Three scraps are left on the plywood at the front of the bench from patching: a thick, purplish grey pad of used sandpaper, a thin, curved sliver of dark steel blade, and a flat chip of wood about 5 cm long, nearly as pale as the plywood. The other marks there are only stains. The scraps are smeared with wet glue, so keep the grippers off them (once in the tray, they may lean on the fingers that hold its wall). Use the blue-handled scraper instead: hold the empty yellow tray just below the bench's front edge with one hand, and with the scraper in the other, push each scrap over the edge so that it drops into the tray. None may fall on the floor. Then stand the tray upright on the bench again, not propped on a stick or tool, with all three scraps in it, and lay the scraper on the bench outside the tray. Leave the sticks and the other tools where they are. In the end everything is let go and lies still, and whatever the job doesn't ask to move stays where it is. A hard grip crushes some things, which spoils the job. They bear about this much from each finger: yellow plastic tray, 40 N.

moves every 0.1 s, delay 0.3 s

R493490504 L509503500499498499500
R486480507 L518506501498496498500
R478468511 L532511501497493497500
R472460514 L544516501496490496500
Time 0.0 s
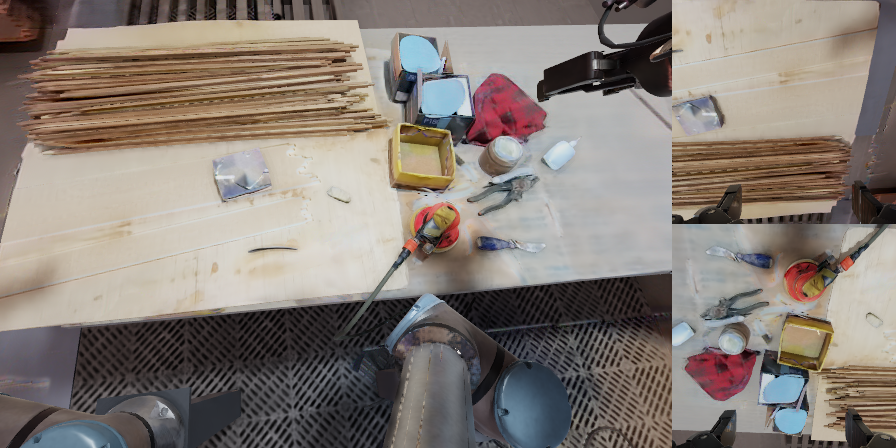C567 R583582335494587548401501486088 L400582314493588547401498488088

R469455516 L565523502495486494495
R467453517 L582529502493482492495
R466451517 L596534503492479490493
R465451517 L605537503491477490490
R465450517 L611539503491476489495
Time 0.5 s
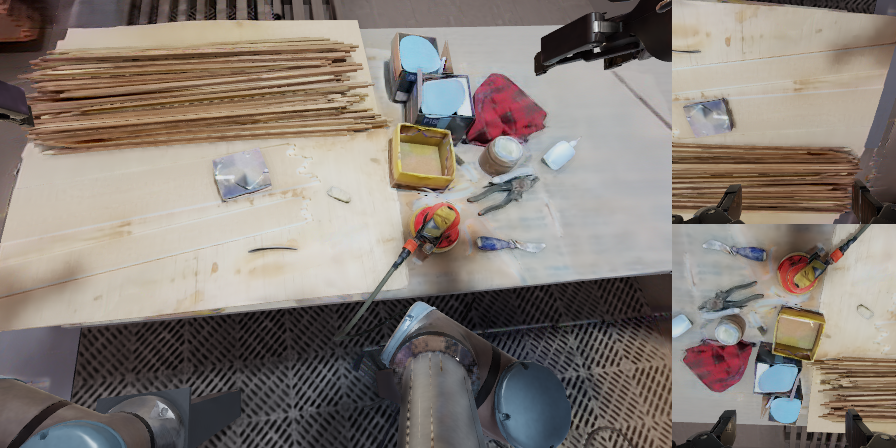C567 R577573338495587548401501486088 L411586314492590543402501480088

R465450517 L613540502491475489495
R466452517 L615540502490475489494
R467454516 L616540502490475489500
R475466512 L616539503490475489495
R483477508 L617539503490475489495
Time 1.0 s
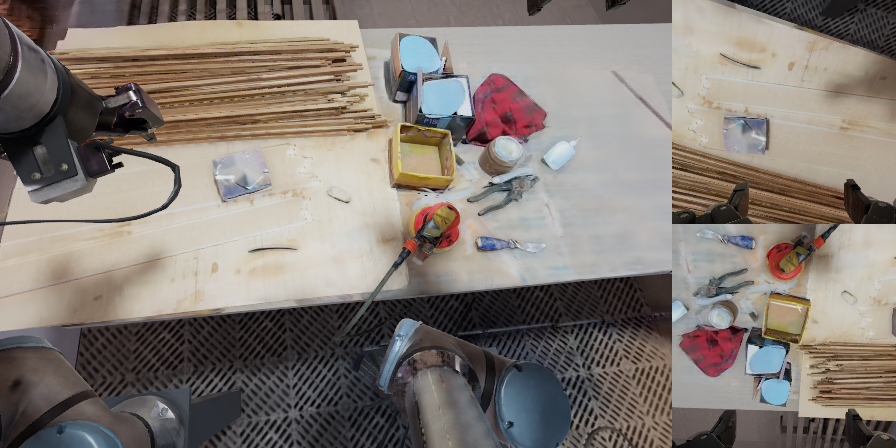C567 R566557344495587548401501486088 L445598315494595532411509455078

R490487505 L617540503490475489495
R495494502 L617540503490475488495
R498498501 L617540503490474488495
L617540503490474488495
R501502500 L617540503490474488494
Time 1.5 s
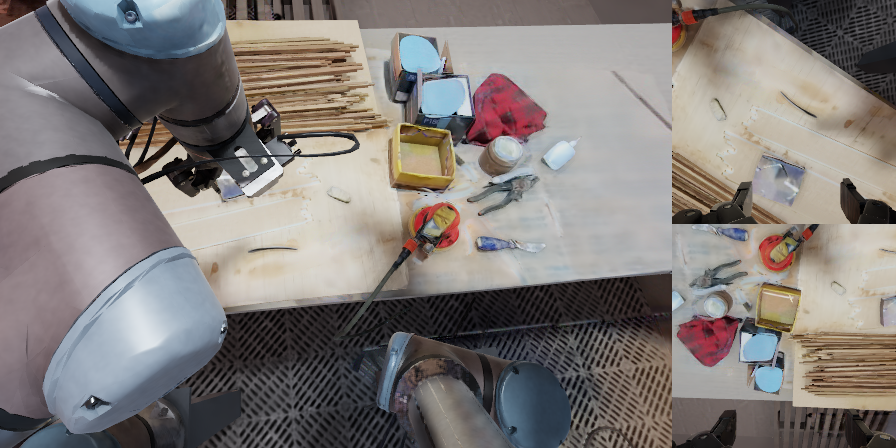C567 R560549347494587548401501486088 L476609315498598521426512434073

R501502499 L617541503490475488495
R501502499 L617541503490475488494
R501502499 L617541504490475489494
R501501499 L617541504490475489495
R502501500 L617540504490475489495
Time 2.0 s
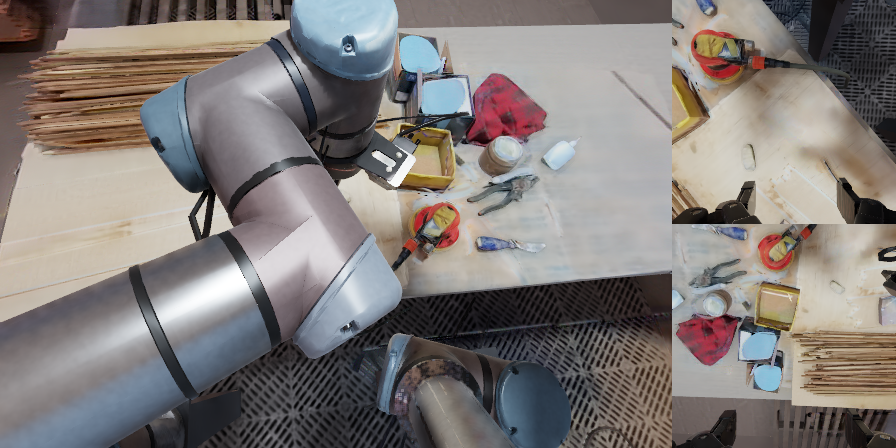C567 R559548347494588548401501486088 L515622316506599510450512414065

L617541504490475489495
L616541504491475488495
L613542504491477489495
L610543503492479490500
L604545503493483492500
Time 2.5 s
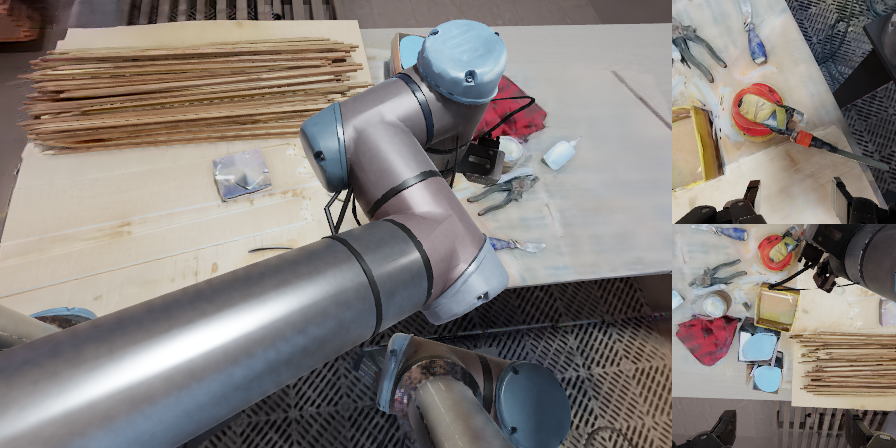C567 R560549347494587548401501486088 L550634317516599503475507403060

L599547502495487494500
L593549502496491496500
L588551501498494497500
L578549501499497498500
L569546501
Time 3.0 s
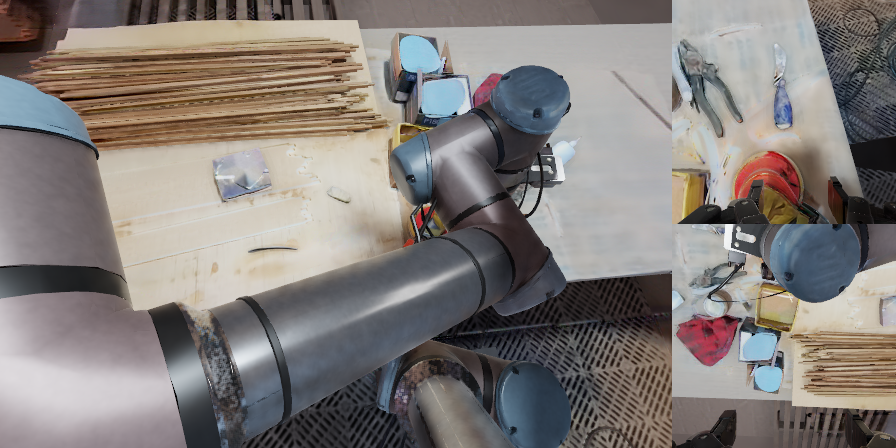C567 R560549347494587548401501486088 L581647317524597500494501400055

L550534501
L532522500
L518513500
L509507500
L505503500
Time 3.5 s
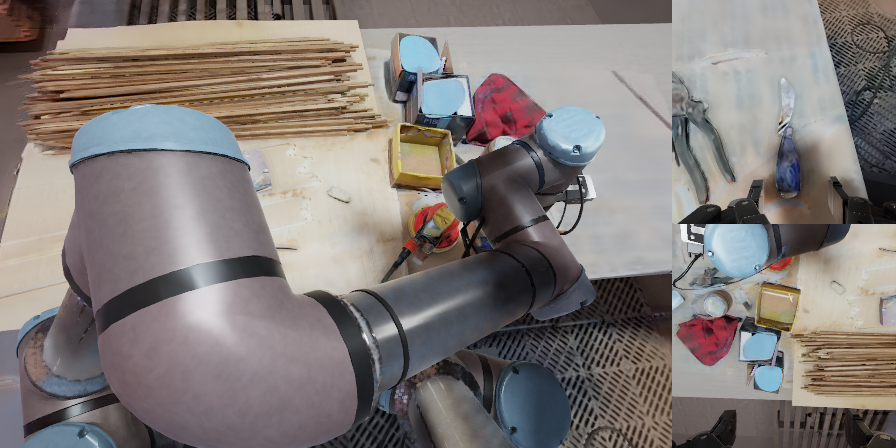C567 R560548347494587548401501486088 L600659317526597499497500400055

L503502500
hold
hold
hold
hold
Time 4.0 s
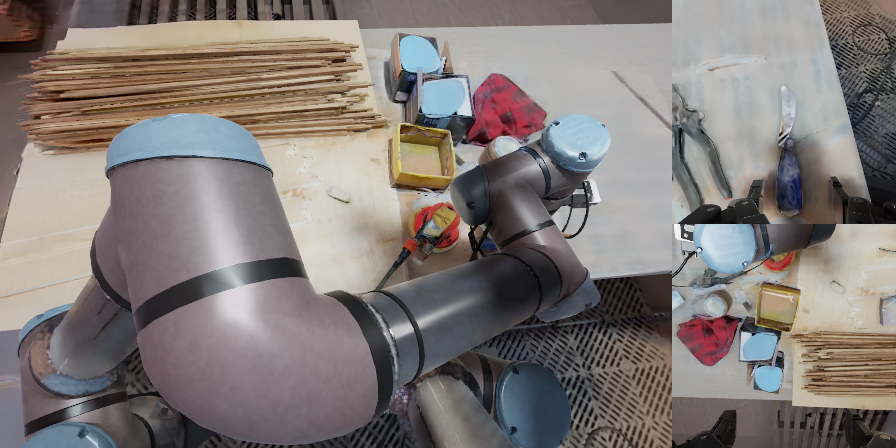C567 R560548347494587548401501486088 L604662317526597499497500400055

hold
L499516500
L499532501
L499547501
L499557501
L499556500
L499551500
L499539500
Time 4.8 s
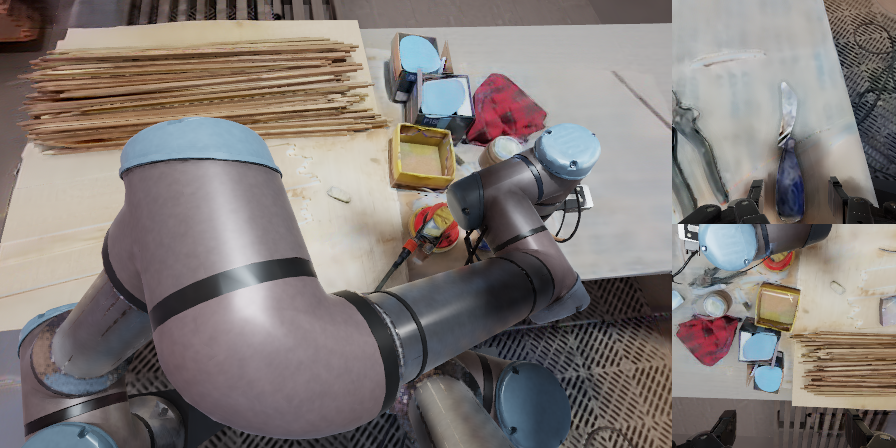C567 R560548347494587548401501486088 L604668317526596500497500400055

L499528500
L499518500
L499511500
L499506500
L499504500
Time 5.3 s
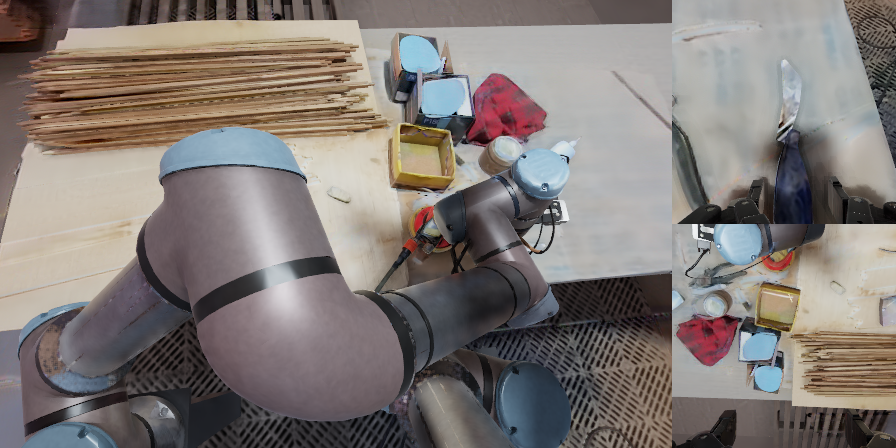C567 R560548347494587548401501486088 L604681317526596500497500400055

L499502500499500501460
L499501500499500501460
L499500500500500501460
hold
L499500499500500500461
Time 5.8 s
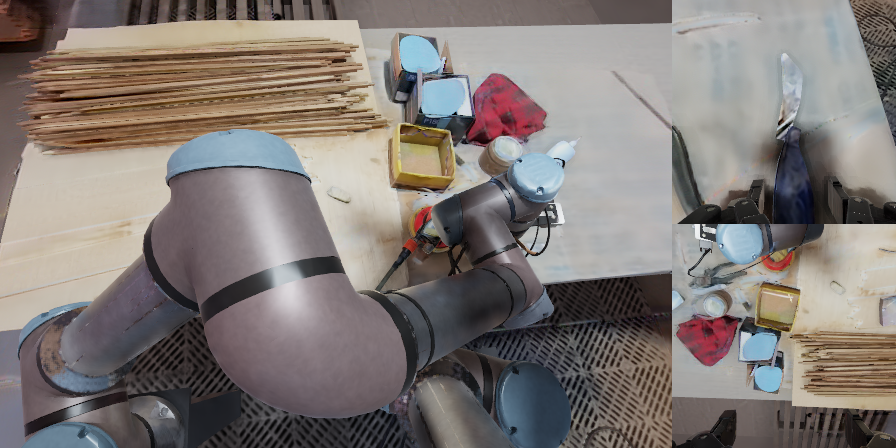C567 R560549347494588548401501486088 L604684317526597499497500400055

L499500499500500500468
L499500499500500500468
L499500499500500500468
hold
hold
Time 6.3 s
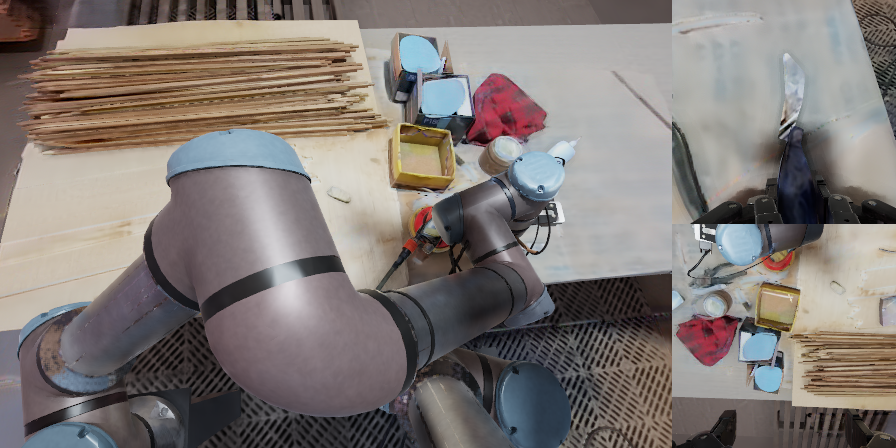C567 R560549347494587548401501486088 L604683318526597499497500400032

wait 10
L500485499
L500469498
L501447499
L504425500
L501412500
L498404501
L473412504503503501490
L449422508505505502490
L420443512507507504490
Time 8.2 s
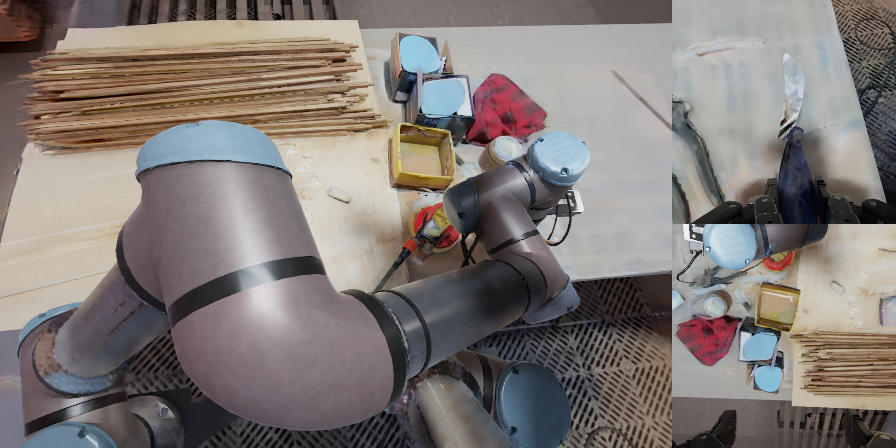C567 R560548347494587548401501486088 L604669318525597499497500400032

L399461515509509505490
L386476516510510505490
L378484517511510505490
R500508500499496499500 L375488518511510505490
R500517501498493498500 L374490518511511506490
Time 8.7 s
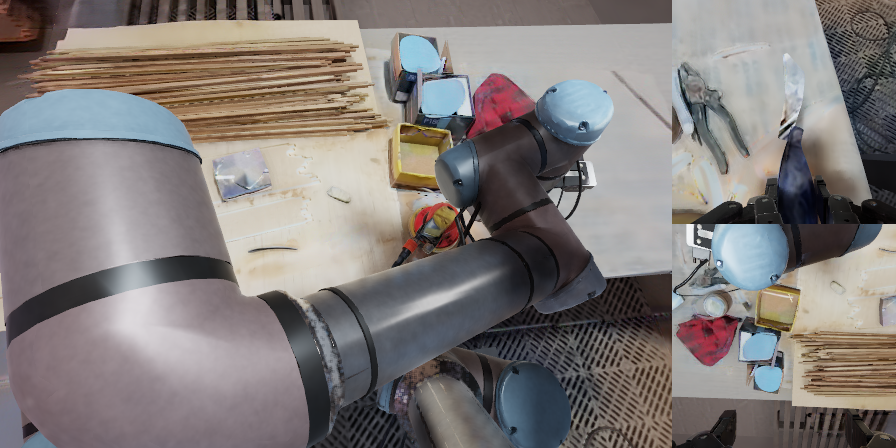C567 R560548347494587548401501486088 L588649320522597503491505400032

R501536502496485496492 L373492518511511506490
R503552503494478494492 L374493517512511506490
R504572504492470491484 L375496516512512506490
R505586505491464489484 L376499514513512506490
R506597505490460488480 L378503512514513507490
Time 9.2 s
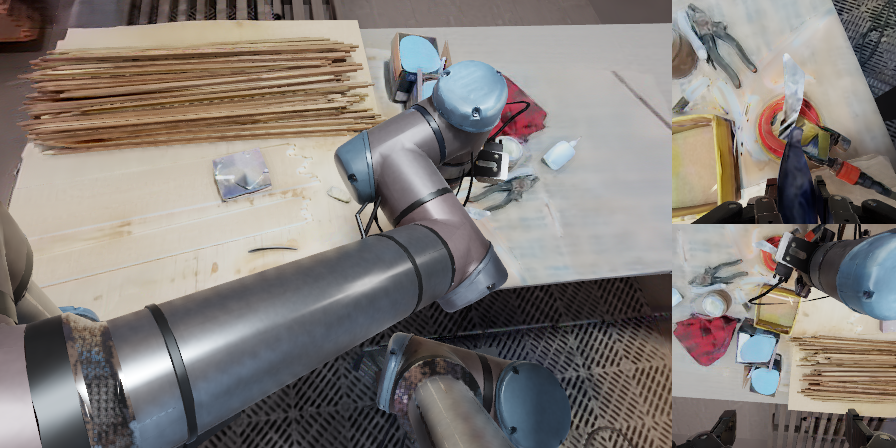C567 R560554348493589546402503478088 L547645327517598512478515404032

R506604506489457488484 L380507510514514508490
R506607505488456487481 L383511507515515508490
R506608505488456487485 L385514505516515509490
R507609505488455487481 L387517503517516509490
R505609504488455487485 L389519502517516509490
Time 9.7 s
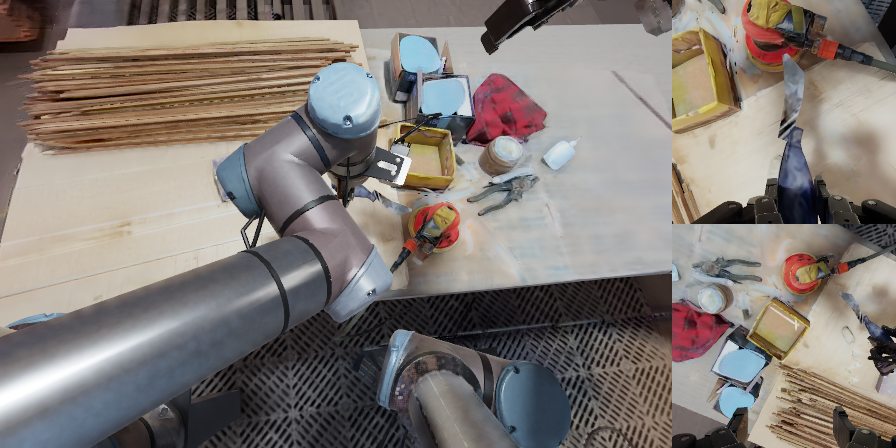C567 R561581349488594532419510442068 L510646332512597523464526410032

R505609504488455487481 L390520501517516509490
R505609504488455487484 L390521501518517510490
R505606503489458488484 L404527500516515509490
R504604503489462489488 L417533500514513507490
R503598501491468491492 L443538500510508505490
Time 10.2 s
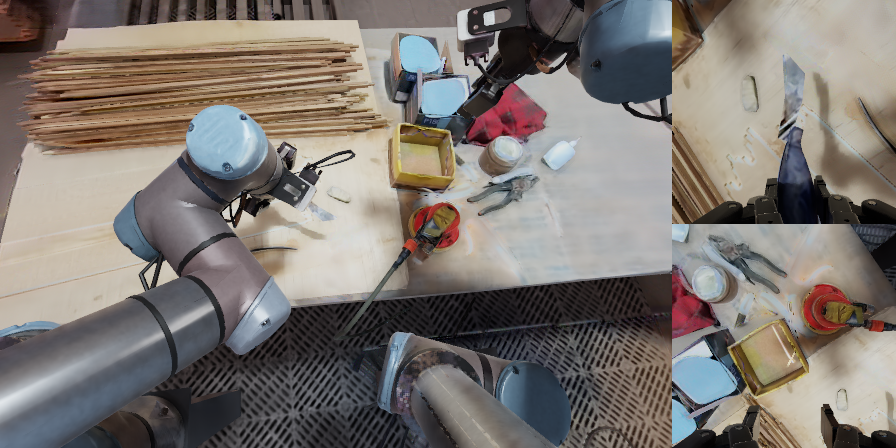C567 R563610351490598517451510413051 L480651333509593536449535422032

R501593500493474492500 L463541499506505503490
R500584499494479494500 L480532499503503502490
R500578499495483495500 L490522500
R499557498497489497500 L495512500
R499538499498493498500 L498505500
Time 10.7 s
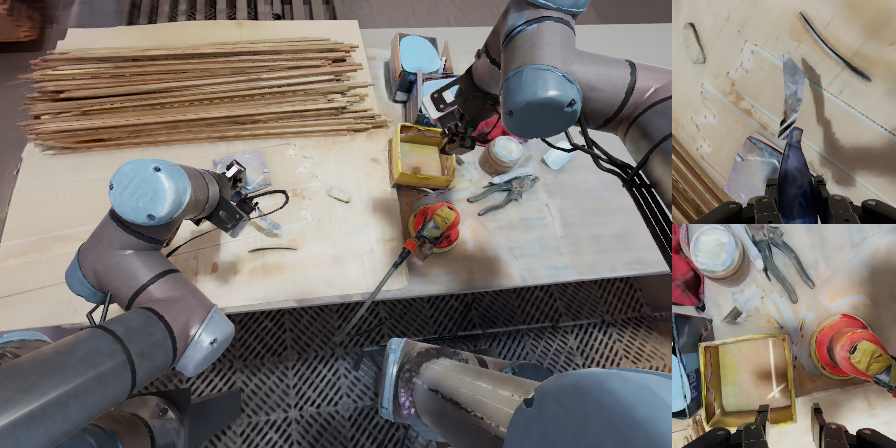C567 R564640352497600504487503401037 L458662333508588547438541433032

R499522499499496499500 L499502500
R499511499
R499506499
R499503499
R499502499
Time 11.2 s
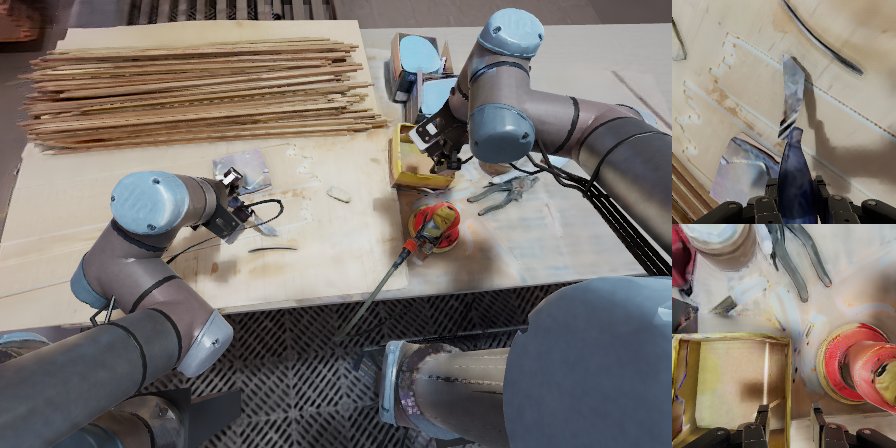C567 R564655352500600501498501400037 L456666333507588547436541434032

hold
hold
hold
hold
hold
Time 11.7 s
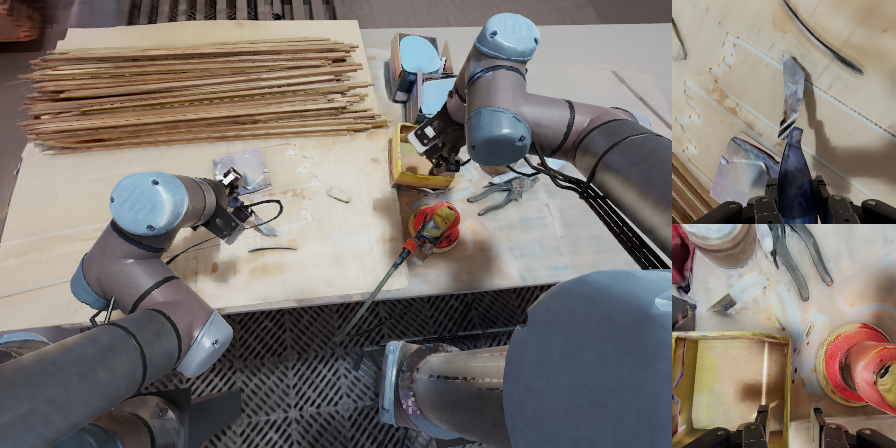C567 R564657352500600500499500400037 L456666333508588547436541435032

R500511500
R499523500
R498533501
R498540501
R498540500499500500491
R499538500499500500491
R499530500499500500491
R500522500
R500514500500500500495
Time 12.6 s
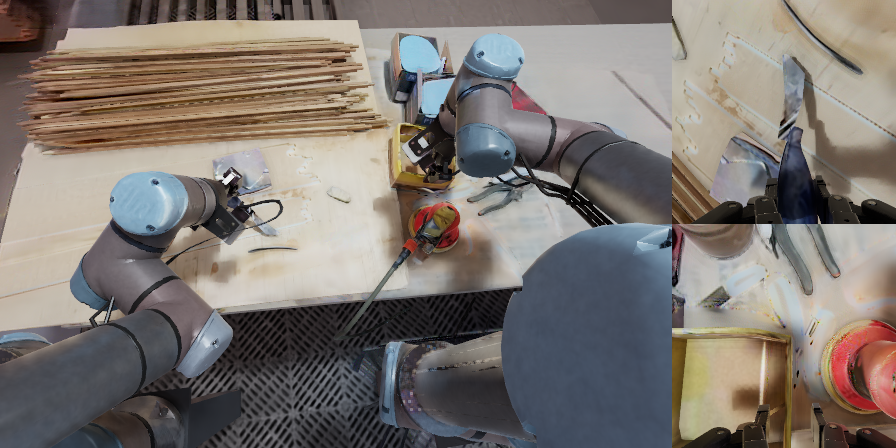C567 R564667352500600500499500400037 L456666333508588547436541434032

R500509500
R500505500
R500503500
R500501500500500500472
R500501500500500500472
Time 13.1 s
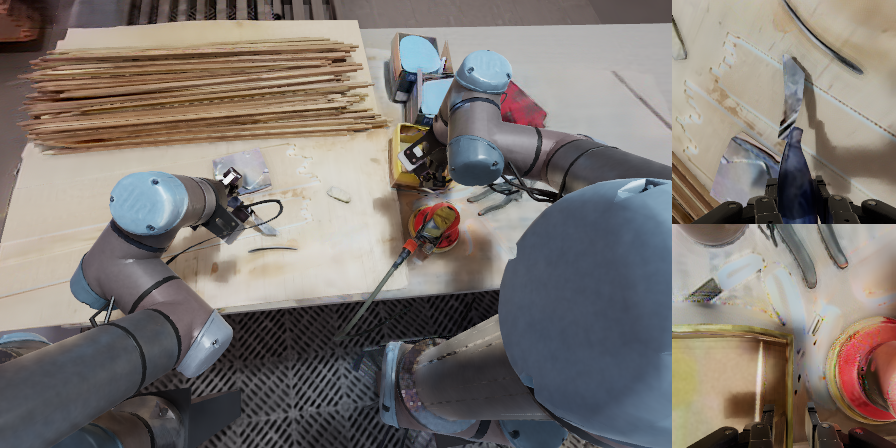C567 R564672352500600499500499400028 L456666333508588547436541434032

R500500500500500500472
hold
R500500500500500500481
hold
hold
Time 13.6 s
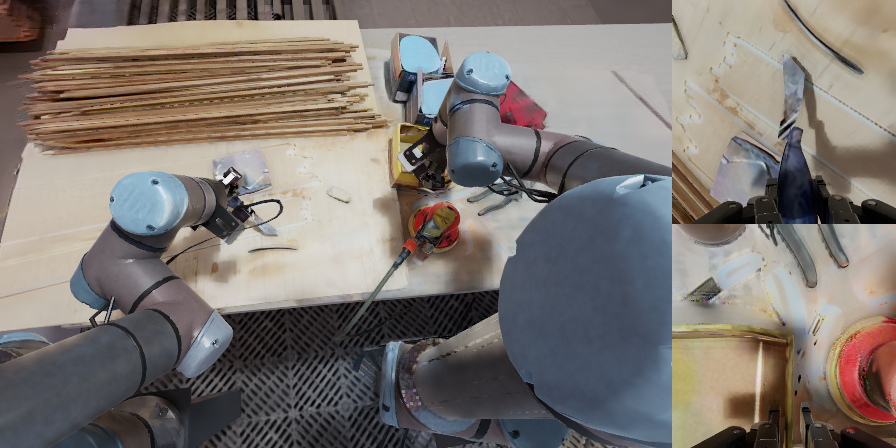C567 R564673352500600500500500400011 L456666333508588547436541434032

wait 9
R500484500
R500468500
R500444500
R499425500
R492417487501499499497
R485413474
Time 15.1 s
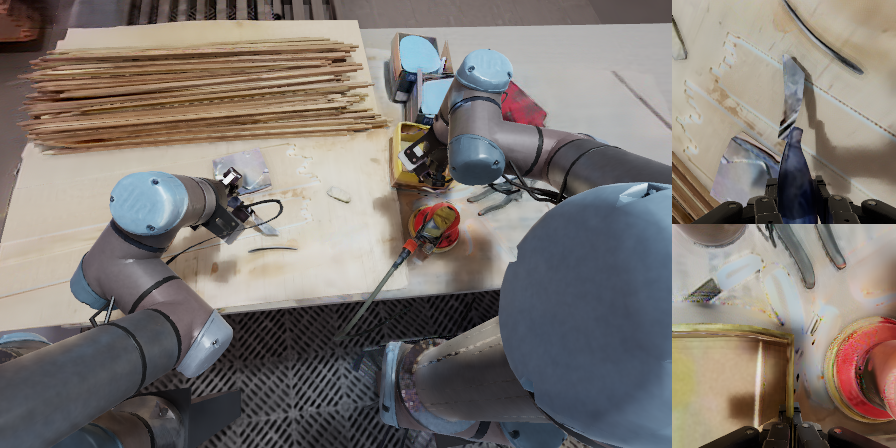C567 R563670351500600499500499400003 L456666333508588547436541434032

R471434449502498499497
R460455430503497499497
R452477414503497499497
R447494404503496499497
R444503399503496499497
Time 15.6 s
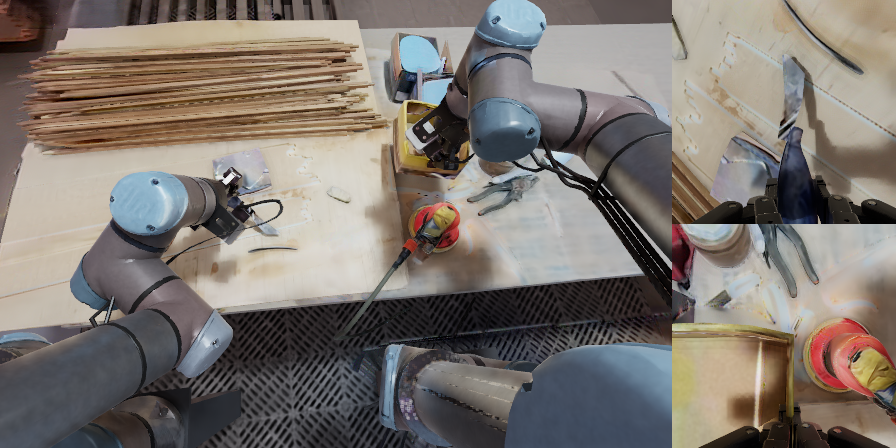C567 R560648346500600500500500400003 L456666333508588547436541434032

R443508397504496499497
R443511396504496499497
R443512395504496499497
R444513395503496499497
R444513395503495499497
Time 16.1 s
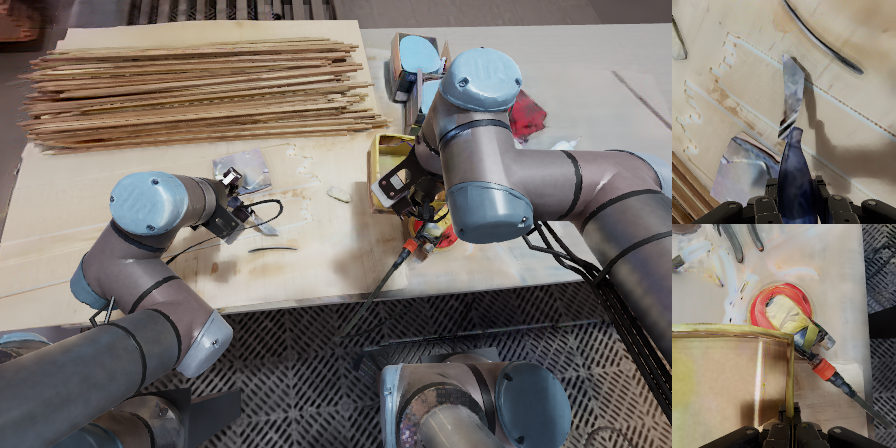C567 R543644319501600503504503400003 L456666333508588547436541434032

R444512395503495499497
R444512395503495499497
R444512395504496499497
R444512395504496499497
R444515397504496499497
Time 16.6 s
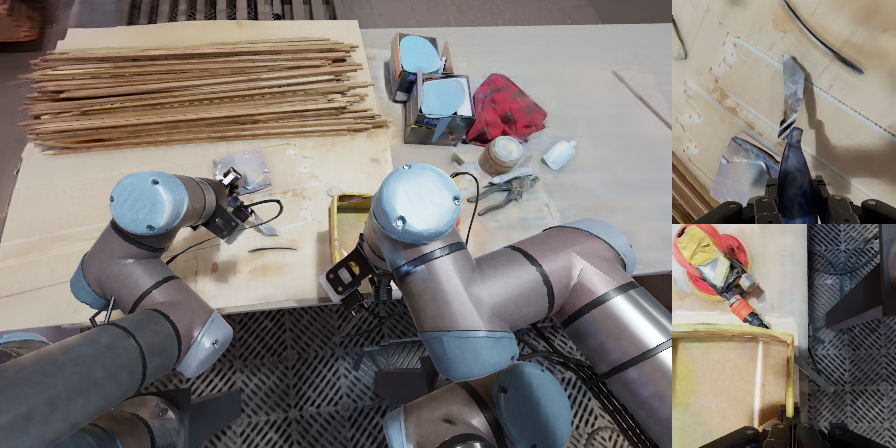C567 R523648285502600507510507401003 L456666333508588547436541434032

R444519398503496499497
R446533412503496499497
R447547425503497499497
R454564447502498499497
R460576465
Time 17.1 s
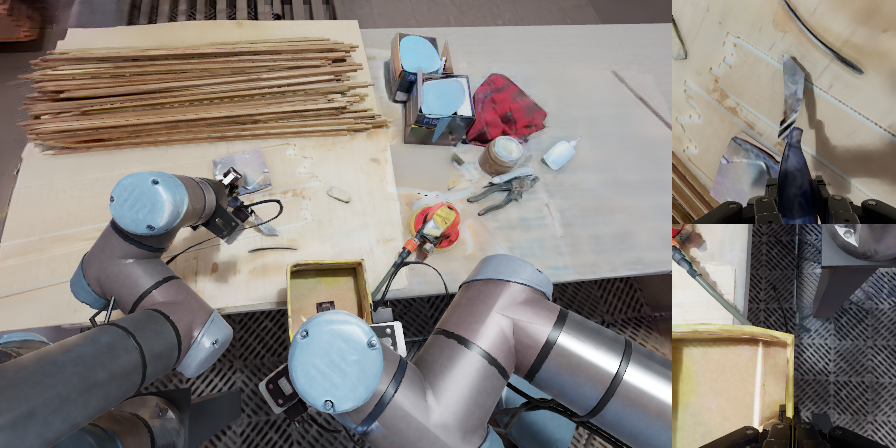C567 R507653257503599510514510401003 L456666333508588547436541434032

R466585480
R470589489
R476586495
R480581499
R485572501
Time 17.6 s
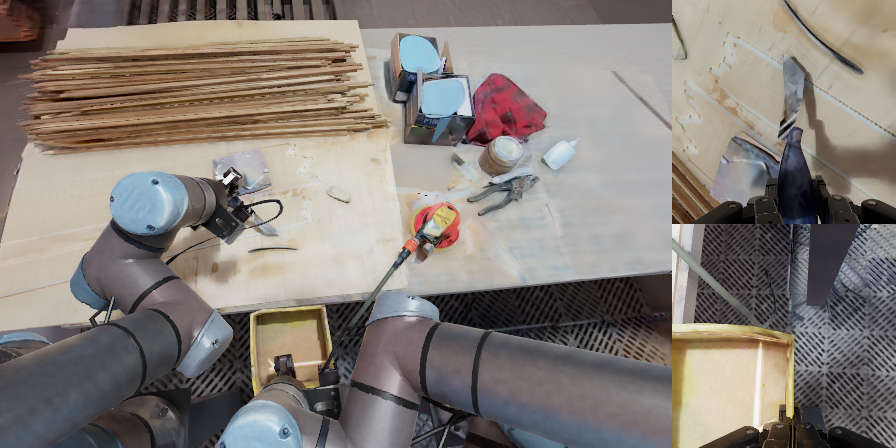C567 R492674242504599512516511402003 L456666333508588547436541434032

R490564503
R493557504
R495552505
R497538504
R498525504
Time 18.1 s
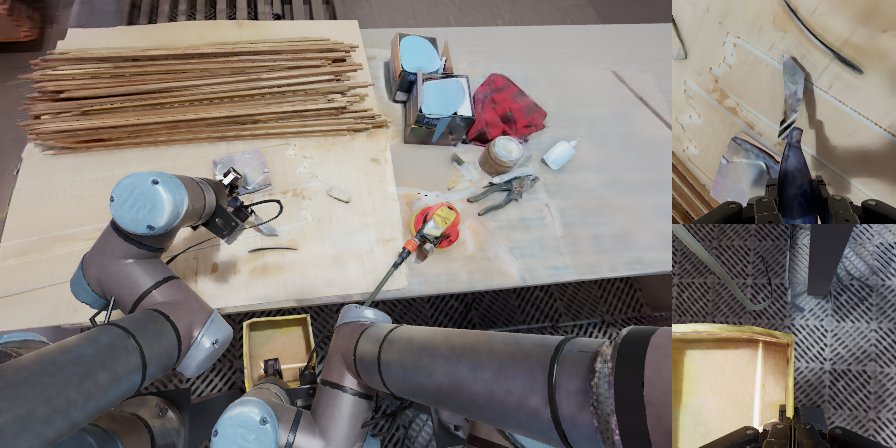C567 R487696242504599512516511402003 L456666333508588547436541434032

R499514503
R500507503
R500503502
R500502502
R500501502
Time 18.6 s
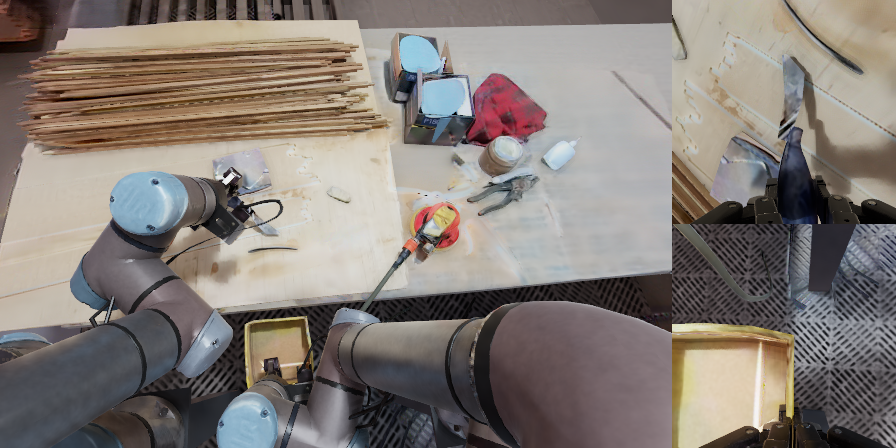C567 R486705243504599512516511402003 L456666333508588547436541434032

hold
hold
hold
hold
hold
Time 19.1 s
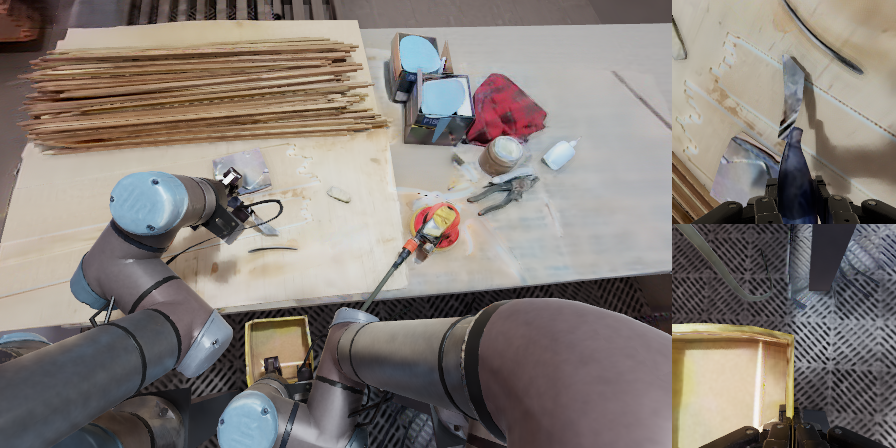C567 R486706243504599512516511402003 L456666333508588547436541434032

R499499504 L500505498499499499490
R499498508 L499511496497499499490
R498498513 L500515490495499499490
R498498516500500501497 L500517485493499499490
R497497518 L500515476492499499490
R496497518 L500513469490498499490
R497498514 L501511461489497498490
R498498509 L502509456488495498490
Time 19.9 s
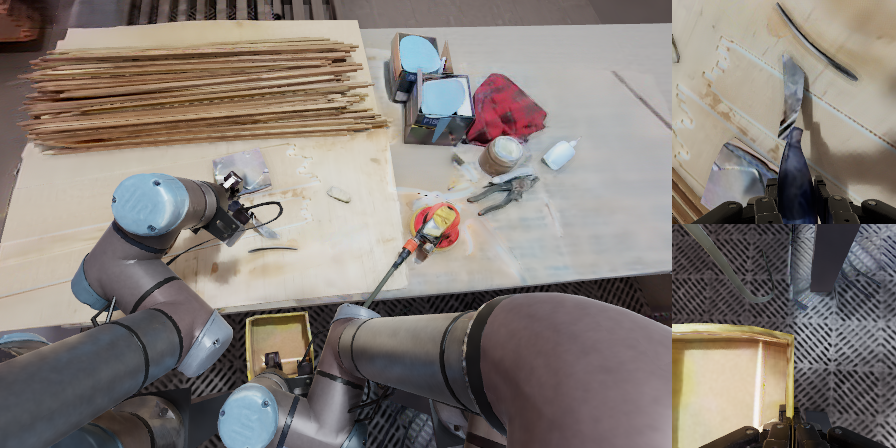C567 R486706246504599512516511402003 L456669331508590544437539432032

R498499505 L503508452488496498490
R498499503 L505508450488497498490
R498499501 L506506451491498499490
R498499501 L506504452494499499490
R498499500 L506502456497500500490
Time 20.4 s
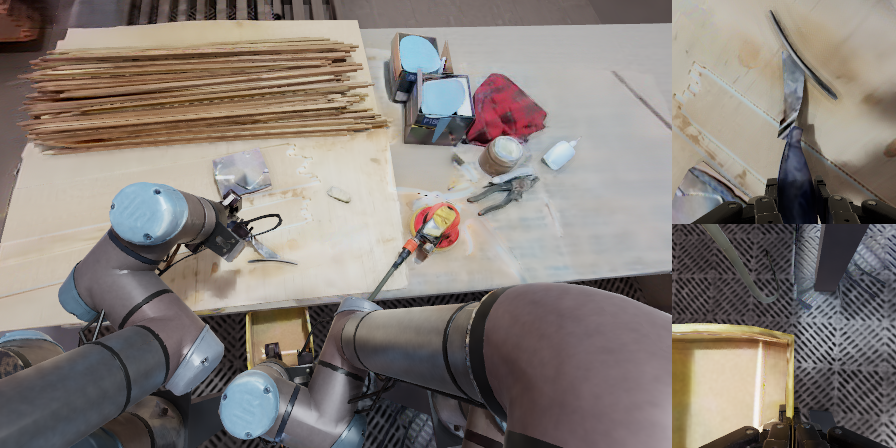C567 R486705250504599512516511402003 L456672320508594534440532427032

R498499500 L505501460
L505501463
L504501465
L504503469
L503506472
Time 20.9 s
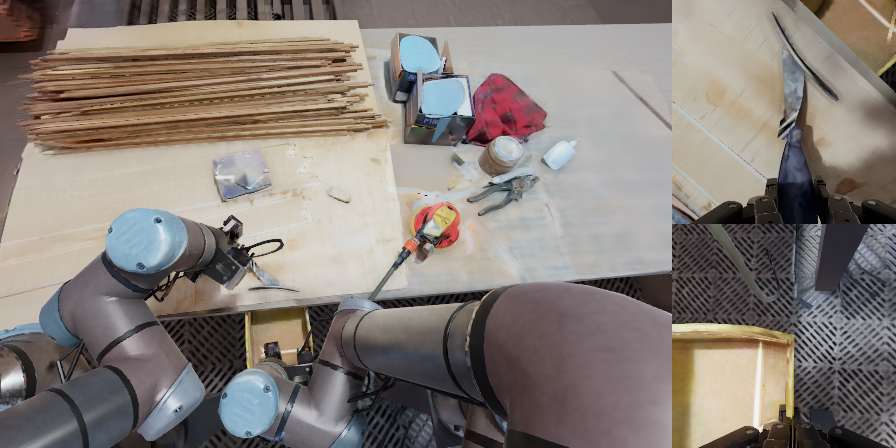C567 R485705250504599512516511402003 L458673306509596528441528424032

L503506474
L503505475
L503502478
L502499480
L501482491
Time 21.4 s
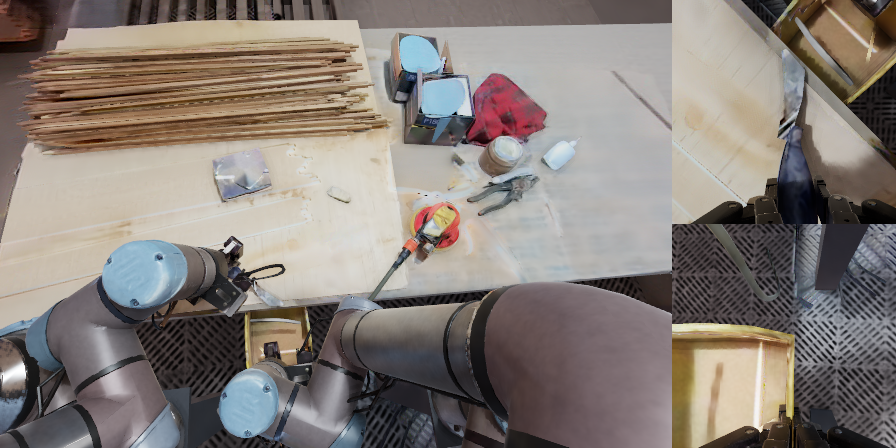C567 R485705250503599512516511402003 L459674297508596528441528424032

L501466500
L513461528501505500490
L525460552502509499490
L539470575504515499490
L548480591505518499490
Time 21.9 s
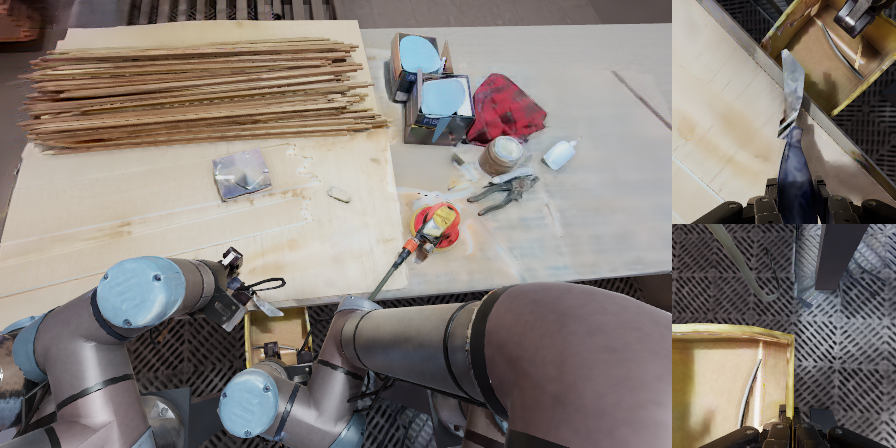C567 R485705250503599512516511402003 L460670293508596528440528425032

L555488602506521499490
L558493607506522499490
L559496610506522499490
L560497611506522499490
L560498611506522499490
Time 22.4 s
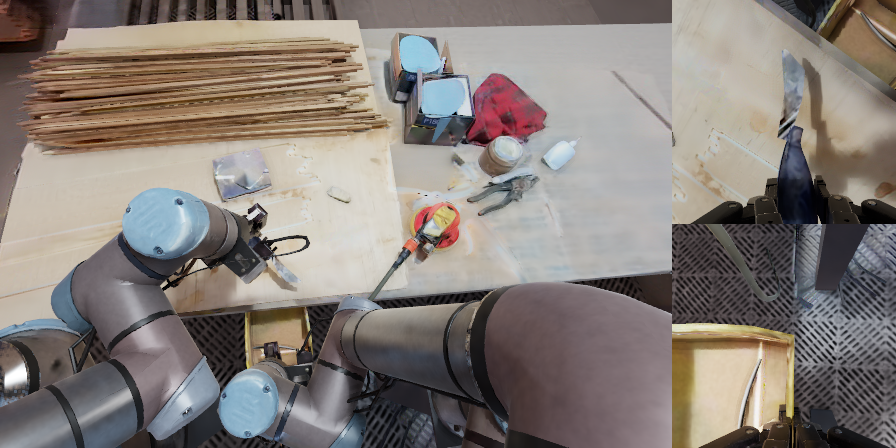C567 R485705250504599512516512402003 L473662316514594530429531437032

L560498611506523499490
L560498610507523498490
L560498610507523498490
L558499606506522498490
L556501603506521499490
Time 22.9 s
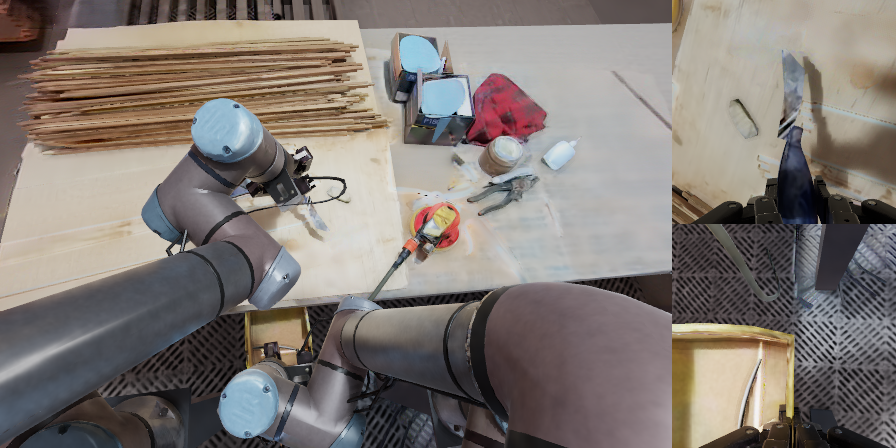C567 R485705250503599512516512402003 L490661345522592531418535455032

L543514579505516499490
L531525557503512500490
L518524534502507500490
L510519519501504500490
L504512510
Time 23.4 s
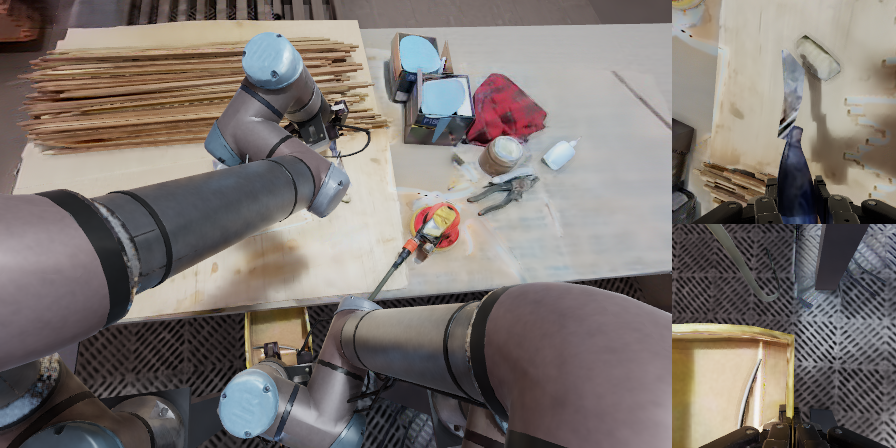C567 R485705250503599512516511402003 L508662375530590531411538476032

L502506505
L501503503
L500502502
hold
hold
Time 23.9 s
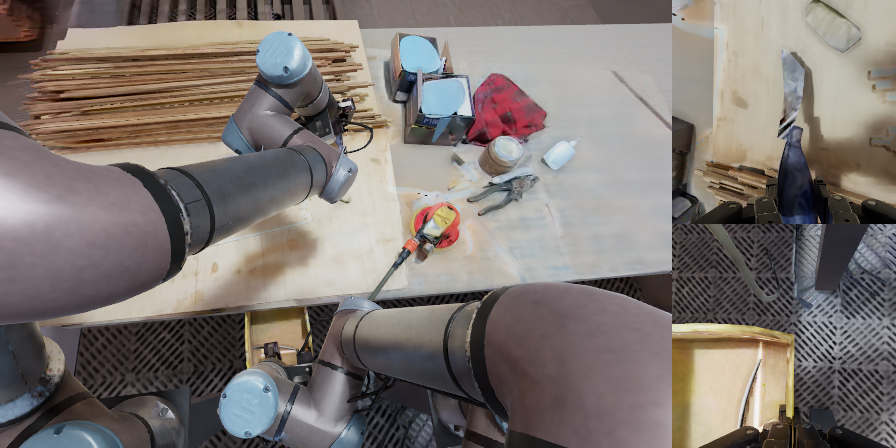C567 R485705250503599512516511402003 L511667382532590531410539481032

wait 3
L500504495502501501490
L500509490505502501490
L495511483505502502490
L492510477505502501490
L488506472504502501490
L485502468502503500490
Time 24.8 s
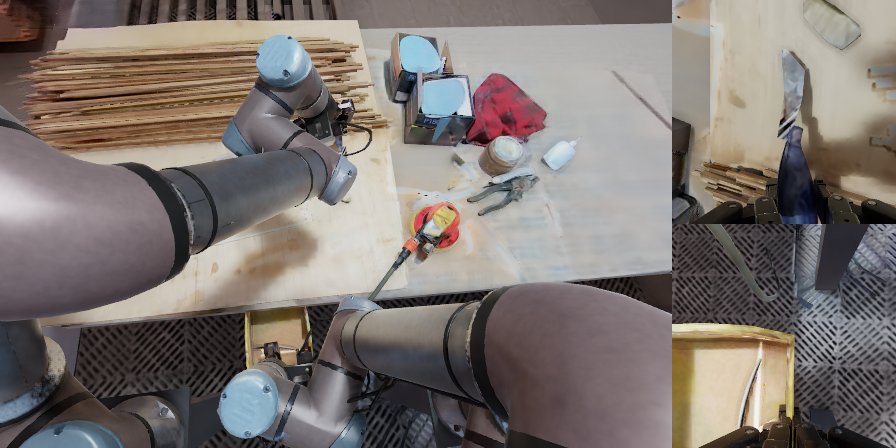C567 R485705250503599512516511402003 L511668381532589532409539482032

L483501462501509500490
L482499458501514500490
L478499454500516500490
L474499453500515500490
L470499453500511500490
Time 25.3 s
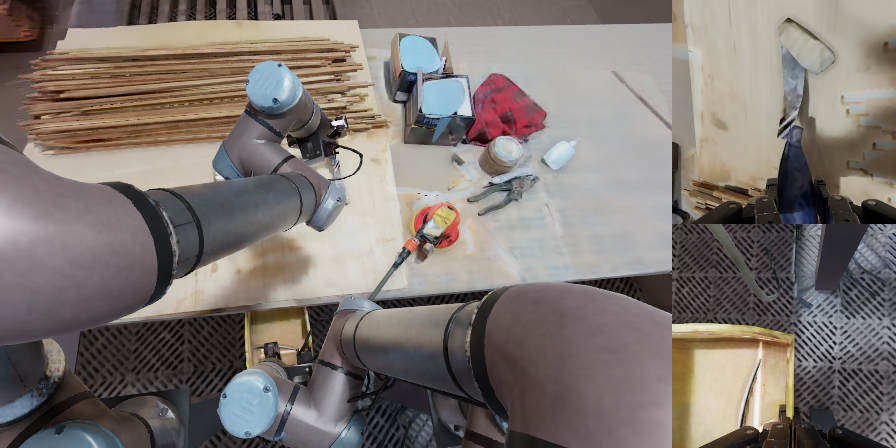C567 R485705250503599512516511402003 L507670372533588533408538488032

L467499454500508500490
L464499456500503500490
L462499457500499500490
L460500458499495501490
L459501459498492502490
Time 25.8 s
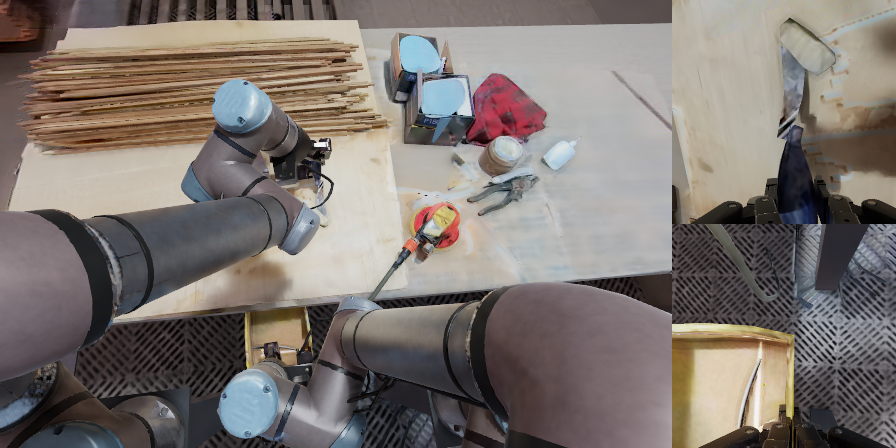C567 R485705250503599512516511402003 L498670358537588529408538500032

L458502460496488503490
L457504460494485504490
L458505459493482505490
L458506459491479506490
L459507458490476506490
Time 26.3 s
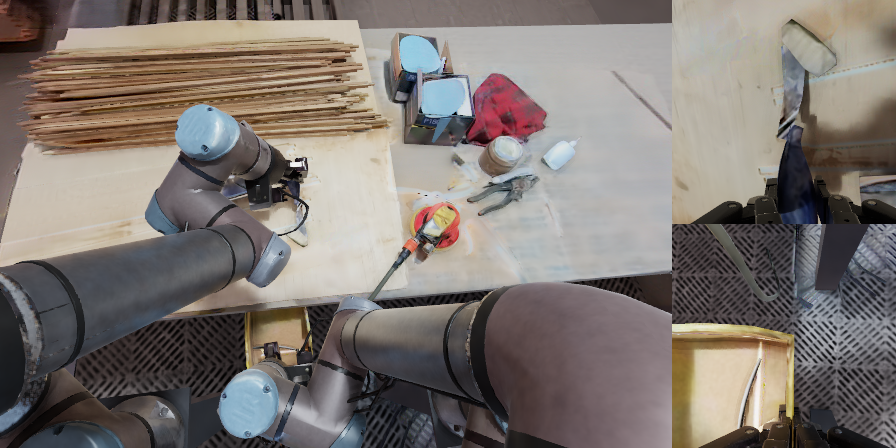C567 R485705250503599512516511402003 L487671347534589529407537494032

L459507457490474505490
L461507456490471504490
L462507455490470504490
L465506453492469503490
L467505452493468502490
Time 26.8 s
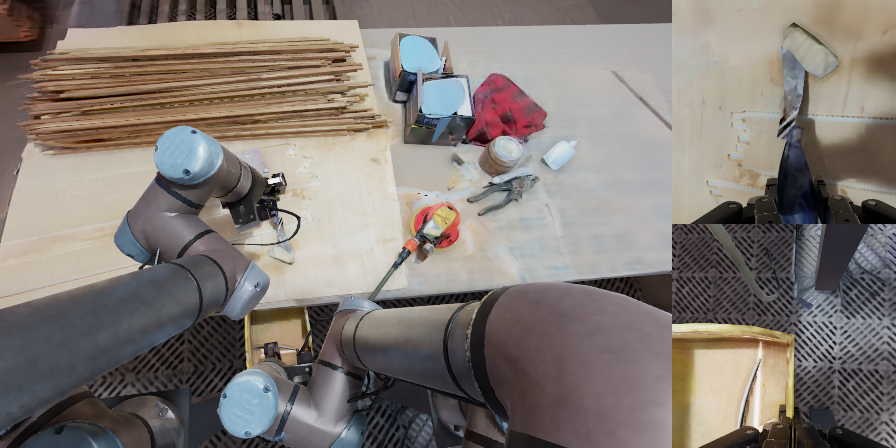C567 R485705250503599512516511402003 L475673335522594527409530470032

L470503450496468501490
L473502449497468501490
L478501450499472501490
L483501451499476500490
L489501454500484500490
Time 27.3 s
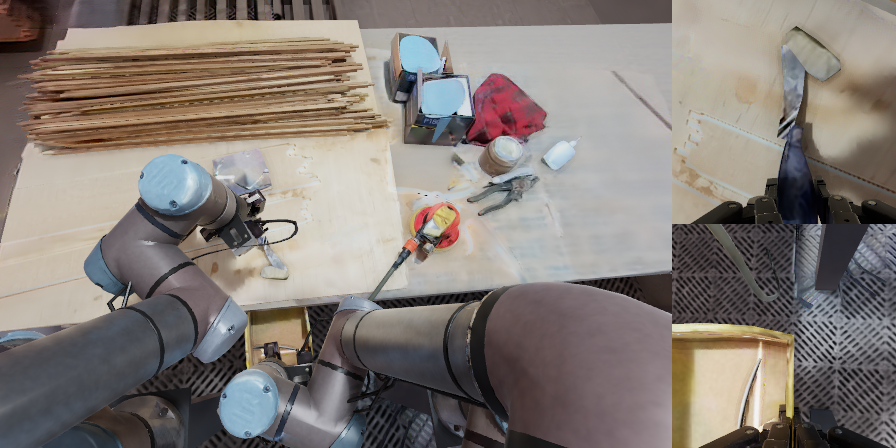C567 R485705250503599512516511402003 L464674320510596525425524438032

L495501457500489500490
L499500460500494500490
L501500462500497500490
L502503466
L502506469
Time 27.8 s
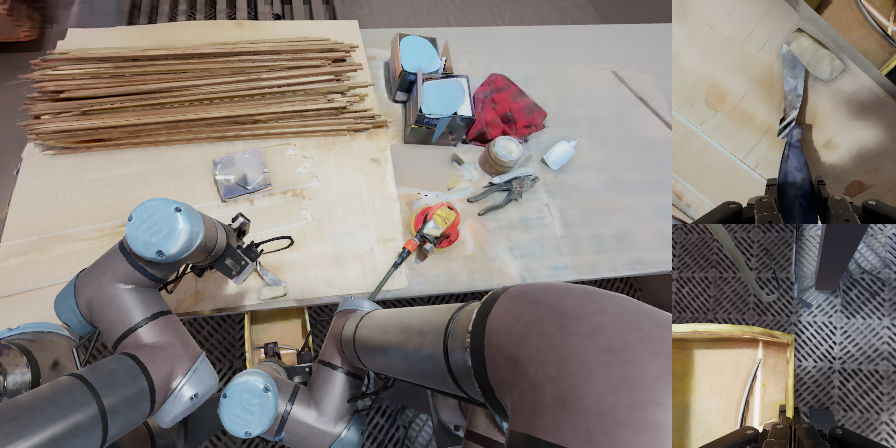C567 R485705250503599512516511402003 L460674307505596526439523425032

L502506472
L502506474
L502502477
L502499480
L501484489502500501490
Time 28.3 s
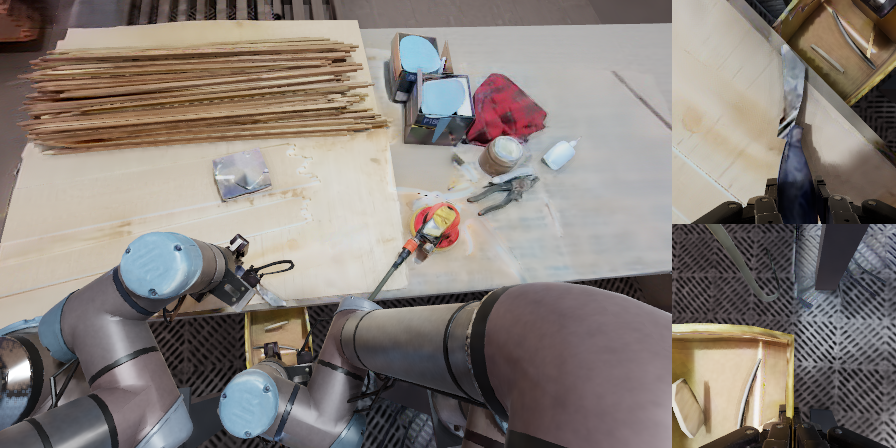C567 R485705250503599512516511402003 L460675297505596526440523423032

L500469497503500501490
L494456515505499501490
L489447531507498501490
L477455555508496501490
L468465575508493502490
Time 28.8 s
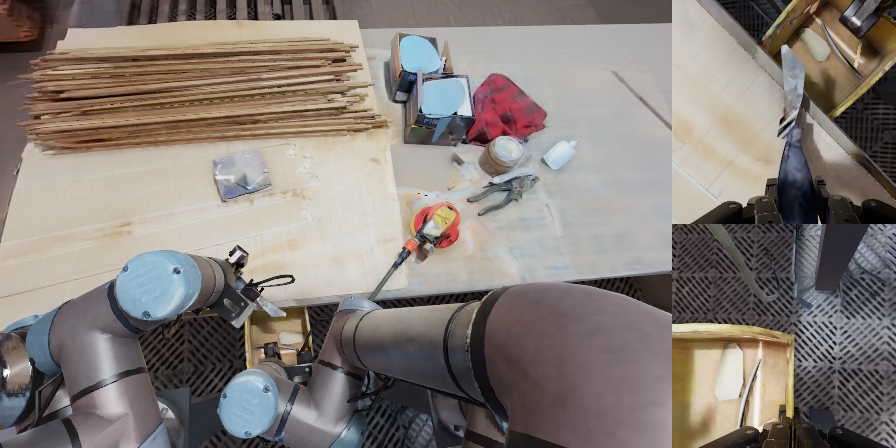C567 R485705250503599512516511402003 L461671293504596527440524424032

L460476590508492502490
L455484599508491502490
L452488604508490502490
L451490606507490502490
L450491607507490502490
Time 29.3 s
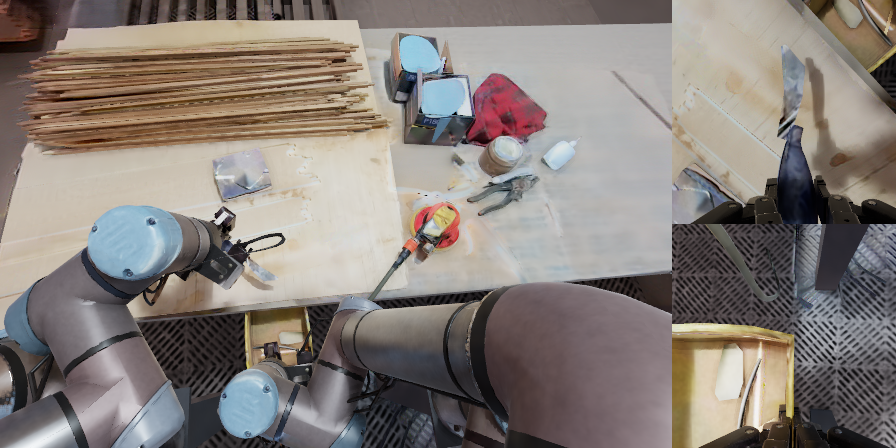C567 R485705250503599512516511402003 L454660312501594535444530423032

L450492607507490503490
L450492607507490503490
L450493607508490503490
L451494605508490502490
L452496602507490502490
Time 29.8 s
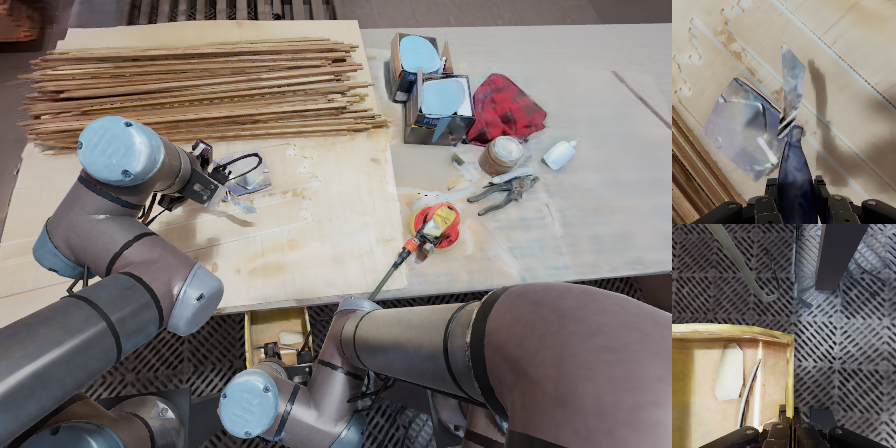C567 R485705250503599512516511402003 L440656344495591542452534420032

L462510580506492502490
L472523558504494501490
L483535535503497501490
L491541518
L495533509
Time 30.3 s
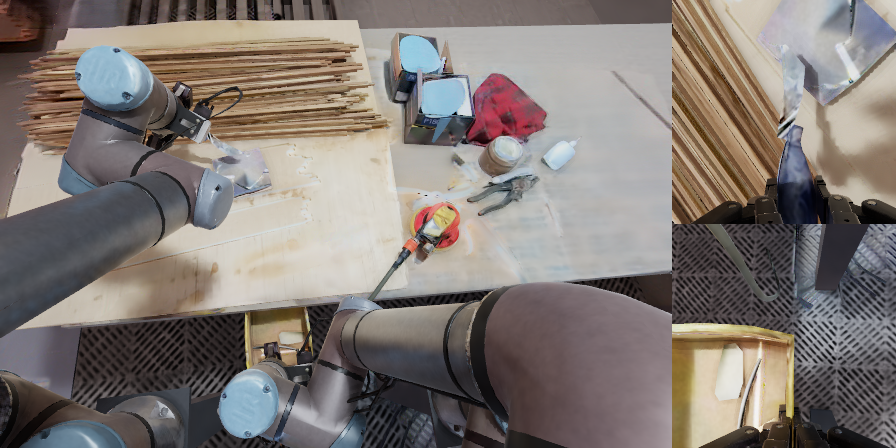C567 R485705250503599512516511402003 L429656371490588547458539418032

L498523503
L498514500
L499507499
L499504499
L499502499
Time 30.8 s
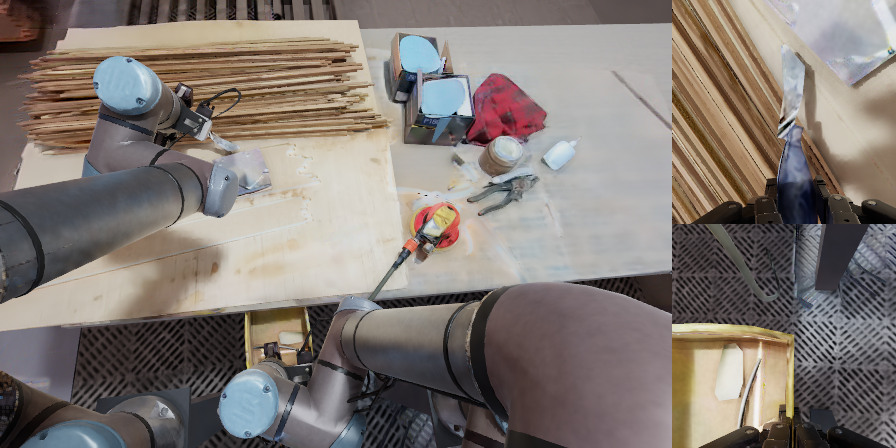C567 R485705250503599512516511402003 L426665378488587549460541418032

hold
hold
hold
hold
hold
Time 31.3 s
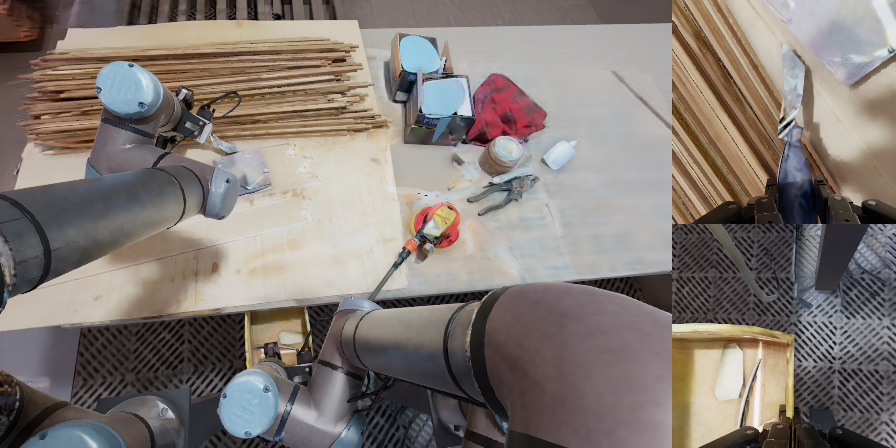C567 R485705250503599512516511402003 L425667378488587549459541418032

L503503495497498501490
L506506490495497503490
L509506483495497503490
L513504478495498502490
L516502471496498501490
L518502465496499499490
L520502461496499499490
L521502459496500498490
L522502458495500498490
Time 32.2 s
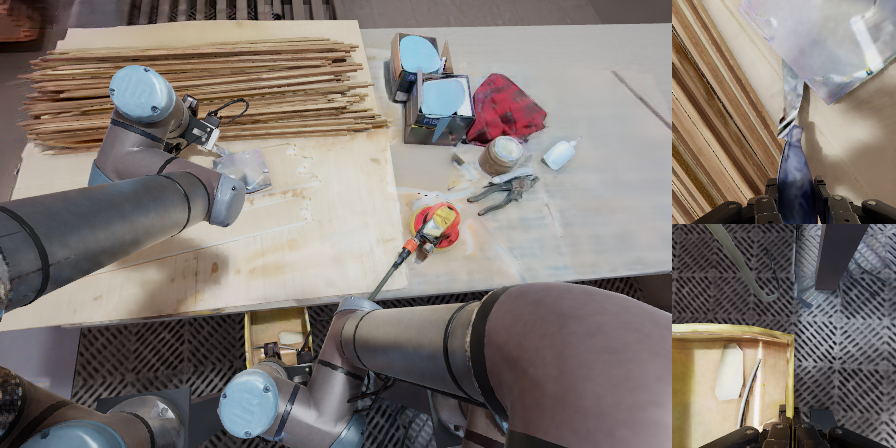C567 R485705250503599512516511402003 L428668372485589544461535415032

L523502457495500498490
L523503457495500497490
L523503456495500497490
L523503456495500497490
L523503456495500497490
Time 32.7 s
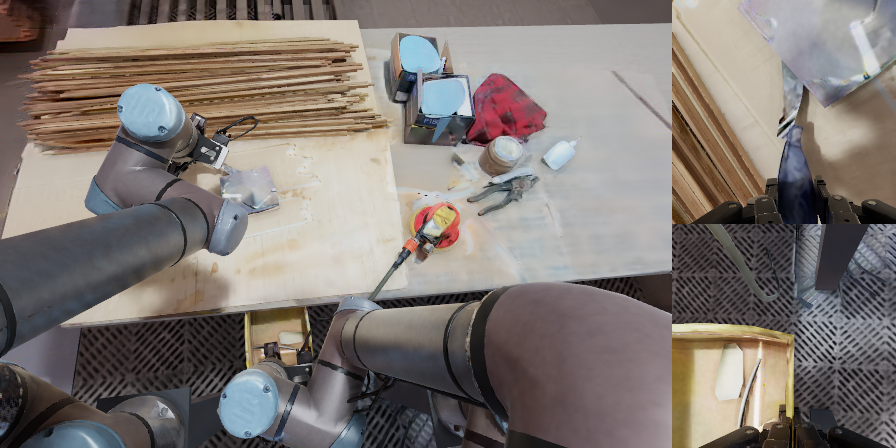C567 R485705250503599512516511402003 L434669359486591539462531413032

L523503457495501498490
L524503458495502498490
L527503460494506498490
L530504462494510497490
L532504463494514497490
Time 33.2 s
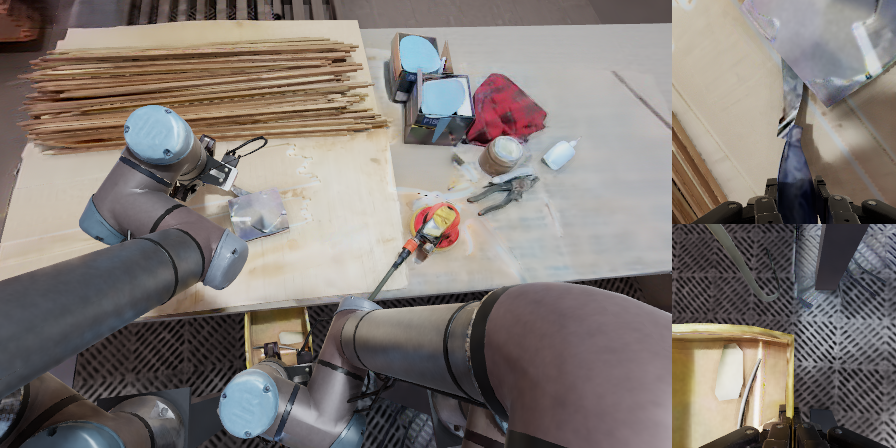C567 R485705250503599512516511402003 L441670346489593534462528412032

L533504463493516497490
L532504463493517498490
L531504463493518498490
L523503472495514499490
L515502481497510499490
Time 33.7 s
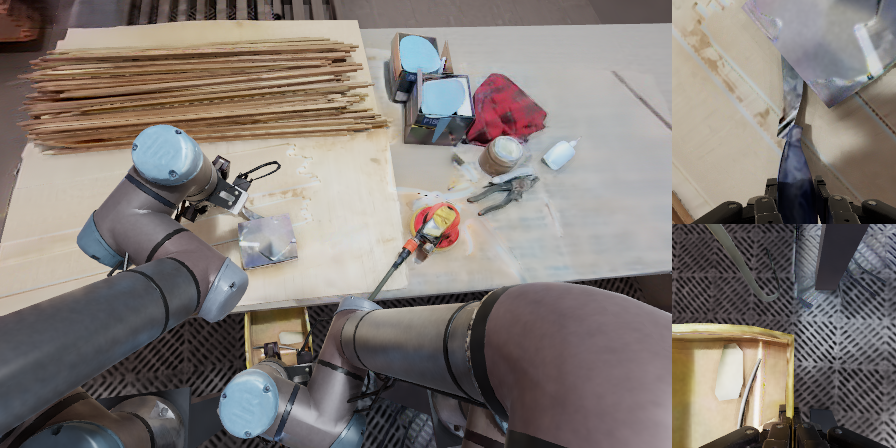C567 R485705250503599512516511402003 L449672334495596529452523415032

L509501489498505499490
L505500494
L503500497
L502499498
hold
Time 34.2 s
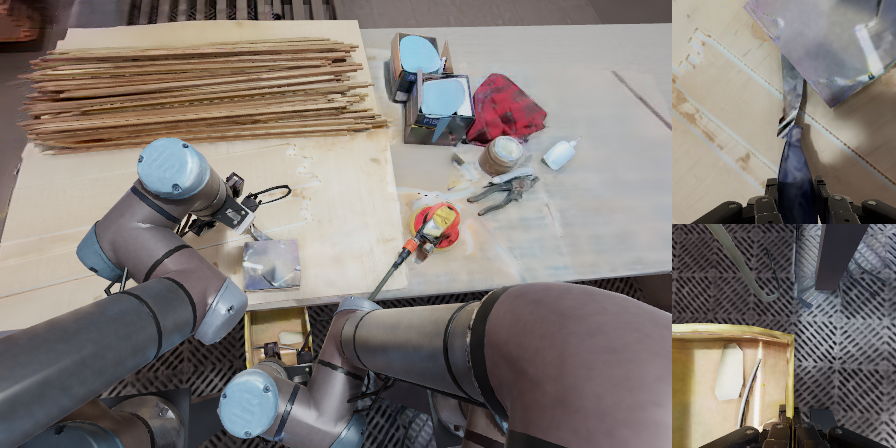C567 R485705250503599512516511402003 L454673328499597525443520420032

hold
hold
hold
hold
R499500496 L500500492
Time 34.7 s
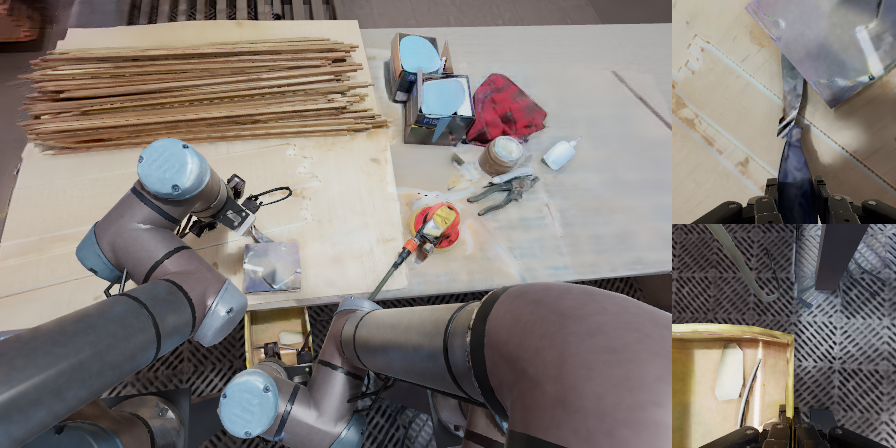C567 R485705250503599512516511402003 L455672327499597525443520420032

R498501491 L501501484
R498501491 L502501476
R499501492 L503501471
R499500495 L503501468
R500500497 L503501466
L503501466
L503501465
L503501466
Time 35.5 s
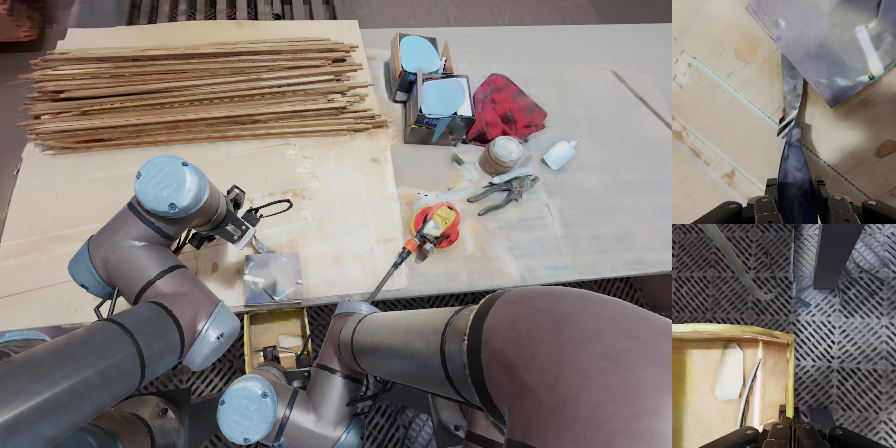C567 R485705248503599512516511402003 L456672319499597525443520420032

L503501465
L503501466
L503501465
L503501466
L503501465
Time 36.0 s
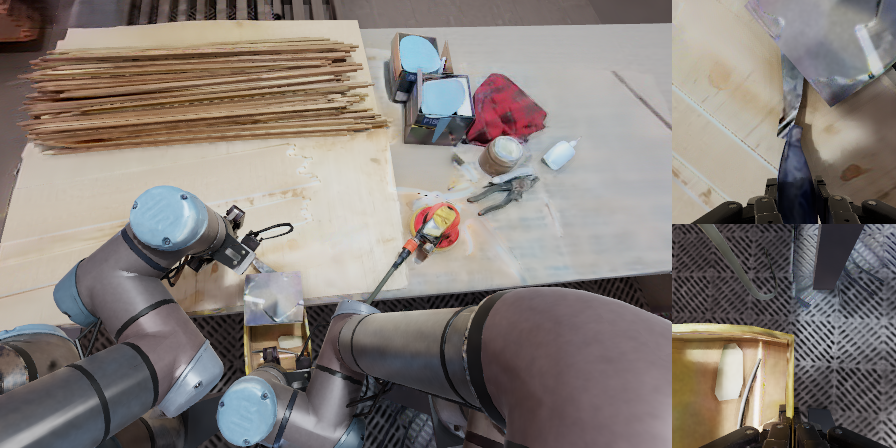C567 R485705248504599512516511402003 L457673309499597525443520420032

L502491480500501501490
L501481494500502501490
L500471507500503501490
L500464516500504500490
L500470515500503500490
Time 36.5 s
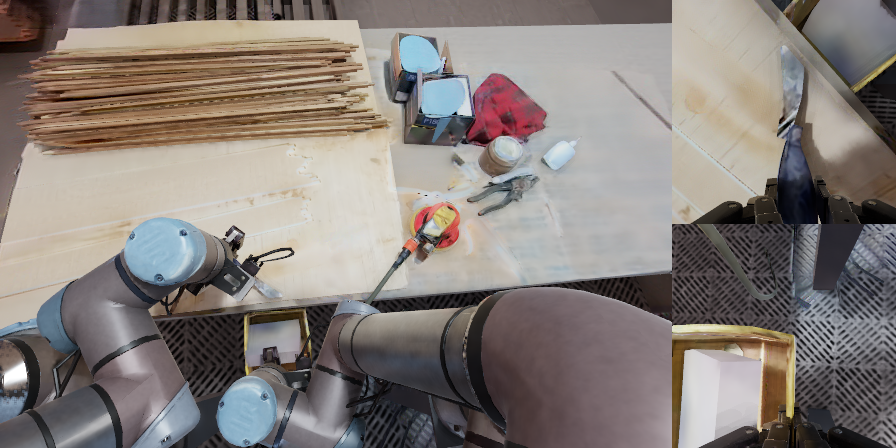C567 R485705247504599512516511402004 L458672300499597525443520420032

L500479511
L500488507
L500494504
L500497502
L500498501
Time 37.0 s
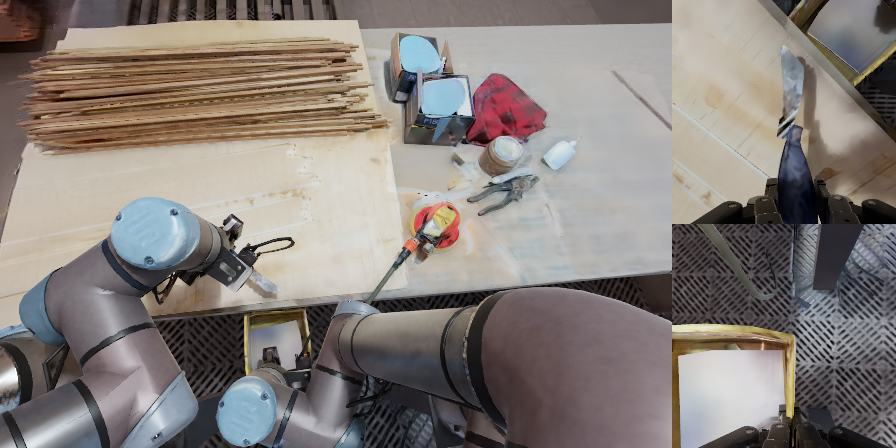C567 R485705248503599512516511402004 L458664303500597525440519422032

hold
hold
hold
hold
hold
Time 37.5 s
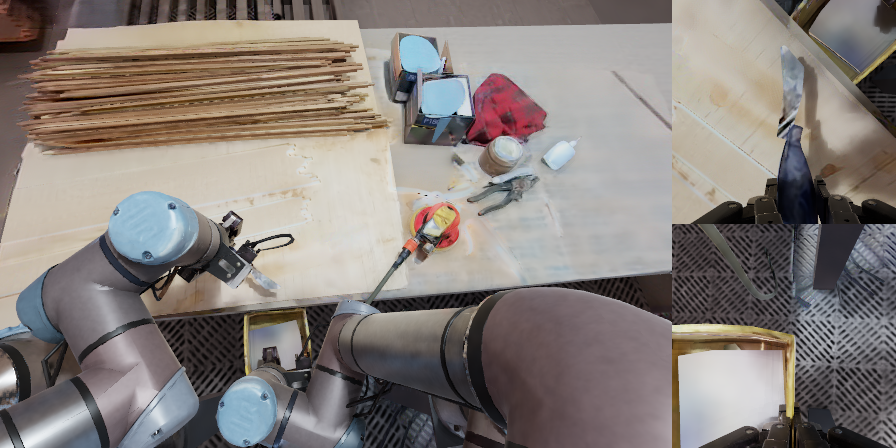C567 R485705248503599512516512402004 L458663304500597525440520422032

R502499488 L488502507498500499490
R503497476 L477504513496499498490
R503475475 L461507522493499496490
R504453478 L450509528490498495490
R503432486 L441510533488498493490
R502416492 L437510536488498493490
R501408496 L434510537487498492490
R502403498 L433511538487497492490
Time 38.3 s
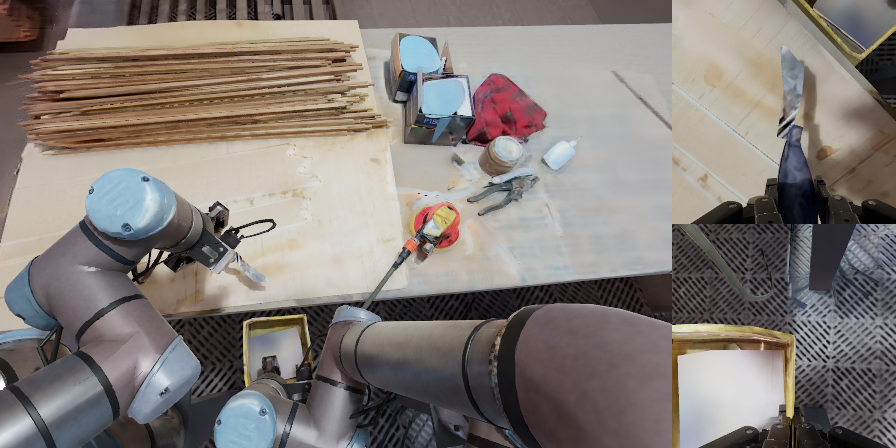C567 R485700243504599512516512402004 L450664308502598519441517421032

R500408510499499500497 L432511537487497492490
R499415521 L432512537487497493490
R496439542497499501497 L437515534488497493490
R493461559496500501497 L442519531489498494490
R491480572495500501497 L455524524492498495490
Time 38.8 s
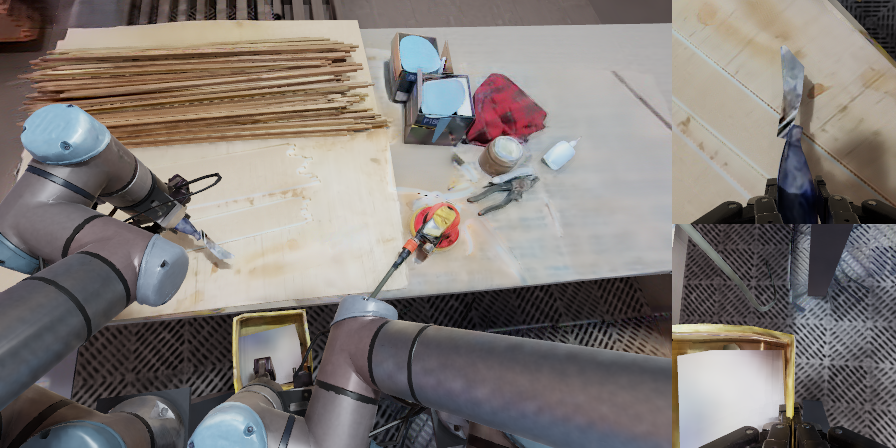C567 R485671243503599512516511402004 L429667321509599505445509417032

R489492580495500501497 L467528518494499496490
R489498584495500501497 L479529511496499498490
R489502586494500501497 L488530506
R489505585495500501497 L494529503
R489507584495500501497 L497529501
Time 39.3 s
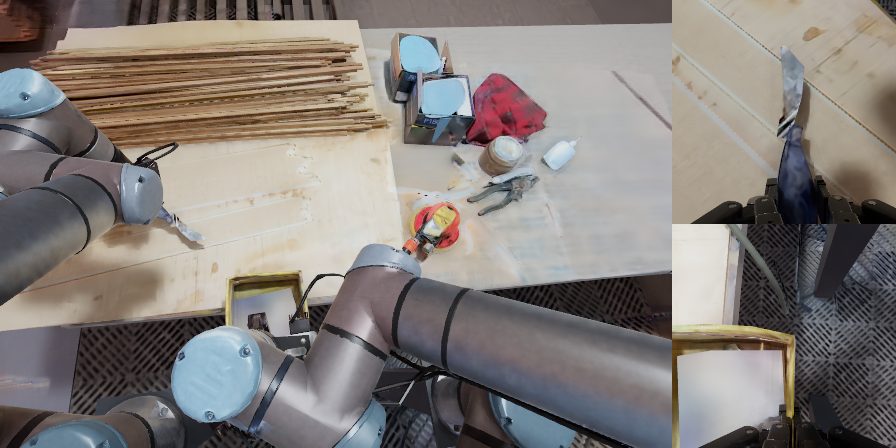C567 R483662259502600508517508402004 L415672328514599496447504416032

R491515567496500501497 L499522500
R493522552497500501497 L499516499
R496528533 L500510499
R497531519 L500506499
R499525510 L500503499
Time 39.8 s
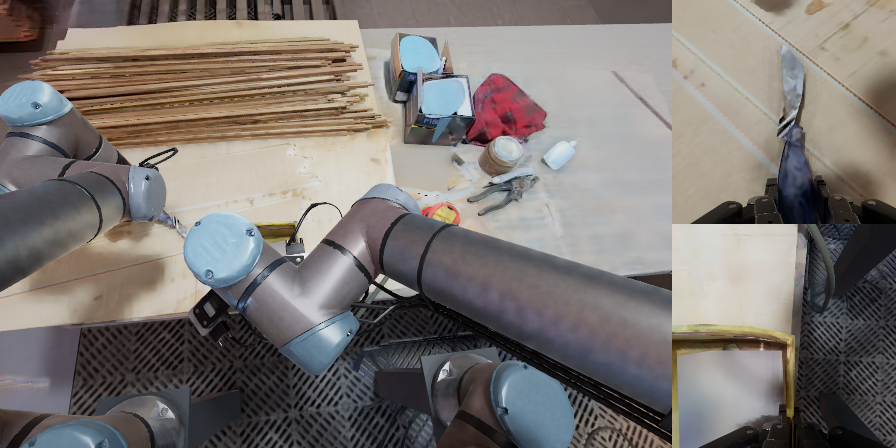C567 R480664285501600503517503401004 L413681330515599495447503415032

R500518504 L500502499
R501511501
R501506500
R501504500
R501503500
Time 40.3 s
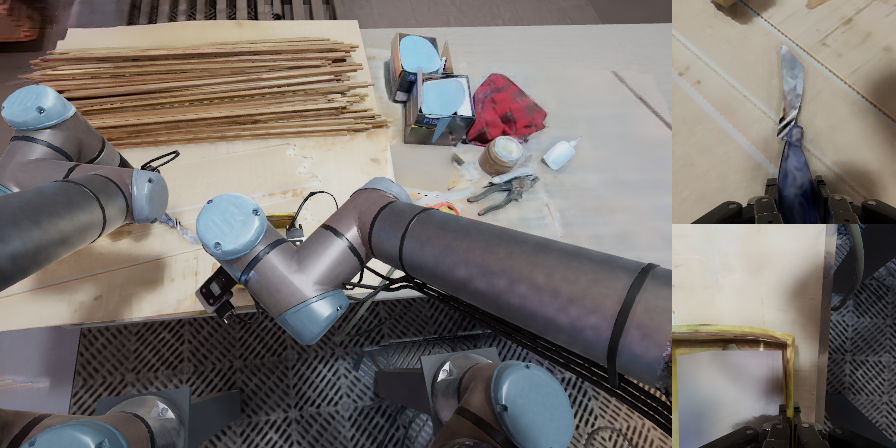C567 R479671290501600502517502401003 L413682330515599495447503415032

R500502500
hold
hold
hold
hold
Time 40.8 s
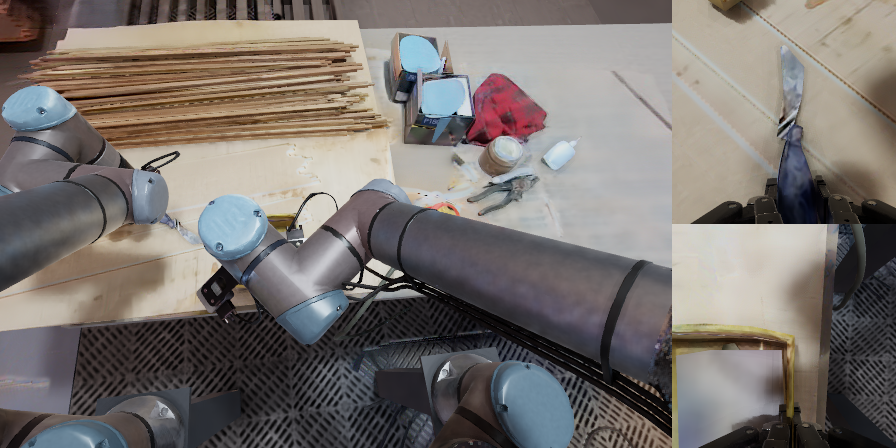C567 R479672290501600502517502401003 L413682330515599494447503415032

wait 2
R501500499500500500514 L500500500500500500522
R501500498500500500508 L500499500500500500522
R501499498500500500508 L500499500500500500522
R501499498500500500508 L500499501500500500522
R501483499 L499484501500500500516
R500467499 L497469502
R500445500500500500512 L495447502
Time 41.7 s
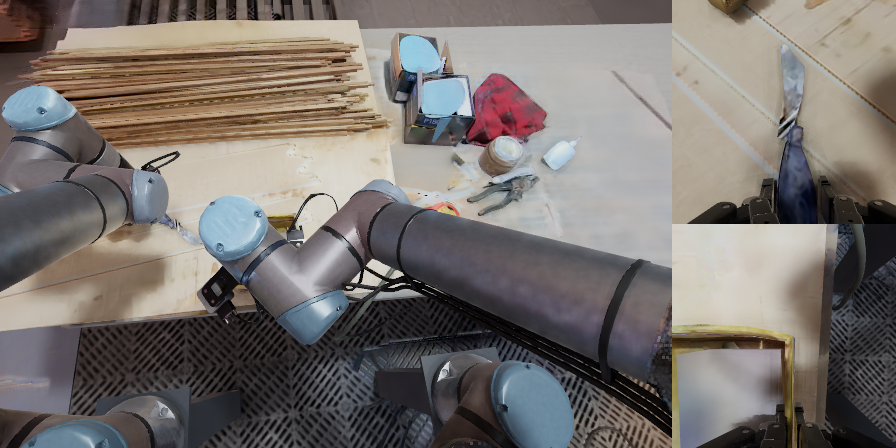C567 R479672290501600502517502401011 L413682329515599494447503415046

R499427501500500500512 L494429502
R499422501500500500533 L493424502
R499422500500500500533 L494424501
R500441500500500500527 L495444501
R500459500500500500521 L497462500
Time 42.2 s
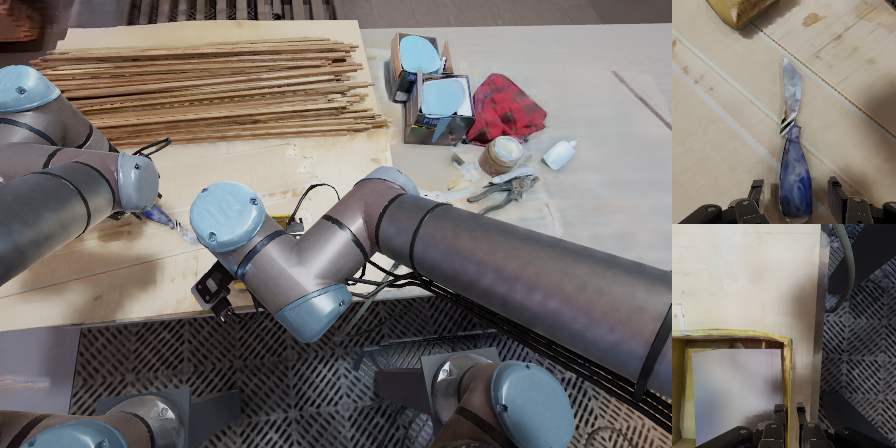C567 R479659290501600502517501401017 L412669330515599494447503415054

R500476500500500500512 L498479500
R500487500 L499490500
R500493500 L499496500
R499495500
R499497500
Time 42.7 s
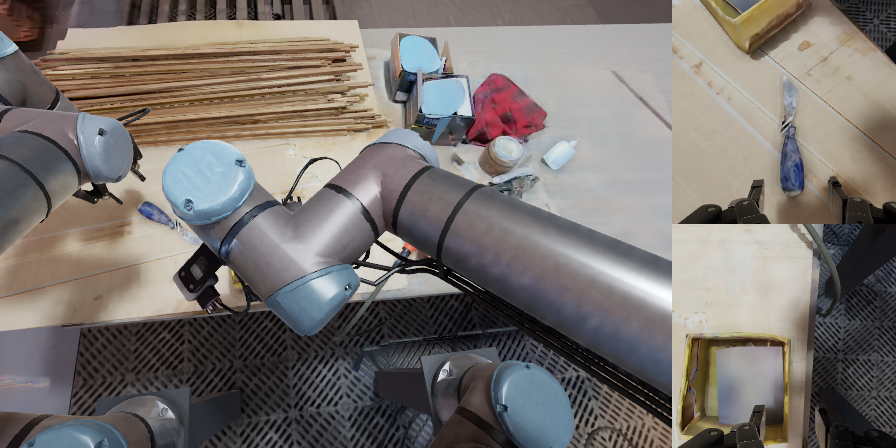C567 R479646290501600501517501401044 L411655330515599494447503415054

hold
hold
hold
hold
hold
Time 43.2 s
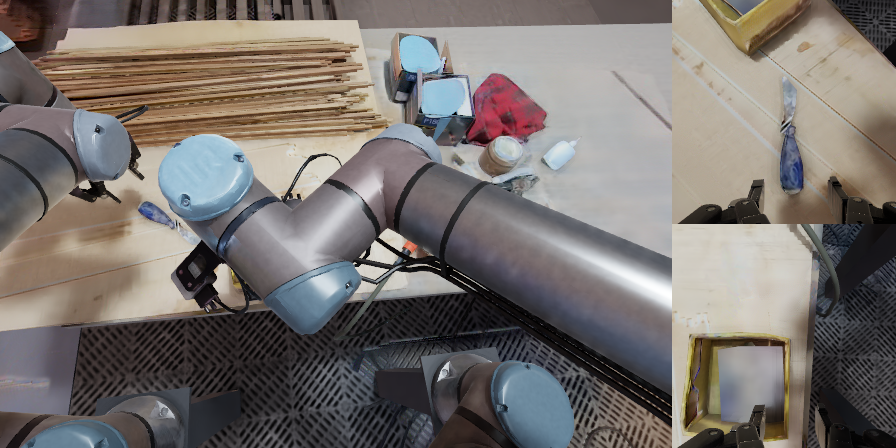C567 R479644290501600501517501401044 L411655330515599494447503415054

hold
hold
hold
hold
hold
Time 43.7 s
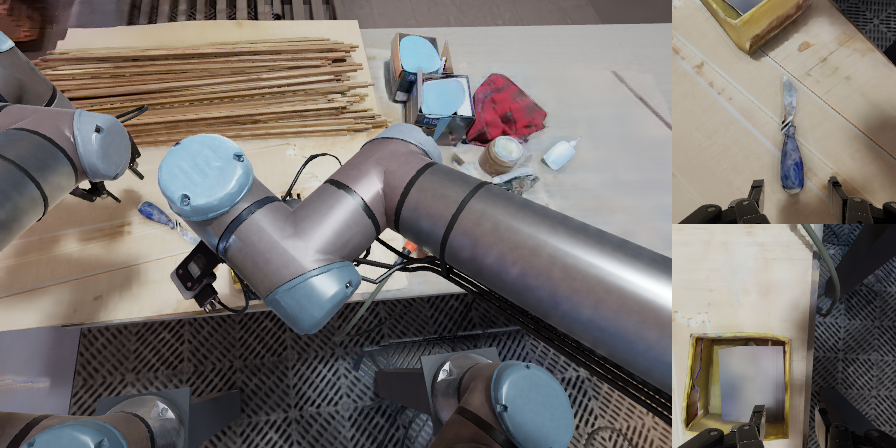C567 R479644290501600502517501401044 L411655331515599494447503415054

hold
hold
hold
hold
hold
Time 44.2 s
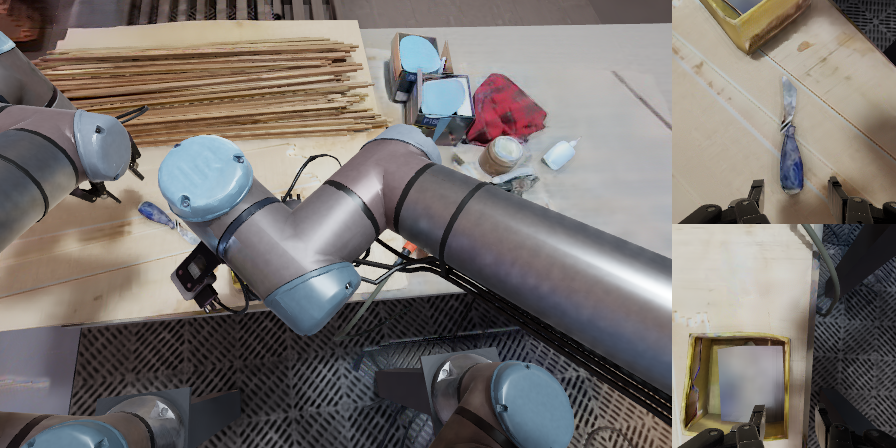C567 R479644290501600502517501401044 L411655330515599494447503415054

done
